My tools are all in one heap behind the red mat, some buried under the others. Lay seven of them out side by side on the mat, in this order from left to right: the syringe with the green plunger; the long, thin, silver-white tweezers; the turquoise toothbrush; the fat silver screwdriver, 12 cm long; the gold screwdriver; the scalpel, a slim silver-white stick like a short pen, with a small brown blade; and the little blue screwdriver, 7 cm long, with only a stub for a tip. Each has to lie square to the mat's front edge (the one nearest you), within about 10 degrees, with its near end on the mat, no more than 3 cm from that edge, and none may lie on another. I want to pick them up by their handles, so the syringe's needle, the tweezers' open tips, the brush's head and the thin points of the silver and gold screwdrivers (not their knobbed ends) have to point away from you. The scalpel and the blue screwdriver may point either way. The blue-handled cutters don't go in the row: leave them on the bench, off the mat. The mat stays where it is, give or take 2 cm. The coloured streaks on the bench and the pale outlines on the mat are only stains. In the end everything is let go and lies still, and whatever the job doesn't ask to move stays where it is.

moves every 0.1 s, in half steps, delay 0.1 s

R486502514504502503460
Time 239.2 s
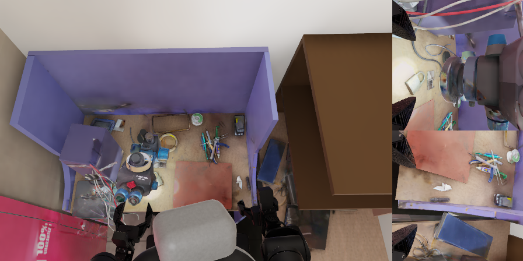C567 R557799306494582557599498514093e567748194 L439799306510525596599499490093e423731177

R469504526507504509460
R445512541510506515460
R431512559514506518460
R416518571509506519468e469528544
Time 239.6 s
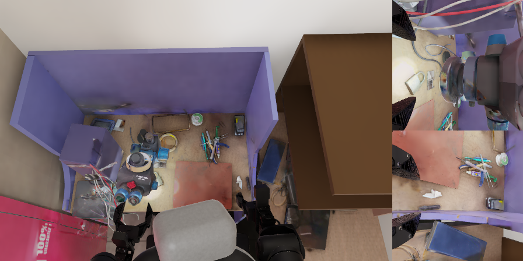C567 R552799312491578562599503511056e563749194 L439799306510525596599499490093e423731177

R416524580504508516478e473538570
R417520591500510512490
R415522592493510511500
R424518601489508507500
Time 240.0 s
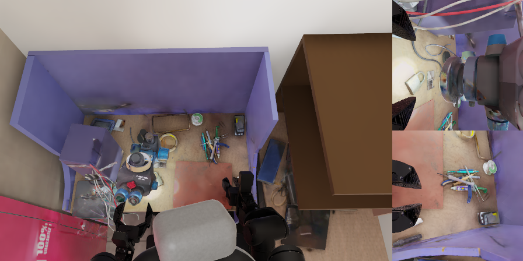C567 R533805329487575565599515502025e556756211 L439799306510525596599499490093e423731177

R431520604483508506500
R437516609470510502500
R444514612460514499500
R460504594451514496500e500450716
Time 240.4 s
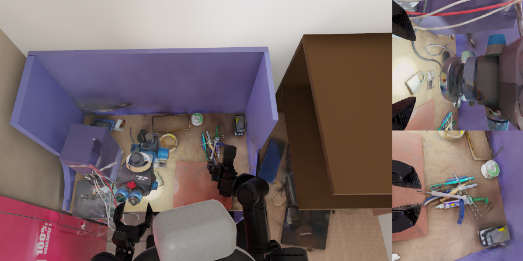C567 R519810348489586550598517491025e555760244 L439799306510525596599499490093e423731177

R472498566445514493500
R491500538450512488500
R492494519458508489500
R497498508469506492500
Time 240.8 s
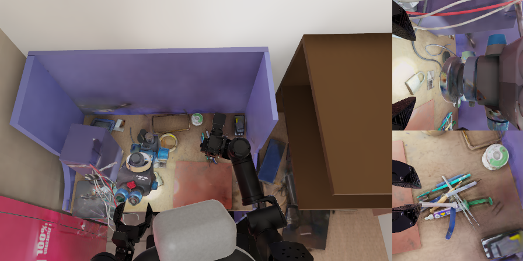C567 R514811358497599515597507476025e554747279 L439799306510525596599499490093e423731177

R501496508479504493500
R502498504489502495500
R504498501
hold
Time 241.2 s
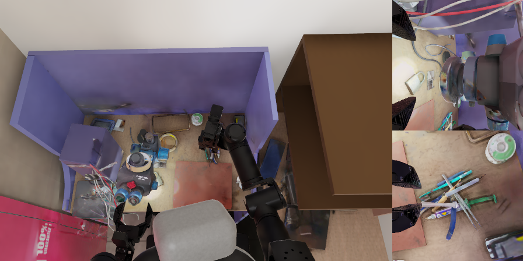C567 R514811360500600502596500473025e553738290 L439799306510525596599499490093e423731177

R504500501
hold
hold
hold
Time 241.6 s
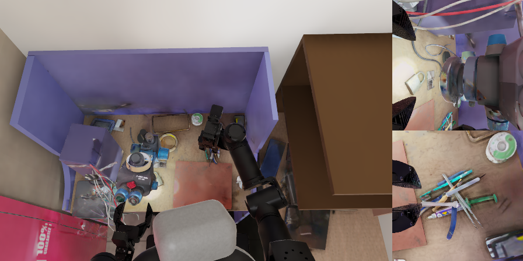C567 R514811360501600502596500473025e554738290 L439799306510525596599499490093e423731177

hold
R521524503512500496500
R539546509523500493500
R530552496513500494500
R507540491e526502497
R498526498e523490509
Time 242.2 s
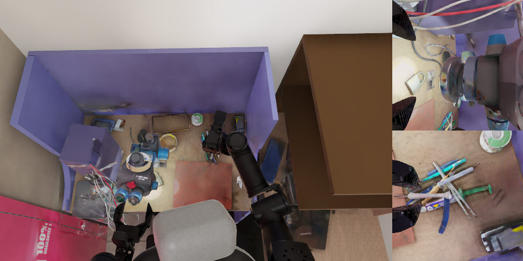C567 R518818361503599512596500472025e558742285 L439799306510525596599499490093e423731177

R508520499
R502512500
R500510500
R500506500
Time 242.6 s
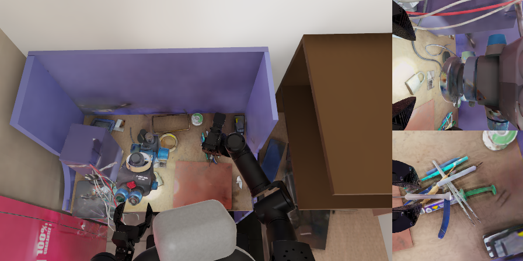C567 R519822361504599512596500472025e561741287 L439799306510525596599499490093e423731177

Re513494504
Re513494504
R504498501
hold
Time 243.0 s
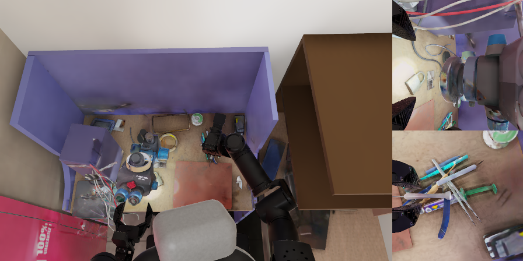C567 R519823360504599512596499472025e562740287 L439799306510525596599499490093e423731177

hold
hold
hold
R500500500500500500475
R500500500500500500475
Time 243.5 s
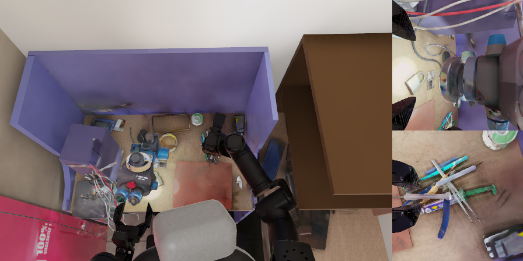C567 R519822361504599512596500472021e562740287 L439799306510525596599499490093e423731177

R500500500500500500484
R500500500500500500492
R500500500500500500492
R500500500500500500492
R500486500
R500472500
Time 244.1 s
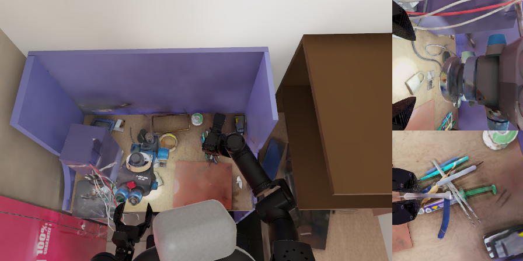C567 R519822360504599512596500473009e562740287 L439799306510525596599499490093e423731177

R486448502
R476432501e511488511
R478456503e511488511
R497486504
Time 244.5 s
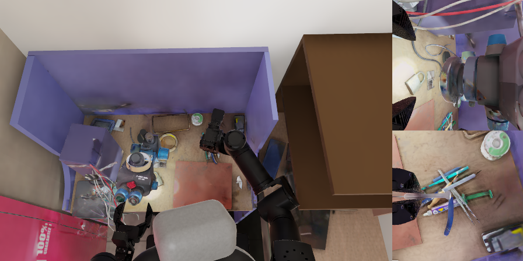C567 R516812360503599512596500472009e563739288 L439799306510525596599499490093e423731177

hold
hold
hold
R496500502502488500492
R493498505504476499492
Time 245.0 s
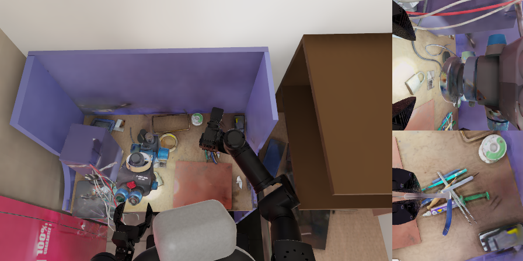C567 R515811361503599513597500474009e564738289 L439799306510525596599499490093e423731177

R489494511508464497492
R486492516509454495492e515458534
R482490518513444492492e509450541
R485488522517436488492
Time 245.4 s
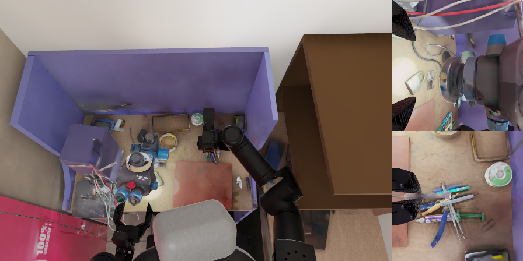C567 R512810362500598519600499504009e565733294 L439799306510525596599499490093e423731177

R482490516515436488492
R482490514514438486492
R481492507516438484492
R480494501518436482492
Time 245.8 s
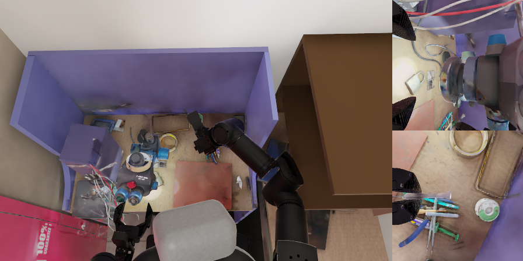C567 R508809365497596529587488548009e565725300 L439799306510525596599499490093e423731177

R481498490518436480492
R482500484517438478492
R484504474515438476492
R486506468515438474492
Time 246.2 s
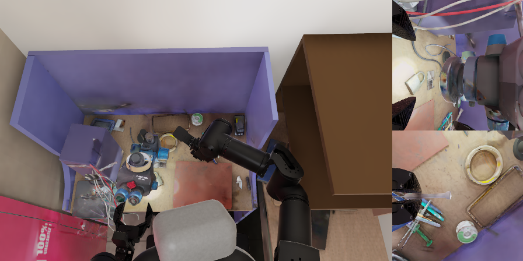C567 R503809363495592539554470578009e567719303 L439799306510525596599499490093e423731177

R489508463512440470492
R491508459508440469492
R494504454504438469492
R500504454502438469492
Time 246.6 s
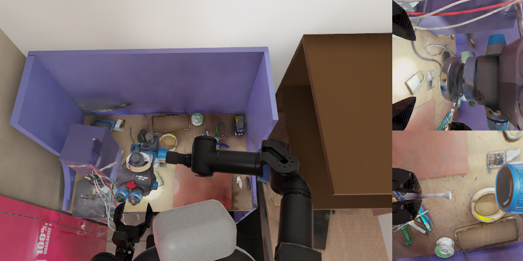C567 R501811354495590543508458590009e565711306 L439799306510525596599499490093e423731177

R506504451498440468492
R507504447496440468492
R511500448494440471492
R517502445490440471492e481444509
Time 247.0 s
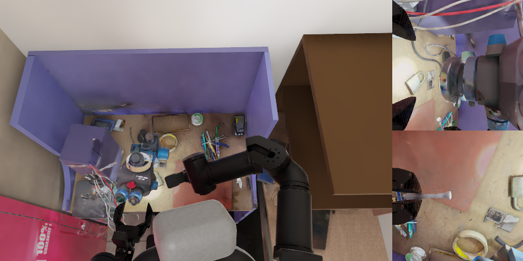C567 R500812344496592539466462586009e560699310 L439799306510525596599499490093e423731177

R522498449488438471492e491448505
R521502443487440476492
R526498450487440477492
R532496453485438480492
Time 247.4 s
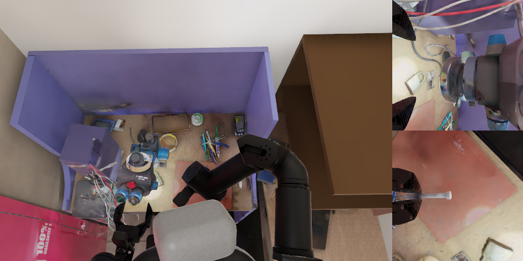C567 R503813331498596529425479563009e557688311 L439799306510525596599499490093e423731177

R535496459484438484492e526466499
R539500459484440484492e540484499
R533516461485450490492
R524526469487458494492
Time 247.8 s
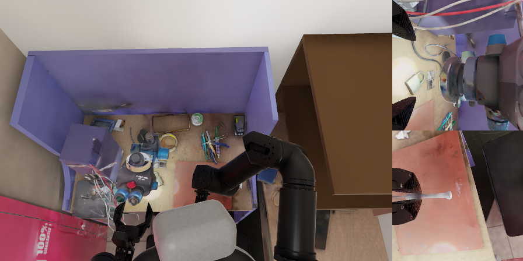C567 R509813319499599513402497519009e560680311 L439799306510525596599499490093e423731177

R515538494495478495492e516540502
R504546503500494498492e524564501
R498542496
R496528497
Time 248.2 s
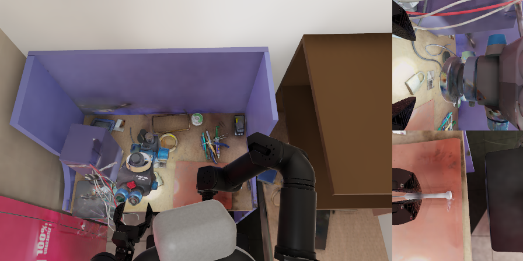C567 R512821317500600509400500504009e562686311 L439799306510525596599499490093e423731177

R496516502e524536495
R498512500e531538494
R496508499
R494502501
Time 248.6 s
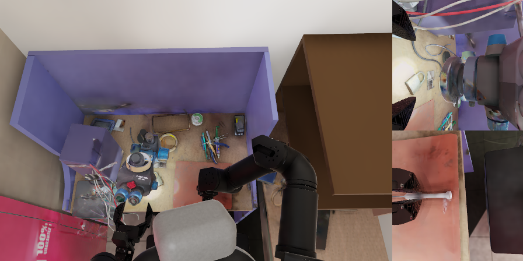C567 R512825316500600509400500504009e566692310 L439799306510525596599499490093e423731177

R496500501
R496500501
R496500501
R496500501
R496500501
R496500501
R496500501
R496500501
R496500501
R496500501
R496500501
R496498501502500500514
R496498501502500500513
R496478501500500500510e526502497
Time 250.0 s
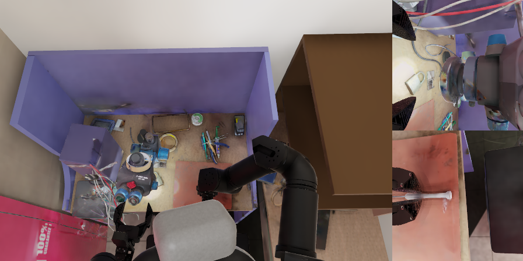C567 R512825316500600509400500505010e566692310 L439799306510525596599499490093e423731177

R500458500e538492495
R496434515498500500500
R494418531498496496500
R491440586499494490500
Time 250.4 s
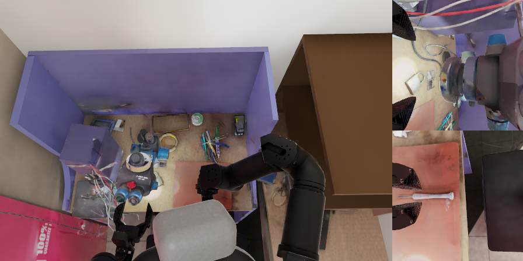C567 R512815317502600507400501503020e570690310 L439799306510525596599499490093e423731177

R489474620496492484500e457512508
R492492640503490490500e458536505
R489500635506490499500
R499502631511488505500
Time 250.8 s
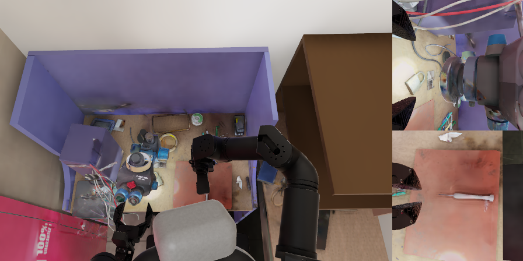C567 R510810339508599505401509494020e564690311 L439799306510525596599499490093e423731177

R501500635519486510500e482534498
R507502632524486513500e496538497
R502504625524490515500
R504502606521492509500
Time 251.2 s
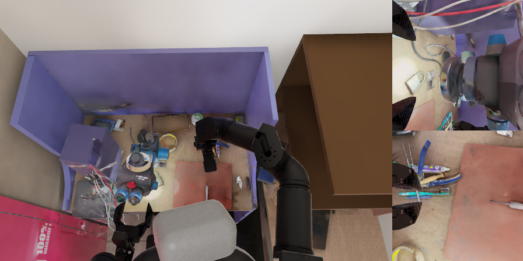C567 R510810367499598520401502483020e559696310 L439799306510525596599499490093e423731177

R501502589519492506500
R504504564512496502500
R504502546508498501500e483528494
R501502524506498501500e498520496
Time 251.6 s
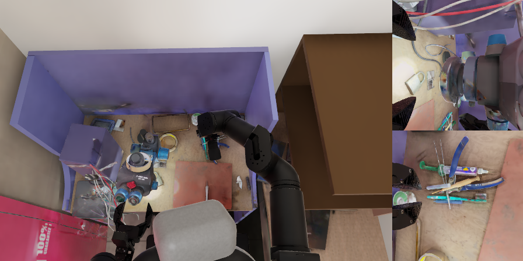C567 R511811383494595531402500478020e553699310 L439799306510525596599499490093e423731177

R495500505
hold
hold
R499496504
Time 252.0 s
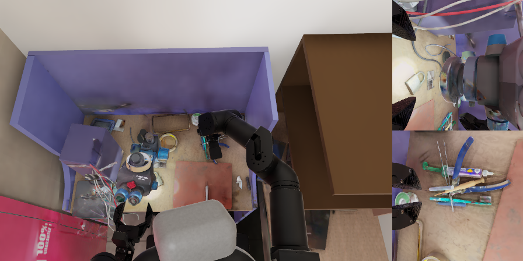C567 R511811384492595532402500478020e553702309 L439799306510525596599499490093e423731177

R499498504
hold
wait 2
R513528510510502501500
R529558522519506504500
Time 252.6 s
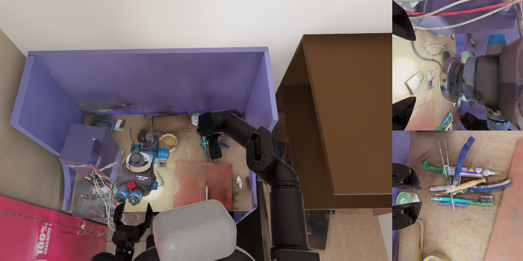C567 R510811386492594535402499479020e554702309 L439799306510525596599499490093e423731177

R528562498508502501500
R511544489
R500524498
R502520500
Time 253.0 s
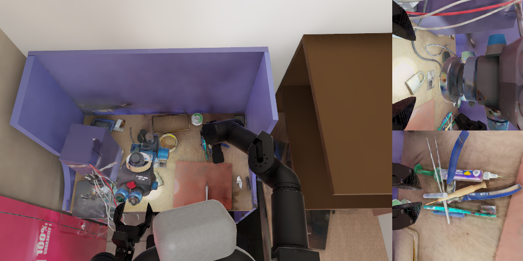C567 R514820388491591540402500480020e556707308 L439799306510525596599499490093e423731177

R502518498e495524493
R502516498e497524492
R499514496
R500512498
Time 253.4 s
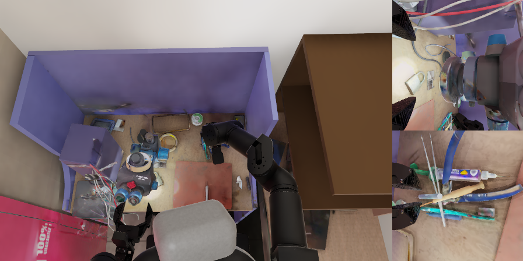C567 R514823388492591541402500480020e555711307 L439799306510525596599499490093e423731177

R498506498
R499504496
R502504498
hold
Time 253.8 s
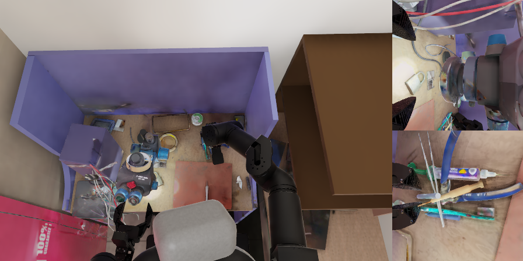C567 R514824388492591540402500480020e554712306 L439799306510525596599499490093e423731177

R502502498
R499502496
hold
hold
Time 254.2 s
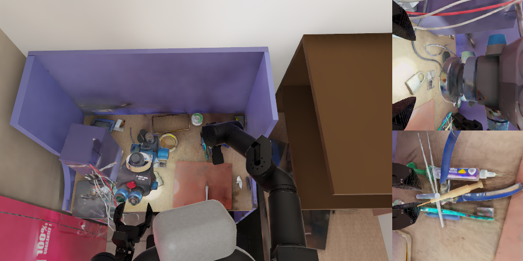C567 R514824388492591540402500480020e554712306 L439799306510525596599499490093e423731177

hold
R502500500500500500480
R500500500500500500480
R500500500500500500488
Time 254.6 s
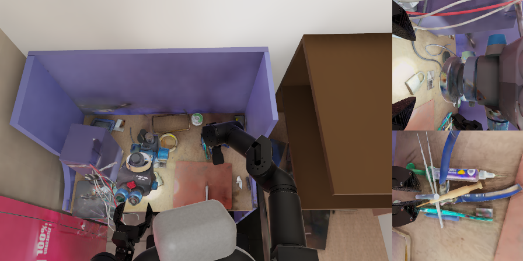C567 R514824388492591540402500480010e554712306 L439799306510525596599499490093e423731177

R500500500500500500493
R500500500500500500493
R500500500500500500493
R500486500
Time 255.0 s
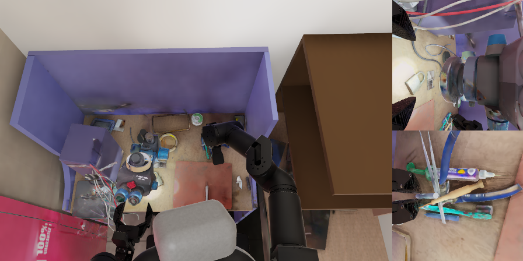C567 R514824388492591540402500480008e554711307 L439799306510525596599499490093e423731177

R500472500
R486436504494502501493
R472408506488500500493
R476430513
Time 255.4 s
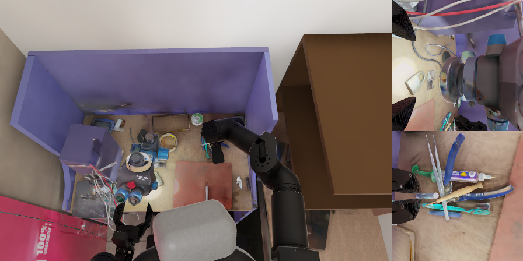C567 R513817386493593535402500480008e556708308 L439799306510525596599499490093e423731177

R492472515
R504500501
hold
hold
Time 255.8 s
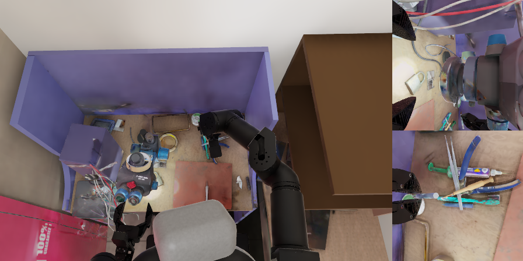C567 R511810388492593535402499480008e554704309 L439799306510525596599499490093e423731177

R496496482503504494493
R489492463508508487493
R469486429514510482493
R464482408519512477493
R472498381524512483493e542546482
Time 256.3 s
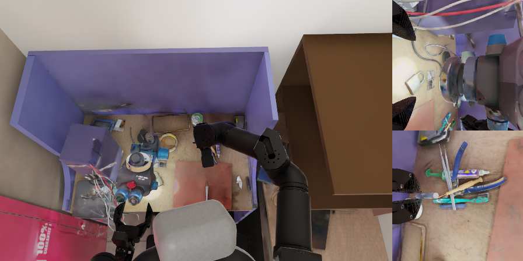C567 R510808379508589544402514490008e562704308 L439799306510525596599499490093e423731177

R491512370530512486493e541570473
R512530361528510496493
R523534364529504502493
R546532371525504509493
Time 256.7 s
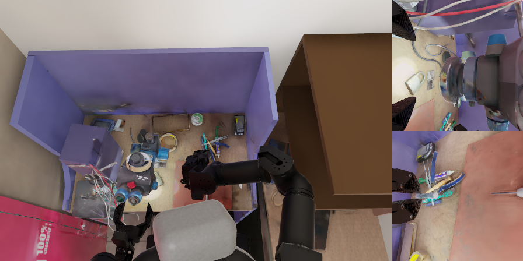C567 R510808356520574564403522504008e570715303 L439799306510525596599499490093e423731177

R548530369520500518493
R558522373509498521493
R562518373497496521493
R554520402492498519493
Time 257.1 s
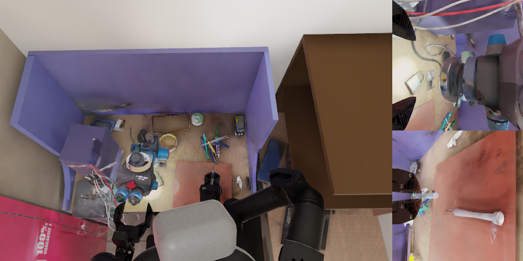C567 R519812335512567573401510507008e582725295 L439799306510525596599499490093e423731177

R542534422490498515493e564514447
R523542459495498507493e531522462
R510550485
R498536502
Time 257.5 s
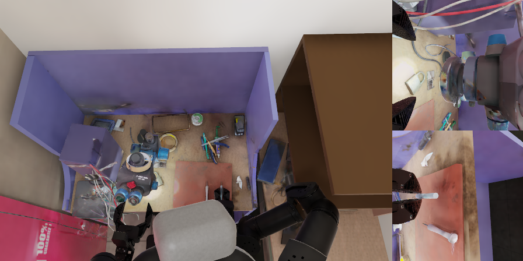C567 R528819319504571570400501505008e594728285 L439799306510525596599499490093e423731177

R498526500
R498516500
R500510502
R498504502
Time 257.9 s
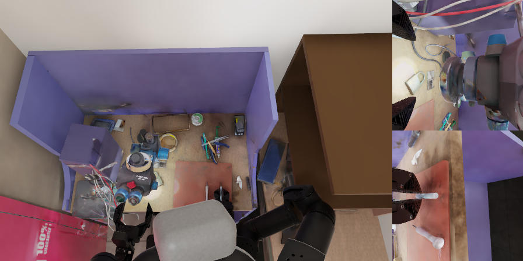C567 R528824319504571570400501505008e592731284 L439799306510525596599499490093e423731177

hold
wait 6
R500500500500500502517
R500500500500500502517
R502480500500500500514
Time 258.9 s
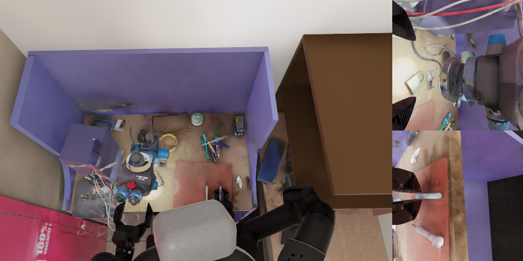C567 R527824319503571570400500505013e592731284 L439799306510525596599499490093e423731177

R500462500500500500506
R489436509499500494500
R484418514496500486500
R448438547488500469500
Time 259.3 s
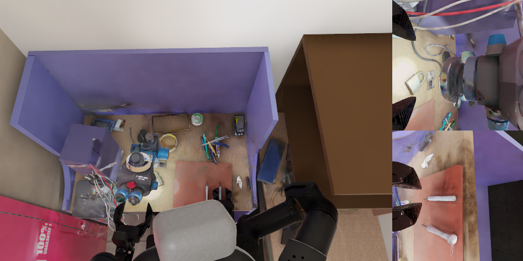C567 R528815319508572569400505506023e591727288 L439799306510525596599499490093e423731177

R423470573480498452500
R417476608475488461500
R441484619466484468500
R467486631462478485500
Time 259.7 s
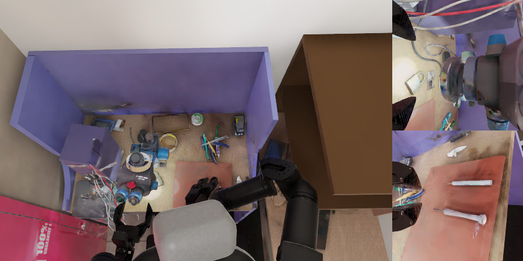C567 R515812332527580554406535495023e573718302 L439799306510525596599499490093e423731177

R471490631458472501500
R506490622459474513500e480438521
R521488612461474525500e480454515
R538490588467480524500
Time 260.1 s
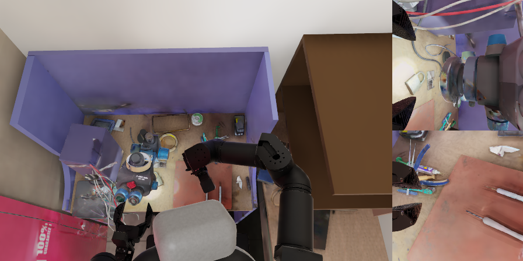C567 R510812354513595528411523462023e563704309 L439799306510525596599499490093e423731177

R540486572477486521500
R532492546484488516500
R531496534489494509500
R514498516495496505500
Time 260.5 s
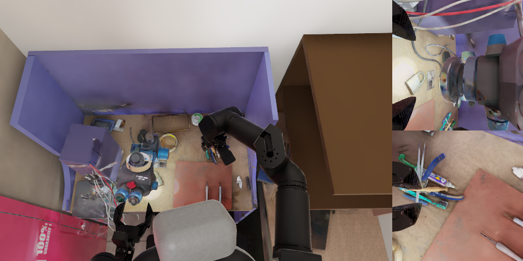C567 R516811365496599513414503450023e558699310 L439799306510525596599499490093e423731177

R509500509
R504500501
hold
hold
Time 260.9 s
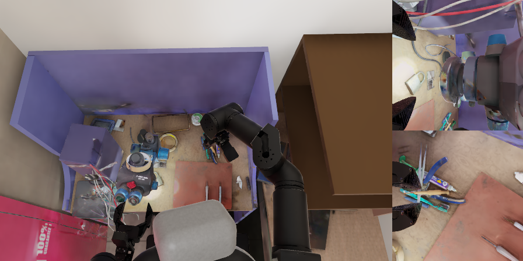C567 R517811367493599510414499448023e557699310 L439799306510525596599499490093e423731177

hold
R508526503506500503494
R516552502511500507494
R515554490504500503495
R505542489
R496528499
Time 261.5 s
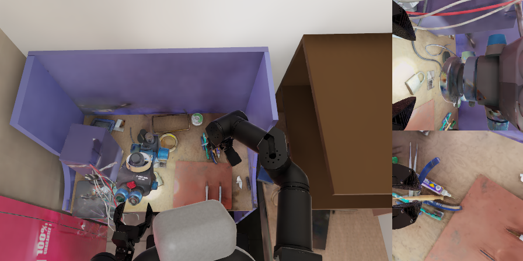C567 R520818367491598515414500448018e562702309 L439799306510525596599499490093e423731177

R502522500
R502516498
R500512498
R500506500
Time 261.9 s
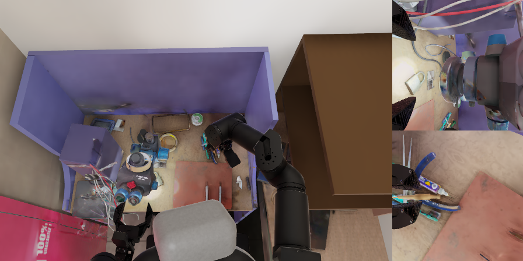C567 R519822367491598515414500448018e559705309 L439799306510525596599499490093e423731177

Re501512496
Re504510498
R498502498
hold
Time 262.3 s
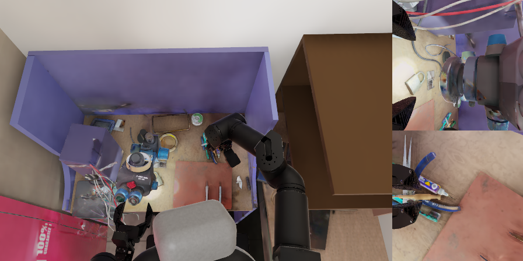C567 R519823368491598515415500448018e559707308 L439799306510525596599499490093e423731177

hold
hold
hold
R500502498500500500483
R502502498500500500483
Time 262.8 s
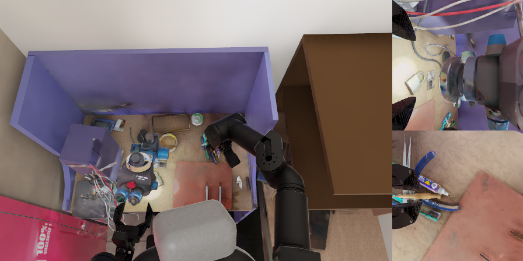C567 R519823368490598515414500448014e559707308 L439799306510525596599499490093e423731177

R504502499500500500489
R502500498500500500491
R500500498500500500491
R500500498500500500491
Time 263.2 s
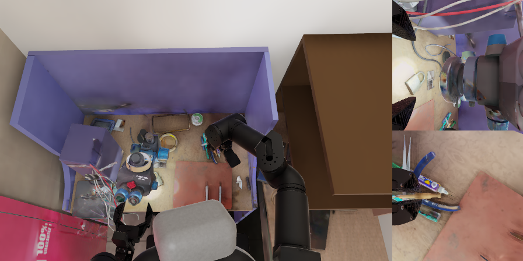C567 R519823368490598515414500448010e560707308 L439799306510525596599499490093e423731177

R500486498
R498472498
R484440504494500497491
R471416510489500493491
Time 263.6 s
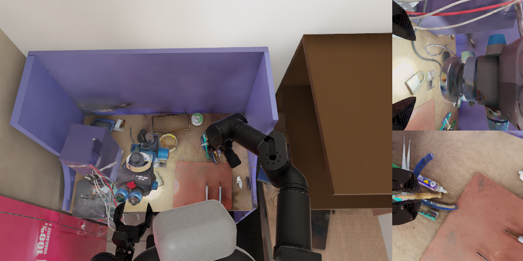C567 R520821366491599515414500448009e561706308 L439799306510525596599499490093e423731177

R472438518
R490476515
R503496506
R501496504
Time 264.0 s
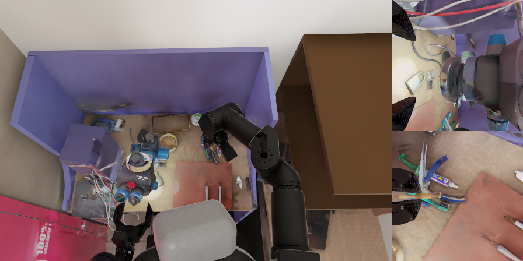C567 R516811367494599509414500448009e554701310 L439799306510525596599499490093e423731177

R501498504
R501498504
R500498502
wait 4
R484498488496508497491
R468496474489516493491
R454498443486530498491
R462502422486540500491
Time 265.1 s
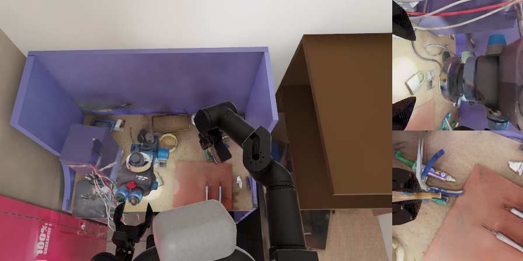C567 R513810363498600506410501456009e551702309 L439799306510525596599499490093e423731177

R480506392486540502491
R487506371488536500491
R498506359488528498491e612552465
R502506363489522493491e586550461
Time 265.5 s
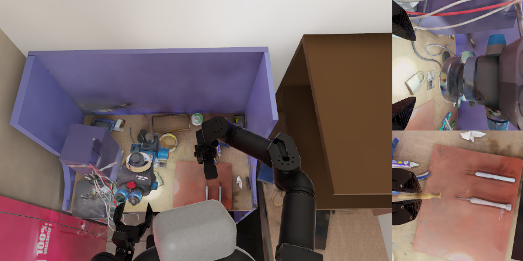C567 R511811343502600499401502485009e570709306 L439799306510525596599499490093e423731177

R519506370488524500491
R534504375487522506491
R544520404489520506491
R535536425491514507491
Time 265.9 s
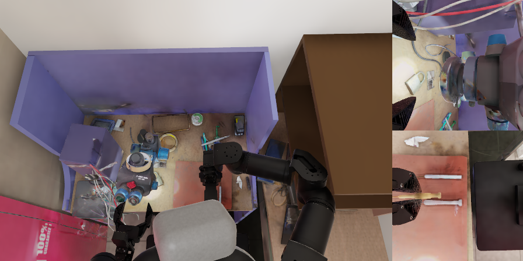C567 R516812319501600491400502503009e587716297 L439799306510525596599499490093e423731177

R519546461494508503491
R508550483
R498540496
R501530496
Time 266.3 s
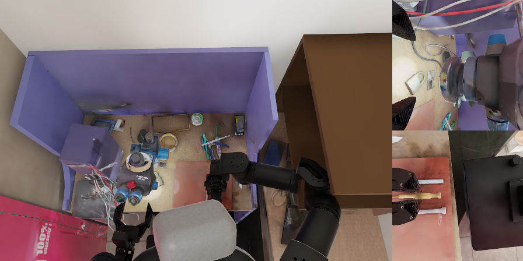C567 R520821312499599488400500508009e592720293 L439799306510525596599499490093e423731177

R499520496
R499514496
R499508496
R500504498
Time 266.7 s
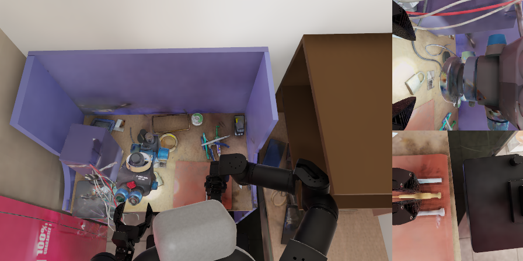C567 R520824312499599488400500508009e590721293 L439799306510525596599499490093e423731177

hold
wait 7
R500500498500500500514
R500498500500500500513
R500488500503510496510
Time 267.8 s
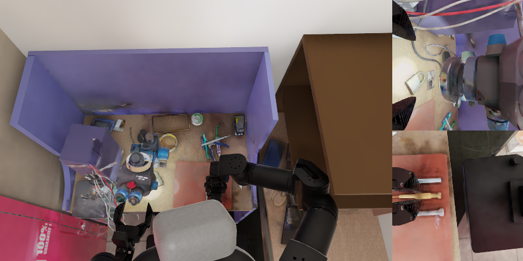C567 R520824311499599487400500508014e590722292 L439799306510525596599499490093e423731177

R500478500507520491500
R496464502510530487500
R495456509514540480500
R480462547514546482500
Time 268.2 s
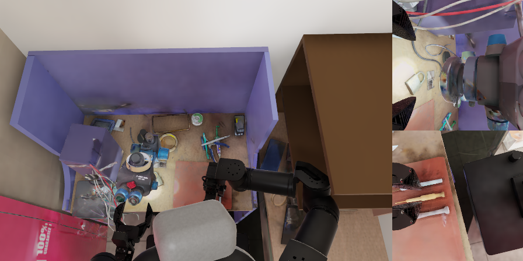C567 R521821312505600492403507523020e591722291 L439799306510525596599499490093e423731177

R466474583514548484500
R479480616515550490500
R488482623514548498500
R503482629512552502500
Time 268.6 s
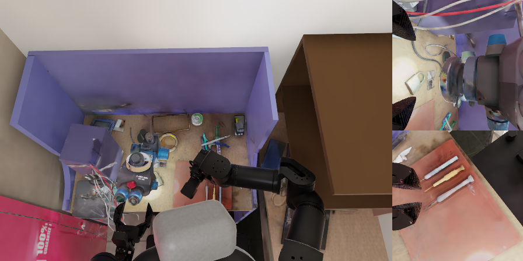C567 R517815330516599499421513559020e579725296 L439799306510525596599499490093e423731177

R504482626513552506500
R507482628513552510500
R502484627514552514500
R504486608514546514500
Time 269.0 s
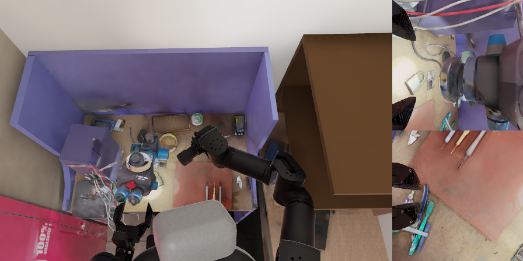C567 R517812356510599503447503585020e571724299 L439799306510525596599499490093e423731177

R506490590512536515500
R504494564507526511500
R504494546505518507500
R499494522503510506500
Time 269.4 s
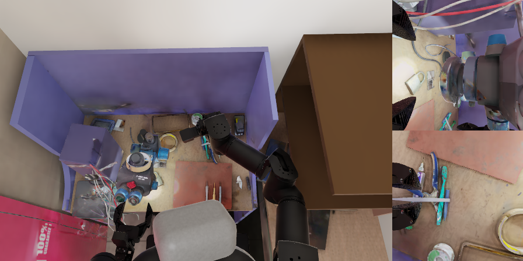C567 R518811372503600509469493595020e564723301 L439799306510525596599499490093e423731177

R499494508
hold
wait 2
R498522500
R496548501
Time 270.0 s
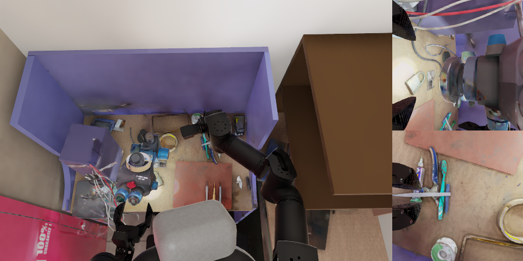C567 R518811375502599510472491595020e562723301 L439799306510525596599499490093e423731177

R497550494
R499540494
R502528498
R501522496
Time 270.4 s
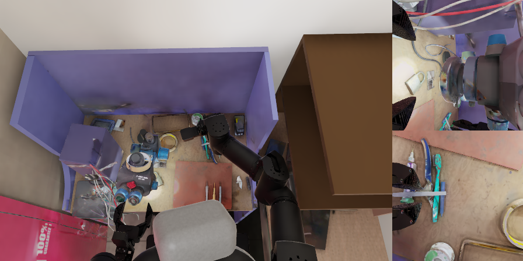C567 R517819375501599510472491596020e558725300 L439799306510525596599499490093e423731177

R501514496
R499512496
R500508498
R500504498
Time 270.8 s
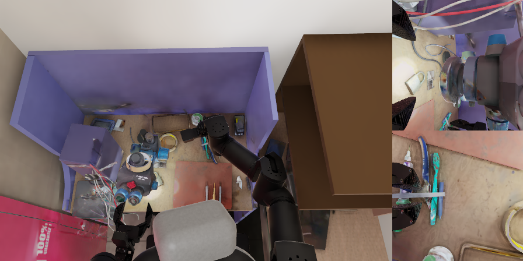C567 R517822375502599510472491596020e556726300 L439799306510525596599499490093e423731177

hold
hold
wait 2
R500500498500498500479
R500500498500498500480
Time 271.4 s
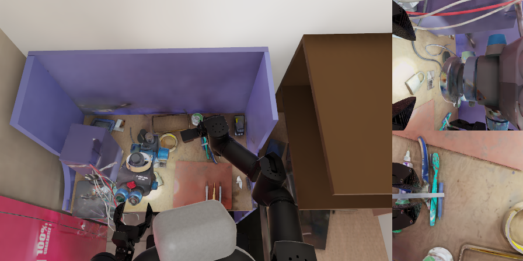C567 R517822374502600510472491596017e556726300 L439799306510525596599499490093e423731177

R500500500500500500487
R500500500500500500493
R500500500500500500493
R500500500500500500493
R500486500
R500472500
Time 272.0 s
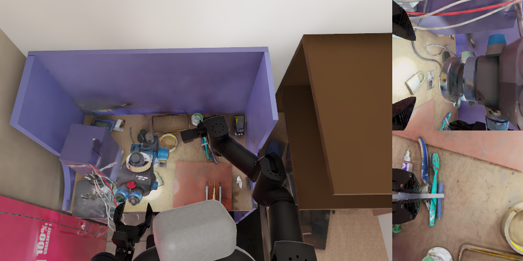C567 R517822374502600510472491595008e556726300 L439799306510525596599499490093e423731177

R500444502
R499422506
R497446508
R497480508
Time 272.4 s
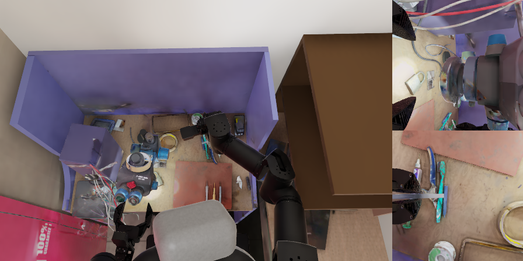C567 R518813373502600509472492596008e562724301 L439799306510525596599499490093e423731177

hold
hold
hold
hold
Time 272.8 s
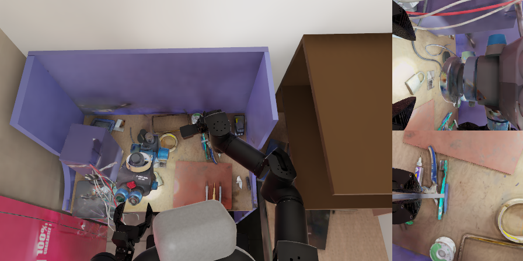C567 R517811374501600510471491595008e563723301 L439799306510525596599499490093e423731177

R494498483498490498493
R489498465496480497493
R478500440494464497493
R474502423492454497493
R467504403490448499493
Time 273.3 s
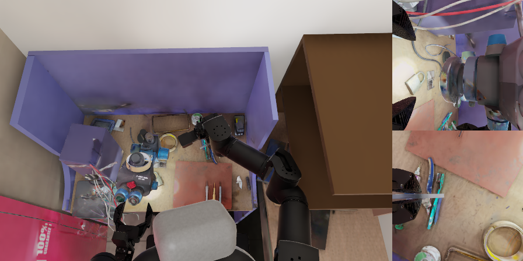C567 R514810365502600506454495589008e568723300 L439799306510525596599499490093e423731177

R466504395490442499493
R466504392490440501493
R466502392488440502493
R466500393488440502493
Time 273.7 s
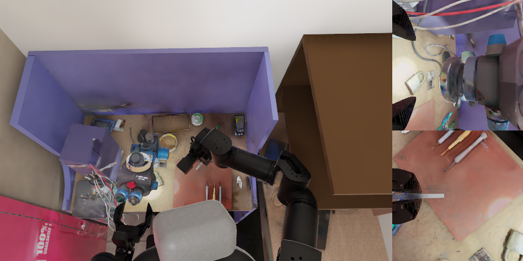C567 R507811344500600499421501562008e575723298 L439799306510525596599499490093e423731177

R466500393490440503493
R466500395491442505493
R466502395491442505493
R474524427493458505493
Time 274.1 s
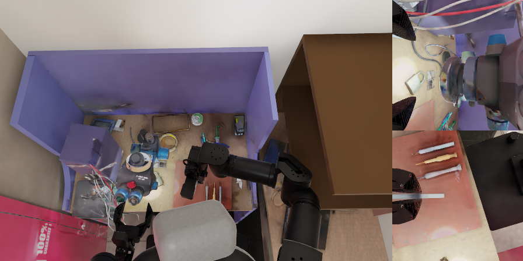C567 R500811322500600491402502522008e576723298 L439799306510525596599499490093e423731177

R482548452495472505493
R495556478498488500493
R499552490e484526488
R500536498
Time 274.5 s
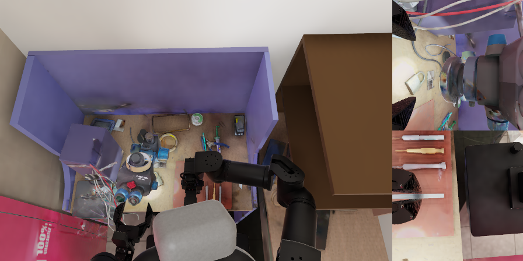C567 R496818314499599488400500505008e573725298 L439799306510525596599499490093e423731177

R499526496
R498516500
R500512498
R498506496
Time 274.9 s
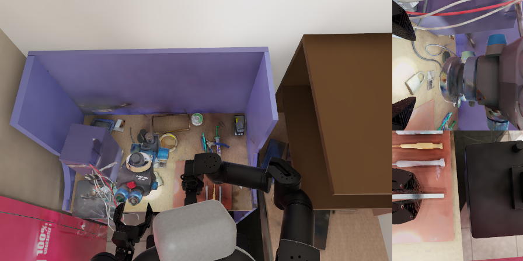C567 R497824314499599488400500505008e571728296 L439799306510525596599499490093e423731177

R498504496
hold
hold
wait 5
R500500500500500500514
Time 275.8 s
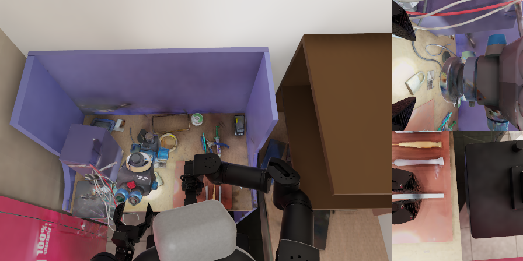C567 R496825313499599488400500505008e571728296 L439799306510525596599499490093e423731177

R500498500500500500513
R500478500500500500510
R500460500
R498434518500512502500
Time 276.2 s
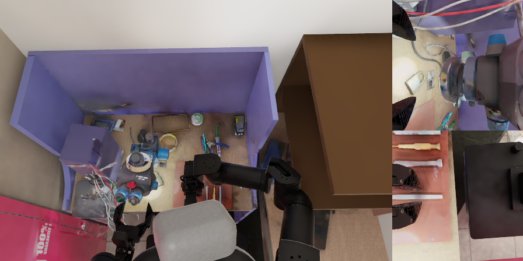C567 R497824312500599488400500504018e571728296 L439799306510525596599499490093e423731177

R500418532500522500500
R502442562502542500500
R501472585502558502500
R507492588502564500500
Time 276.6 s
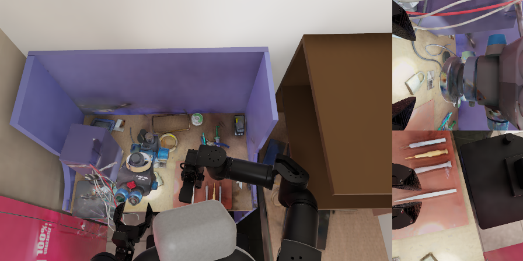C567 R497811319498599489402500522018e575725297 L439799306510525596599499490093e423731177

R505496588502564500500
R501498583504564499500
R499498587506564501500
R497500583506562503500
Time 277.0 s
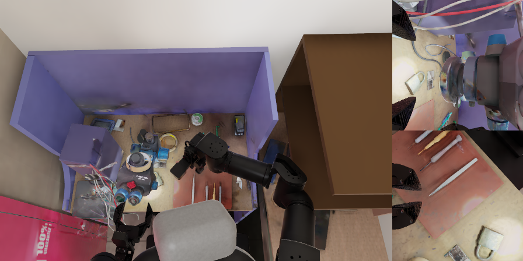C567 R498811340494600494428500569018e571726297 L439799306510525596599499490093e423731177

R501500585506564503500
R502500578507564505500
R502500574509564505500
R503502568509564507500
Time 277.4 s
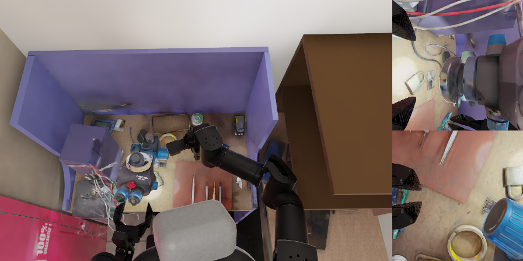C567 R499811357491599504468493594018e563729297 L439799306510525596599499490093e423731177

R500502563509562509500
R505502558507562511500
R505502554508564513500
R506502548508564513500
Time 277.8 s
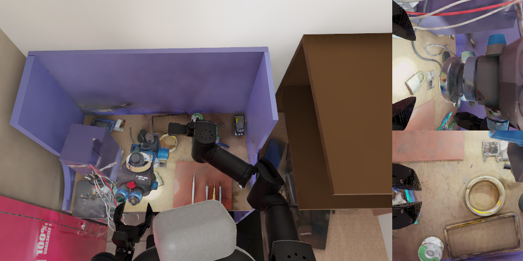C567 R500811371489598517514485598018e553730297 L439799306510525596599499490093e423731177

R503504540506562515500
R509498537506562515500
R520490542506566515500
R520490530504570516500e503456526
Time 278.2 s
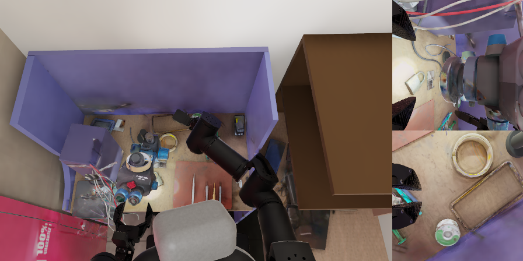C567 R500813379488596526555484582018e547725299 L439799306510525596599499490093e423731177

R523488521500574516500e508476515
R523488507498576516500
R522488497496572519500
R512498482494558519500
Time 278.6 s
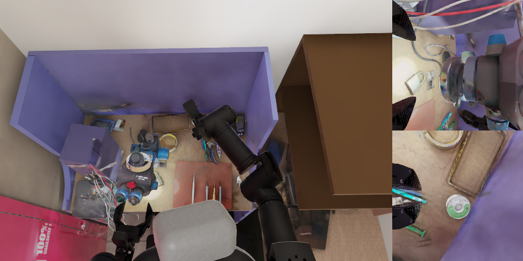C567 R505811383495594533589489545018e548722301 L439799306510525596599499490093e423731177

R506500481496546517500
R501498490498532512500
R499498494497522508500
R500496500499512504500
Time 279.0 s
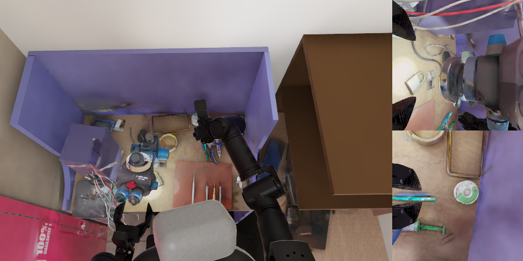C567 R507811380496595532598498518018e551730297 L439799306510525596599499490093e423731177

hold
hold
hold
R506530513508498503494
R514560526514498502494
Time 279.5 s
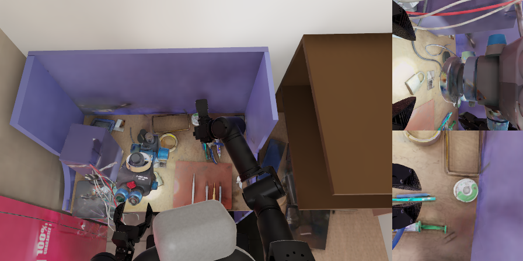C567 R507811381495594534599500513018e551731296 L439799306510525596599499490093e423731177

R519560508508498497500
R507538495
R502522500
R502518500e503490510
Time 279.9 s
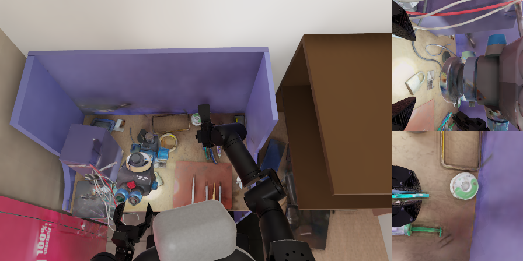C567 R509821383495592538599500514014e552733294 L439799306510525596599499490093e423731177

R498512500e505488509
R508512503
R504510501
R502508502
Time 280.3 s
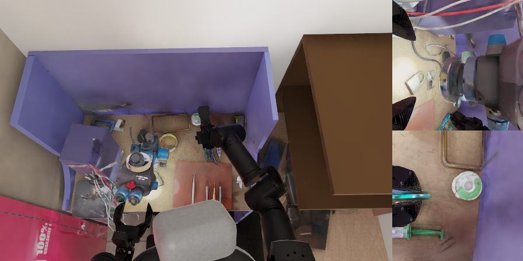C567 R509824383495592538599500514014e553732295 L439799306510525596599499490093e423731177

R500504500
hold
hold
hold
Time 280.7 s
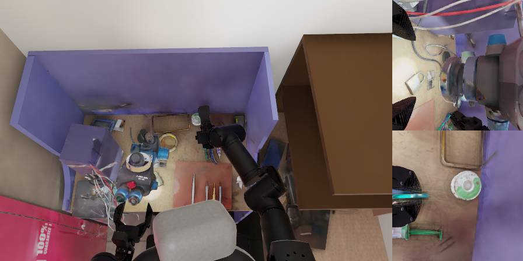C567 R509824383495592538599500514014e552731296 L439799306510525596599499490093e423731177

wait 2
R502502498498500500487
R502502498498500500487
R502502500500500500492
R500500500500500500494
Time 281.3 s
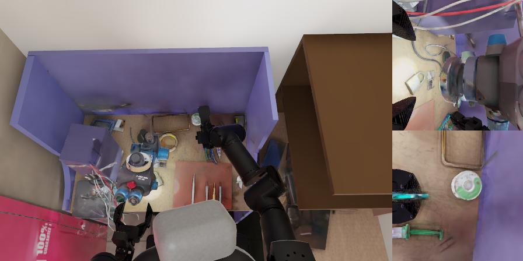C567 R509824383495592538599500514006e552731296 L439799306510525596599499490093e423731177

R500500500500500500494
R500500500500500500494
R500486500
R500472500
R485434506
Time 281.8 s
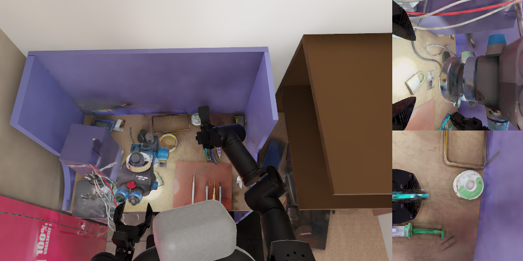C567 R509823382496593537599499514006e553731296 L439799306510525596599499490093e423731177

R473404508
R475432511
R488472514
R497494506
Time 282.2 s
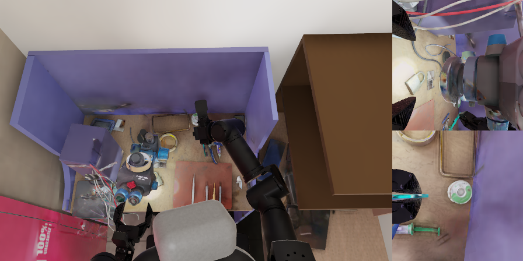C567 R506811382495593537599499514006e554731296 L439799306510525596599499490093e423731177

R497494504
R497492506
R497492506
R499494504
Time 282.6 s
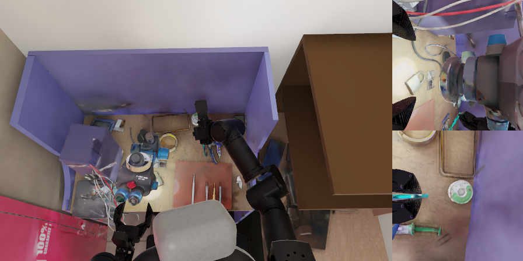C567 R506812382495593537599499514006e554731296 L439799306510525596599499490093e423731177

R498496502
hold
hold
hold
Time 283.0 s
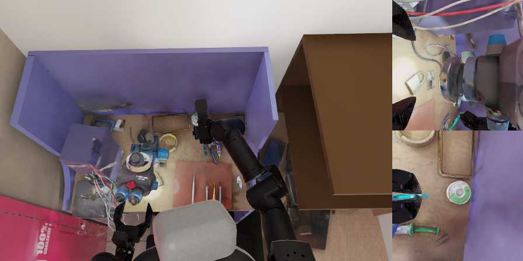C567 R506811383495592538599500514006e554730296 L439799306510525596599499490093e423731177

R499500496499490496494
R497500492499480492494
R498502488498464484494
R500504484497454480494
R502502482497444478494
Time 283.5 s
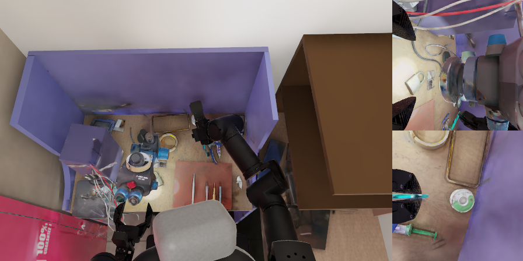C567 R504811380494593535594494533006e554727299 L439799306510525596599499490093e423731177

R501502478497438476494
R505500475497438474494
R504500471495436474494
R508500469493436475494e507448523
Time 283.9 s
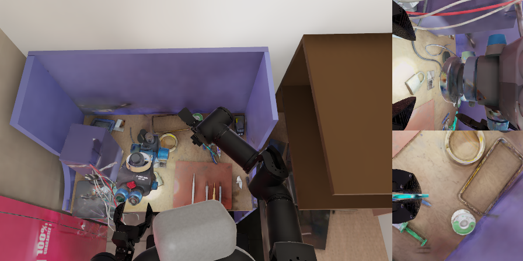C567 R503812374493596528569484571006e554719303 L439799306510525596599499490093e423731177

R510500466493436477494
R513498464493436477494
R513500460489436479494
R508500457488436481494
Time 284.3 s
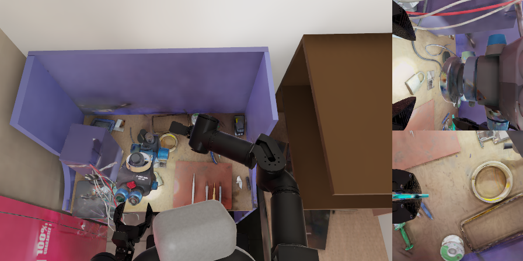C567 R502812366495598518527484595006e556709307 L439799306510525596599499490093e423731177

R514500456486438482494
R512500452484438484494
R512500454484438486494e513480504
R507500449483438490494e516490502
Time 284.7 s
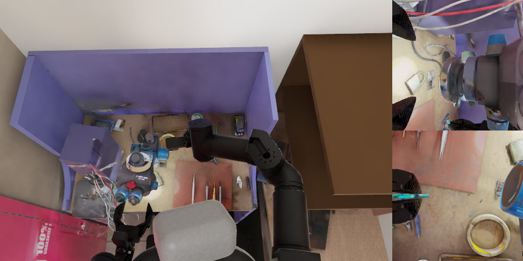C567 R502812356499600505479495598006e556701310 L439799306510525596599499490093e423731177

R505504443479438493494
R505502443479438495494
R505502447479440495494
R507502443476442499494e507520495
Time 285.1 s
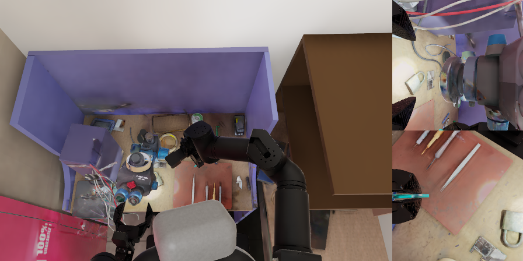C567 R501812343503599490436510576006e558699310 L439799306510525596599499490093e423731177

R504500437474442503494e513532494
R502500423473448512494
R501496415472448518494
R514496403473450524494
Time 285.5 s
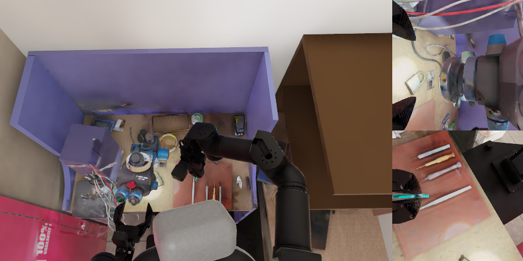C567 R501811327506596473409516539006e560703309 L439799306510525596599499490093e423731177

R516496393472454530494e551536485
R515522413479466525494e534554480
R506548437484478520494
R502554467491490509494
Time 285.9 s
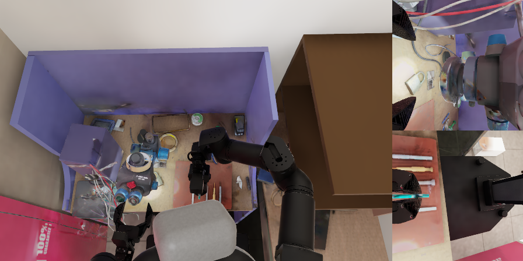C567 R504813309499591458400502507006e566710306 L439799306510525596599499490093e423731177

R503554494
R502540500
R506530497e492530487
R504520499e498526488
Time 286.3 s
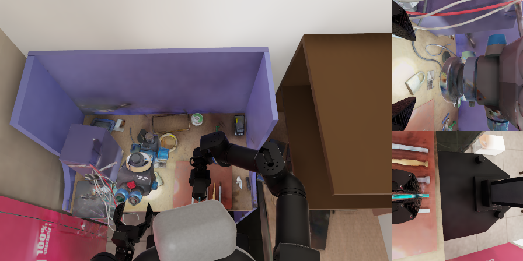C567 R504821306497589455400499505006e563716304 L439799306510525596599499490093e423731177

R500514498
R502510498
R502506498
R502504498
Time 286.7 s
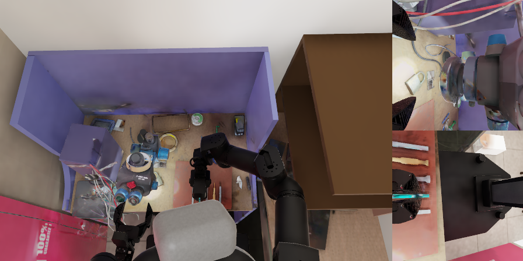C567 R504824306497589455400499505006e562720303 L439799306510525596599499490093e423731177

R502504498
R502504500
R502504498
R502502498
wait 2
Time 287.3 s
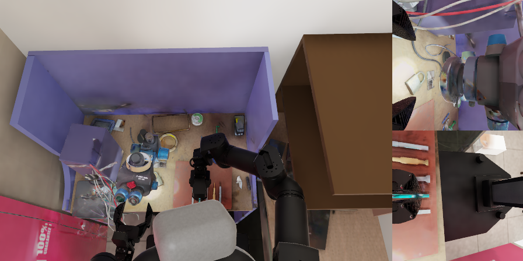C567 R504824306498590455400500505006e562720303 L439799306510525596599499490093e423731177

hold
R502500500500500500514
R502500500500500500513
R502480500500500500510
R500458502
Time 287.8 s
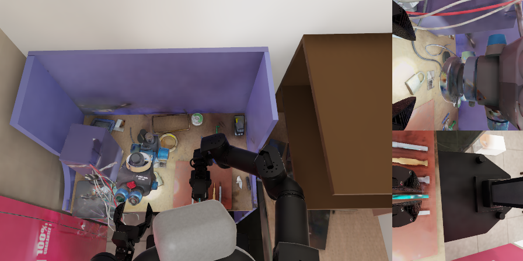C567 R504824306498589455400500505015e563719303 L439799306510525596599499490093e423731177

R502428518
R504410532500498502500e531468508
R518436578502492504500e493488507
R524470610505488507500
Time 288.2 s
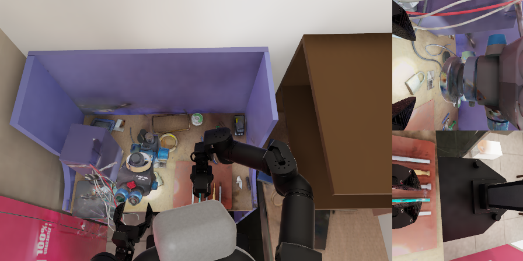C567 R506811310499589455400500502017e567714305 L439799306510525596599499490093e423731177

R523492630522492511500
R513498633532492516500
R501498635544488512500e477476509
R491498636554490509500
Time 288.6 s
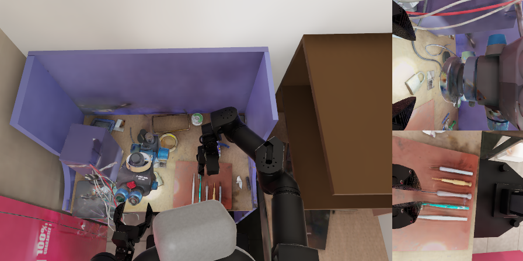C567 R511810335496596471401493491017e558713306 L439799306510525596599499490093e423731177

R477494630558488509500
R474496628561488504500
R471496601553488503500
R474496576545490502500
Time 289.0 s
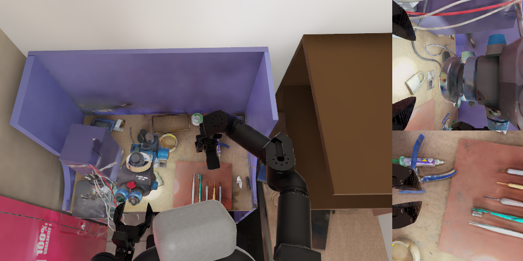C567 R509811361493599509402495482017e563709307 L439799306510525596599499490093e423731177

R481498553533494502500
R488502530520496501500
R494500517510498501500
hold
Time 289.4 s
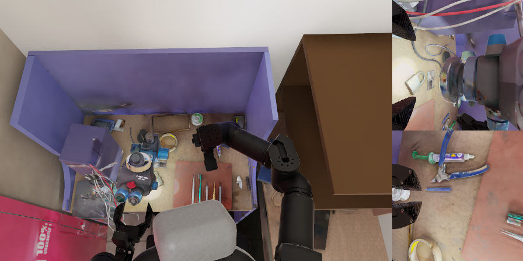C567 R505811374491594534403500476017e567711306 L439799306510525596599499490093e423731177

hold
hold
R514534502508506501500
R529570504517510504500
R524574487508506501500
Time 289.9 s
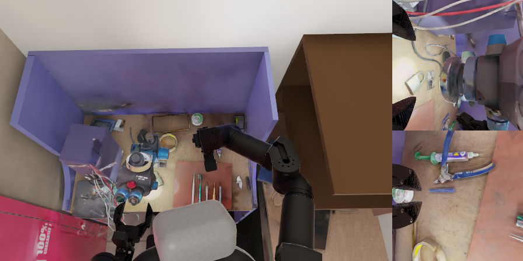C567 R506814376491591540402500479017e567713305 L439799306510525596599499490093e423731177

R508550485
R496522501
R502518502
R502514500
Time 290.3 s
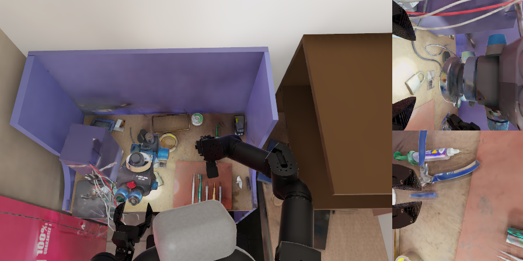C567 R508824374492590542402500481017e568718303 L439799306510525596599499490093e423731177

R500510500
R500504502
hold
hold
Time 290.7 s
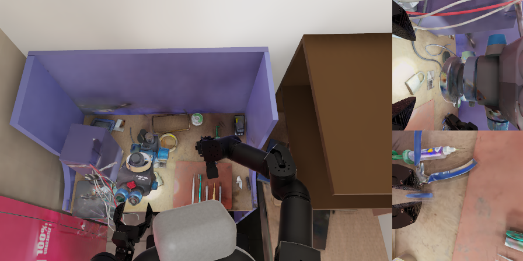C567 R508825374492591542402500481017e567719302 L439799306510525596599499490093e423731177

hold
R500500502500500500482
R500500500500500500482
R500500500500500500489
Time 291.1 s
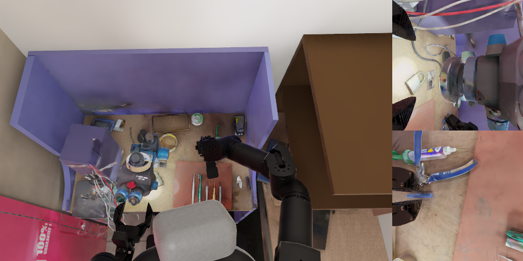C567 R508825374492591542402500481011e567719302 L439799306510525596599499490093e423731177

R500500500500500500494
R500500500500500500494
R500500500500500500494
R500486500
R500472500
R486432502486500498494
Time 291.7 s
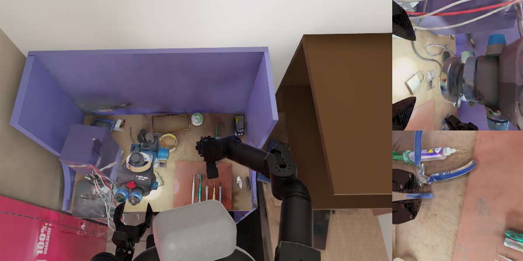C567 R509824374492591542402500481007e567718303 L439799306510525596599499490093e423731177

R474398501473500497494
R475418523488500500494
R493468521
hold
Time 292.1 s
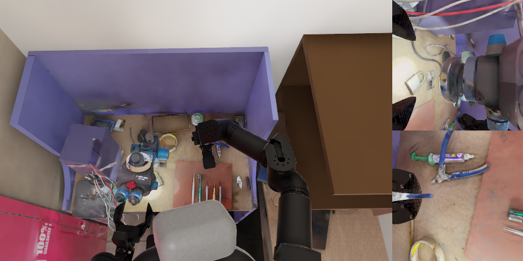C567 R505811374494595531402500480007e564710307 L439799306510525596599499490093e423731177

hold
hold
R501504478501506496494
R501506458503510492494
R498510424505510489494
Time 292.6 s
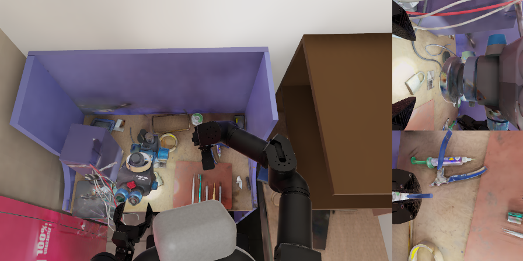C567 R507811372498595532401504484007e565712306 L439799306510525596599499490093e423731177

R500506407508514487494
R507508384511514489494
R514506375515512492494
R536510372512508496494
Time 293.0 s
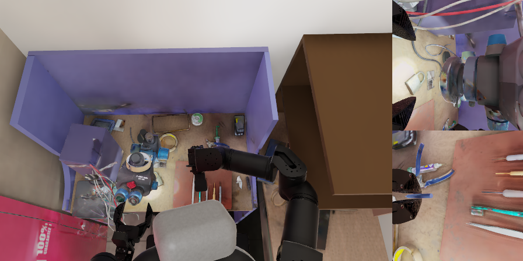C567 R509811354511591540401514497007e575719300 L439799306510525596599499490093e423731177

R548512375506506501494
R562508385505508507494
R562506389502506512494
R568504388498504512494
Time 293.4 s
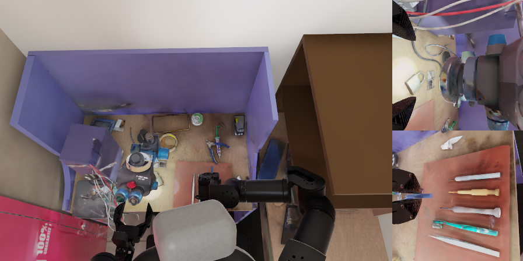C567 R520812331511588546401511503007e591725289 L439799306510525596599499490093e423731177

R568502390496502515494
R557518408496502515494
R547532425495502511494
R527544458497502504494
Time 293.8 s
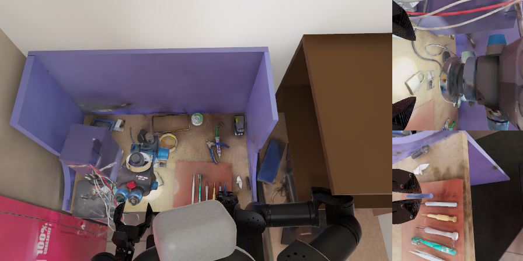C567 R532814312503589545400501505007e608724275 L439799306510525596599499490093e423731177

R510548485e497522480
R502538500
R500528500
R499516504
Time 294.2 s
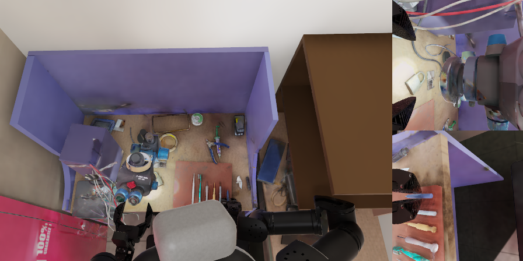C567 R535822308502590543400500506007e609726270 L439799306510525596599499490093e423731177

R500510502
R500504502
hold
hold
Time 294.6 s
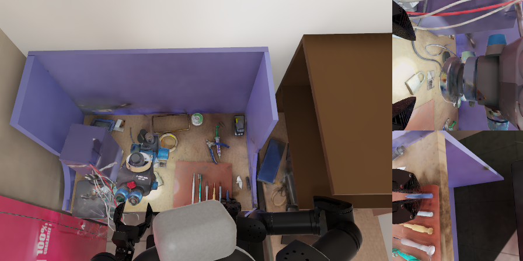C567 R534824308503590543400500506007e609727270 L439799306510525596599499490093e423731177

hold
R500500502500500500518
R500500502500500500518
R500482502500500500514
R500464500500500500506
R494438513499500496500
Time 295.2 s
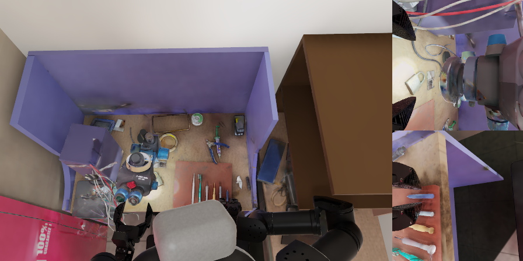C567 R535823308503590543400500506022e608727271 L439799306510525596599499490093e423731177

R487422522499498492500
R462442561497496478500
R447474588493494463500
R440488613493492465500
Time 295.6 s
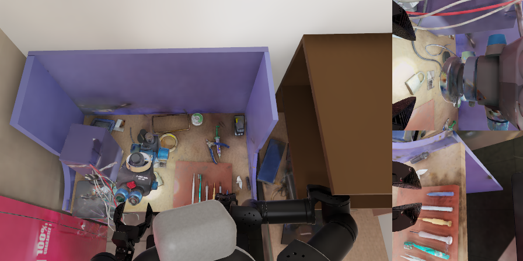C567 R531812314515591539401514504023e602725280 L439799306510525596599499490093e423731177

R446496614490492471500
R461494616483492480500
R465490619480490488500
R474488626482486504500
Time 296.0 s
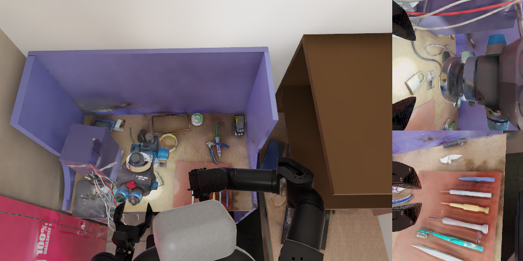C567 R520813334528591529406532492023e579722297 L439799306510525596599499490093e423731177

R477490622480482515500
R492486608490484517500
R492484592501486520500
R496492561502490514500
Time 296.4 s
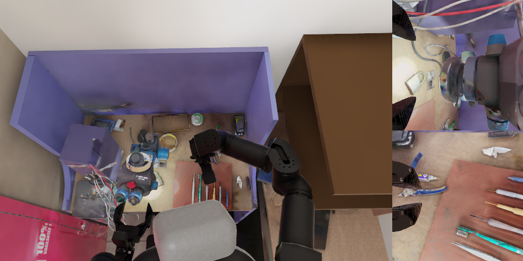C567 R515812356514597522405519476023e567713305 L439799306510525596599499490093e423731177

R500492544503494510500
R499496520503496506500
R505498507
hold
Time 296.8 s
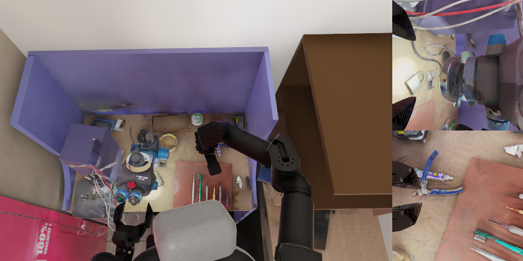C567 R514811364506597524405513472023e567711306 L439799306510525596599499490093e423731177

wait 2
R517532504512500498500
R533568506522502497500
R524570485510502497500
R504548483
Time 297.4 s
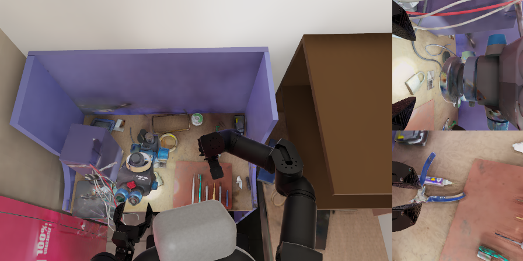C567 R518818366508594533405517475023e570714304 L439799306510525596599499490093e423731177

R496526499
R502522500
R502516498
R500510498
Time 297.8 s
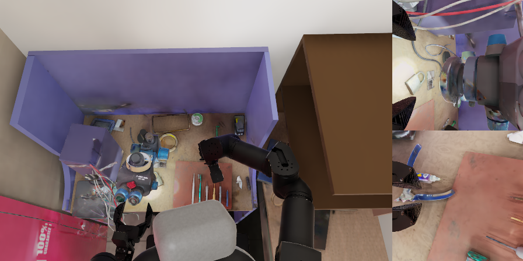C567 R518824365508594534405518475023e568717303 L439799306510525596599499490093e423731177

R500506498
hold
hold
hold
R498502500500500502477
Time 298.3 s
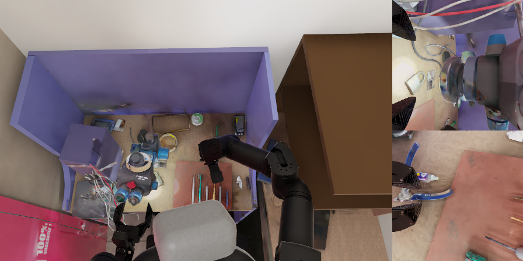C567 R518825365508594533405518475023e568718303 L439799306510525596599499490093e423731177

R498500500500500500477
R502500500500500500485
R500500500500498500489
R500500500500500500489
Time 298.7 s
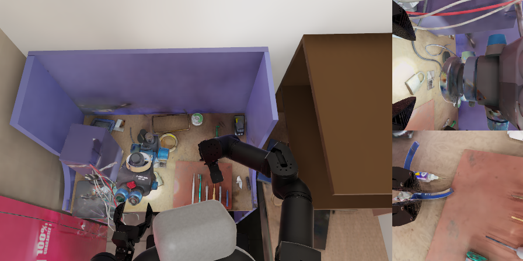C567 R518825365508594534405517475012e568718303 L439799306510525596599499490093e423731177

R500500498500500500489
R500486498
R500472500
R486434504486500504490
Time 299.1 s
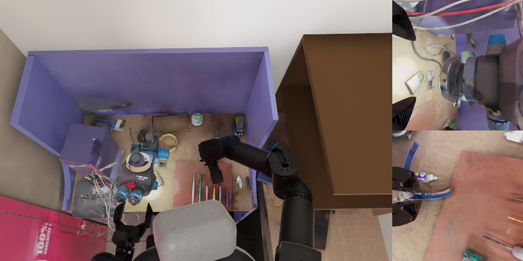C567 R518824364508594533405517474012e568717303 L439799306510525596599499490093e423731177

R472402506475500507490
R477422523489502506490
R493470521
hold
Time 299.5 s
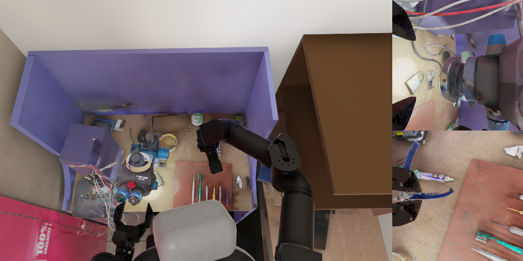C567 R515811364505597523404511473012e566710306 L439799306510525596599499490093e423731177

hold
hold
R490500501499492506490
R480502503497484510490
R473500510498474512490
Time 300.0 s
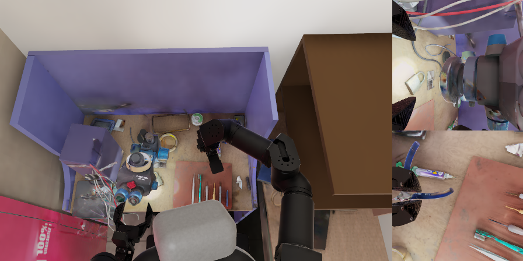C567 R513811364501598521405508469012e566709307 L439799306510525596599499490093e423731177

R463500513498466516490
R458500518501460522490
R456500520501456524490
R470520516498468516490
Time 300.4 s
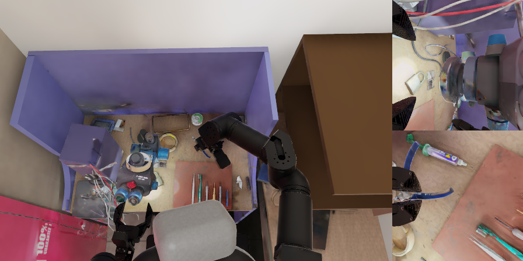C567 R504812366481597517417493444012e562707308 L439799306510525596599499490093e423731177

R478540515499482510490
R491548507501492504490
R502546500
R502534502
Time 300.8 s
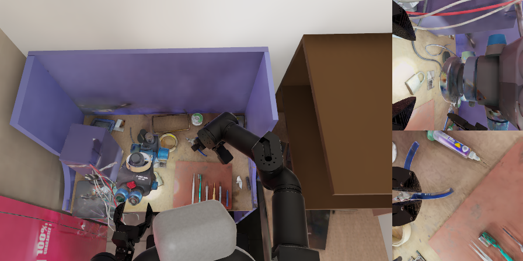C567 R500820368472595514426488434012e556709308 L439799306510525596599499490093e423731177

R500526502
R500516502
R500512500
R500506502
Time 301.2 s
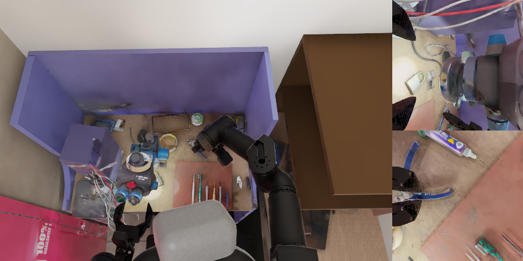C567 R500824368472595513426488434012e553712306 L439799306510525596599499490093e423731177

hold
hold
hold
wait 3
R500498500500500500519
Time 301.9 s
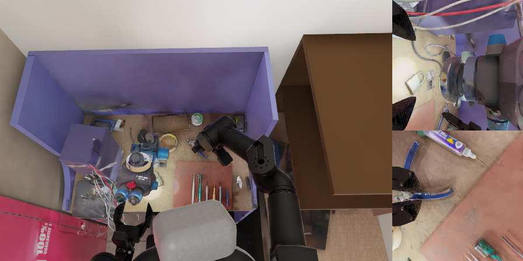C567 R500825368472595514426488434012e553712306 L439799306510525596599499490093e423731177

R500498500500500500519
R500480500500500500516
R500464500500500500507
R502434504500504500500
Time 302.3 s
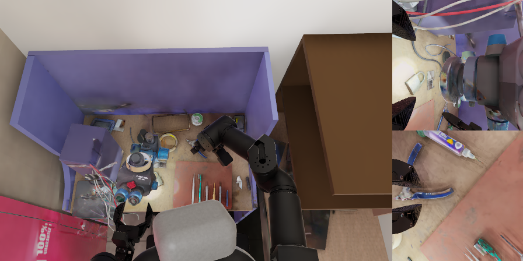C567 R500823368473595513426488434028e555711307 L439799306510525596599499490093e423731177

R506416503500508498500
R534446512499528492500
R558486513496548484500
R570510509493554481500
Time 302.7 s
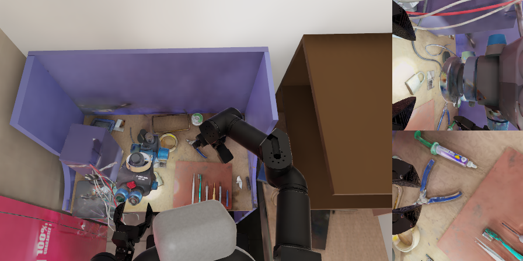C567 R506812369480597517416492447029e561706308 L439799306510525596599499490093e423731177

R566512512495554480500
R552510513498546484500
R538510511498538488500
R525508509501528490500
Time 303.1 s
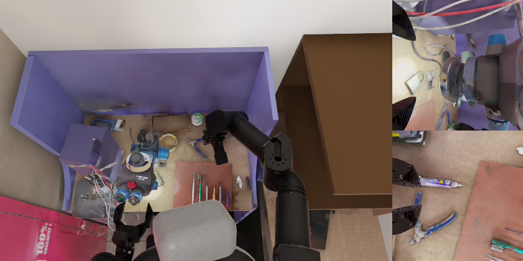C567 R520814372501598518402505480029e560710307 L439799306510525596599499490093e423731177

R517506506501520494500
R506504501500510498500
hold
hold
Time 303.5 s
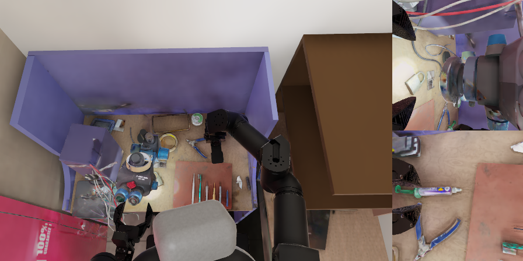C567 R523815373507598518401509492029e559712306 L439799306510525596599499490093e423731177

hold
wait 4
R516514498
R532528496
R528536496
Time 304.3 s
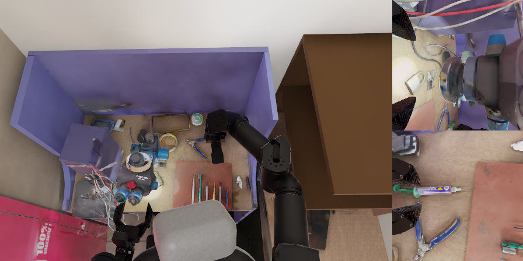C567 R524816373507598518401508493029e559712306 L439799306510525596599499490093e423731177

R510534497
R500526498
R504522499
R504514501
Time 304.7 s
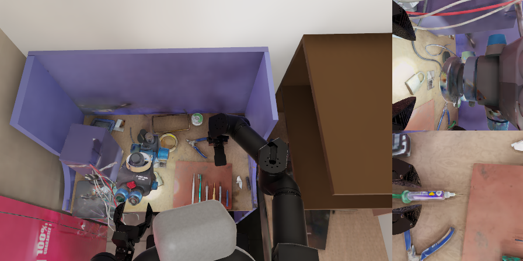C567 R526822373507598518401508493029e558714305 L439799306510525596599499490093e423731177

R502510502
R502506502
R502504498
hold
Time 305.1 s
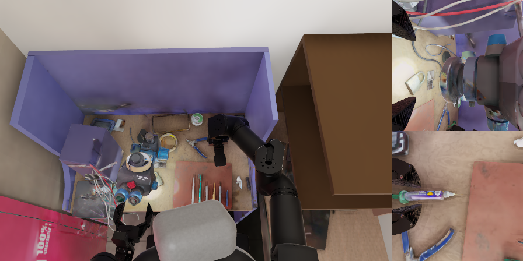C567 R526824373507598518401508493029e555715305 L439799306510525596599499490093e423731177

hold
hold
hold
R502500502500498500471
R502500502500498500471
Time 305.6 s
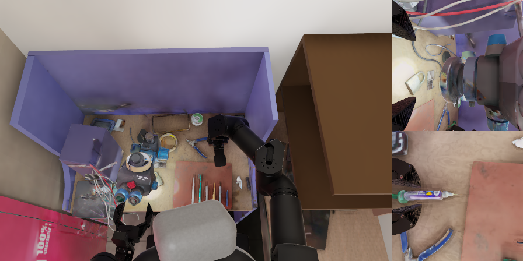C567 R526824373507598518401508492025e555715305 L439799306510525596599499490093e423731177

R502498500500500500480
R500498500500500500485
R498498502500500500485
R498498502500500500485
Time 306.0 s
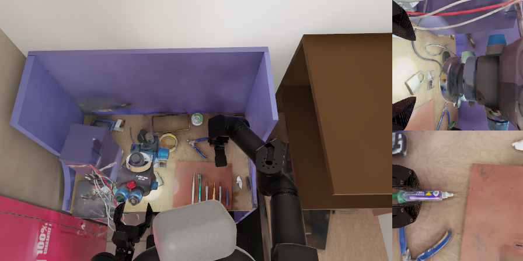C567 R527824373507598518401509492016e556715305 L439799306510525596599499490093e423731177

R498486500
R500472500
R486454502
R474444503
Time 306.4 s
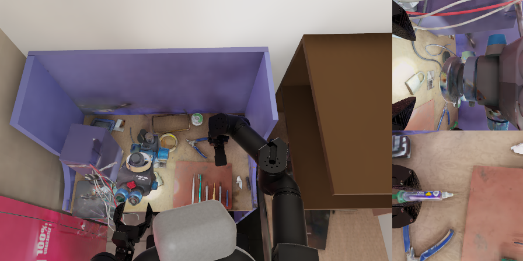C567 R527821373508598518401509492016e558714306 L439799306510525596599499490093e423731177

R476464503
R490488503
hold
hold
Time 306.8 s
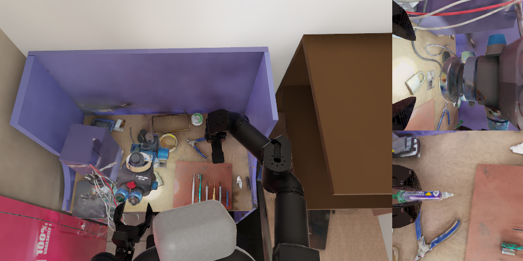C567 R523815373507598518401509492016e560712306 L439799306510525596599499490093e423731177

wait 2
R492500499501512504490
R486500500501522506490
R474502499499538510490
R464502501500550514490
R455502498498558516490
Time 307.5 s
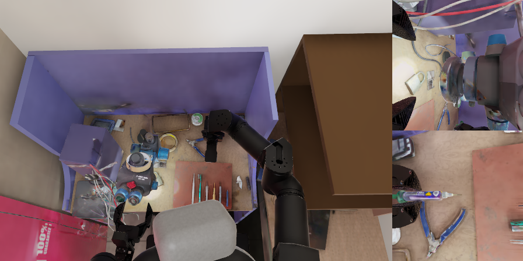C567 R520814374506598518401504514016e561715305 L439799306510525596599499490093e423731177

R453502496496562519490
R453500496496564519490
R459500495496564519490
R463498495496564519490
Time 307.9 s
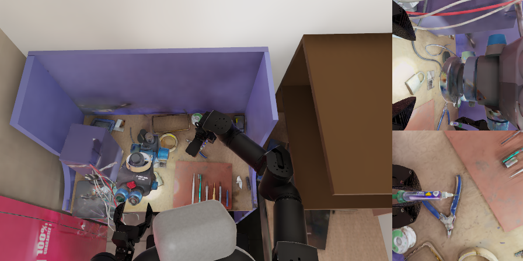C567 R512814375502599515419493559016e560721302 L439799306510525596599499490093e423731177

R469496494494564519490
R473496491492564519490
R479494493492564519490
R481494494490564519490
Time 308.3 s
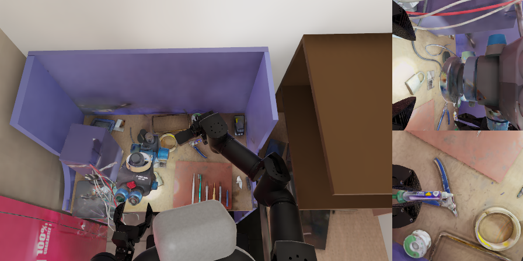C567 R508813375496599512458487590016e557726299 L439799306510525596599499490093e423731177

R483492494488564520490
R487494492488566518490
R487496492488566518490
R482496488486564516490e468490504
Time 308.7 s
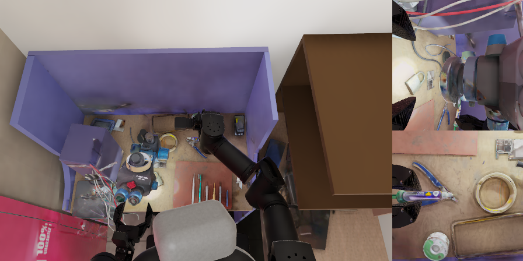C567 R505811374488599508507492599016e552728298 L439799306510525596599499490093e423731177

R482496486486564516490e476470517
R485492490487564512490
R486492488485564508490
R488492481483568506490
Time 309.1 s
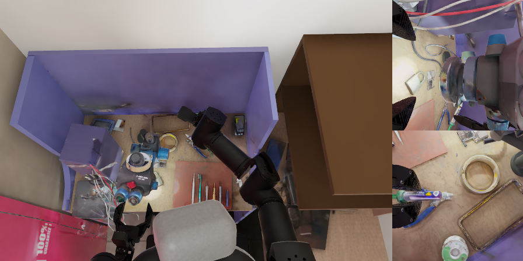C567 R501812370480598505551506586016e547723301 L439799306510525596599499490093e423731177

R488492473479578507490e498440529
R481492450472586502490e499454520
R475490429467592498490e501482508
R467488389464594489490e518544482
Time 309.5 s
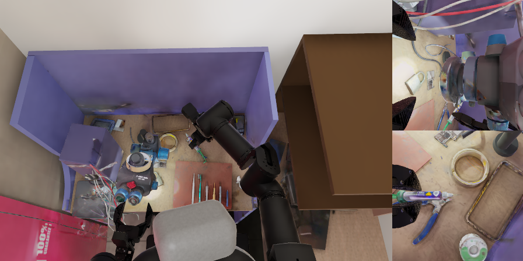C567 R498812367477597505574514566016e547715304 L439799306510525596599499490093e423731177

R458486350459592481490
R455486310456582473490e527644416
R461484279451578466490e536650403
R476492271451570462490e548624417
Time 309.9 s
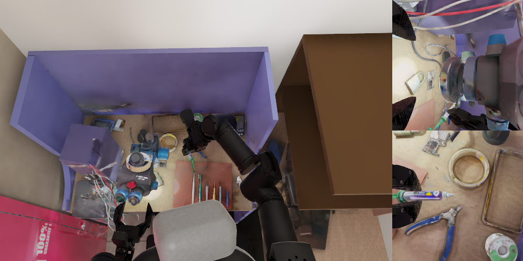C567 R491814358482598506591514538016e548721302 L439799306510525596599499490093e423731177

R497508260446560457490e550594433
R516536284449538462490e534562453
R519558338460516473490e515534474
R511552444489498491490
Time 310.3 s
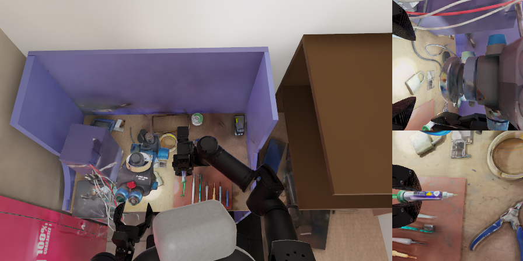C567 R486817329498599487600502504016e553734293 L439799306510525596599499490093e423731177

R504526503
R500516502
R500512498e504482516
R502506500e508482515
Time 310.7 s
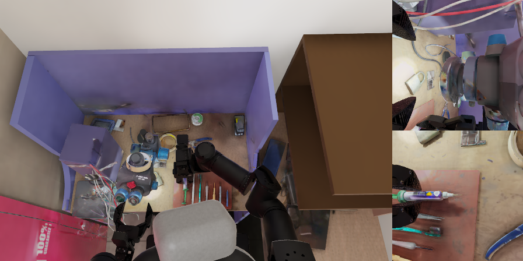C567 R487823325500599485600501503016e553735292 L439799306510525596599499490093e423731177

R509502505
hold
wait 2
R502500500502500500516
R502500500502500500516
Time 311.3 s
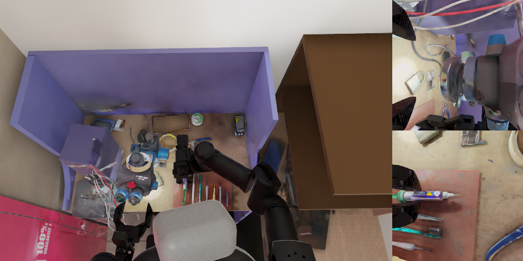C567 R487823326500599485600500504016e553733294 L439799306510525596599499490093e423731177

R502482500500500498513
R500464500500500500506e519476520
R500436516501498508500e540462527
R514422532504496512500
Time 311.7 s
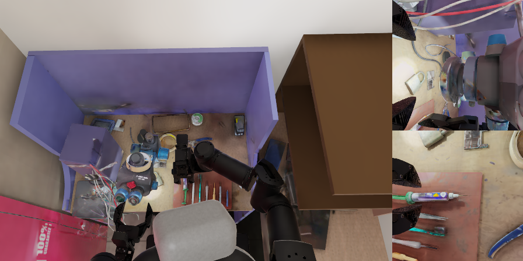C567 R487818325500599485600501504030e556731296 L439799306510525596599499490093e423731177

R516432548503496520500
R517446556501496526500
R517462552503500520500e531460520
R513472539502500514500e520464518
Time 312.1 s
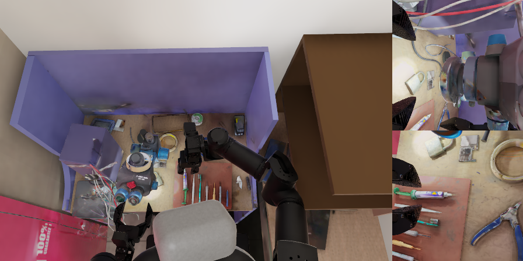C567 R490806334486598485599515507030e564725300 L439799306510525596599499490093e423731177

R509486519503498506500
R505496507
hold
hold
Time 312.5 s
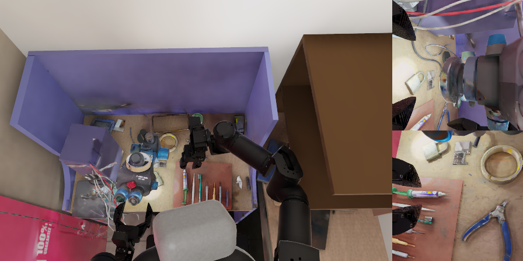C567 R491804337482597486598519507030e567721302 L439799306510525596599499490093e423731177

hold
hold
hold
hold
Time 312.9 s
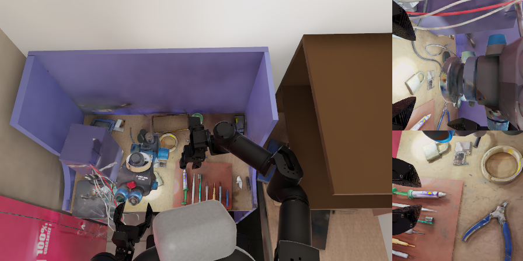C567 R491804337482597486598519508030e567721301 L439799306510525596599499490093e423731177

hold
hold
hold
hold
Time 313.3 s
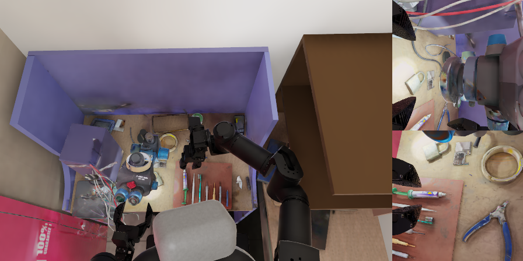C567 R491804337482597486598519508030e567721301 L439799306510525596599499490093e423731177

hold
hold
hold
hold
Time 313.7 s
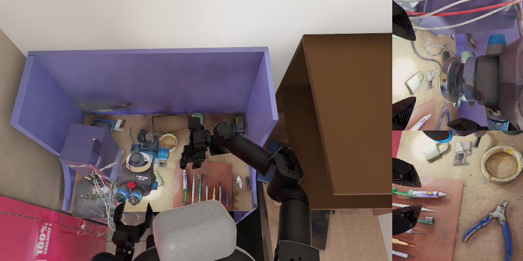C567 R491804337482597486598519508030e567721301 L439799306510525596599499490093e423731177

hold
hold
hold
hold
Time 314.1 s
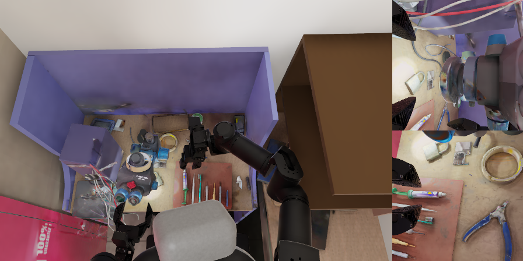C567 R491804337482597486598519508030e567721301 L439799306510525596599499490093e423731177

done
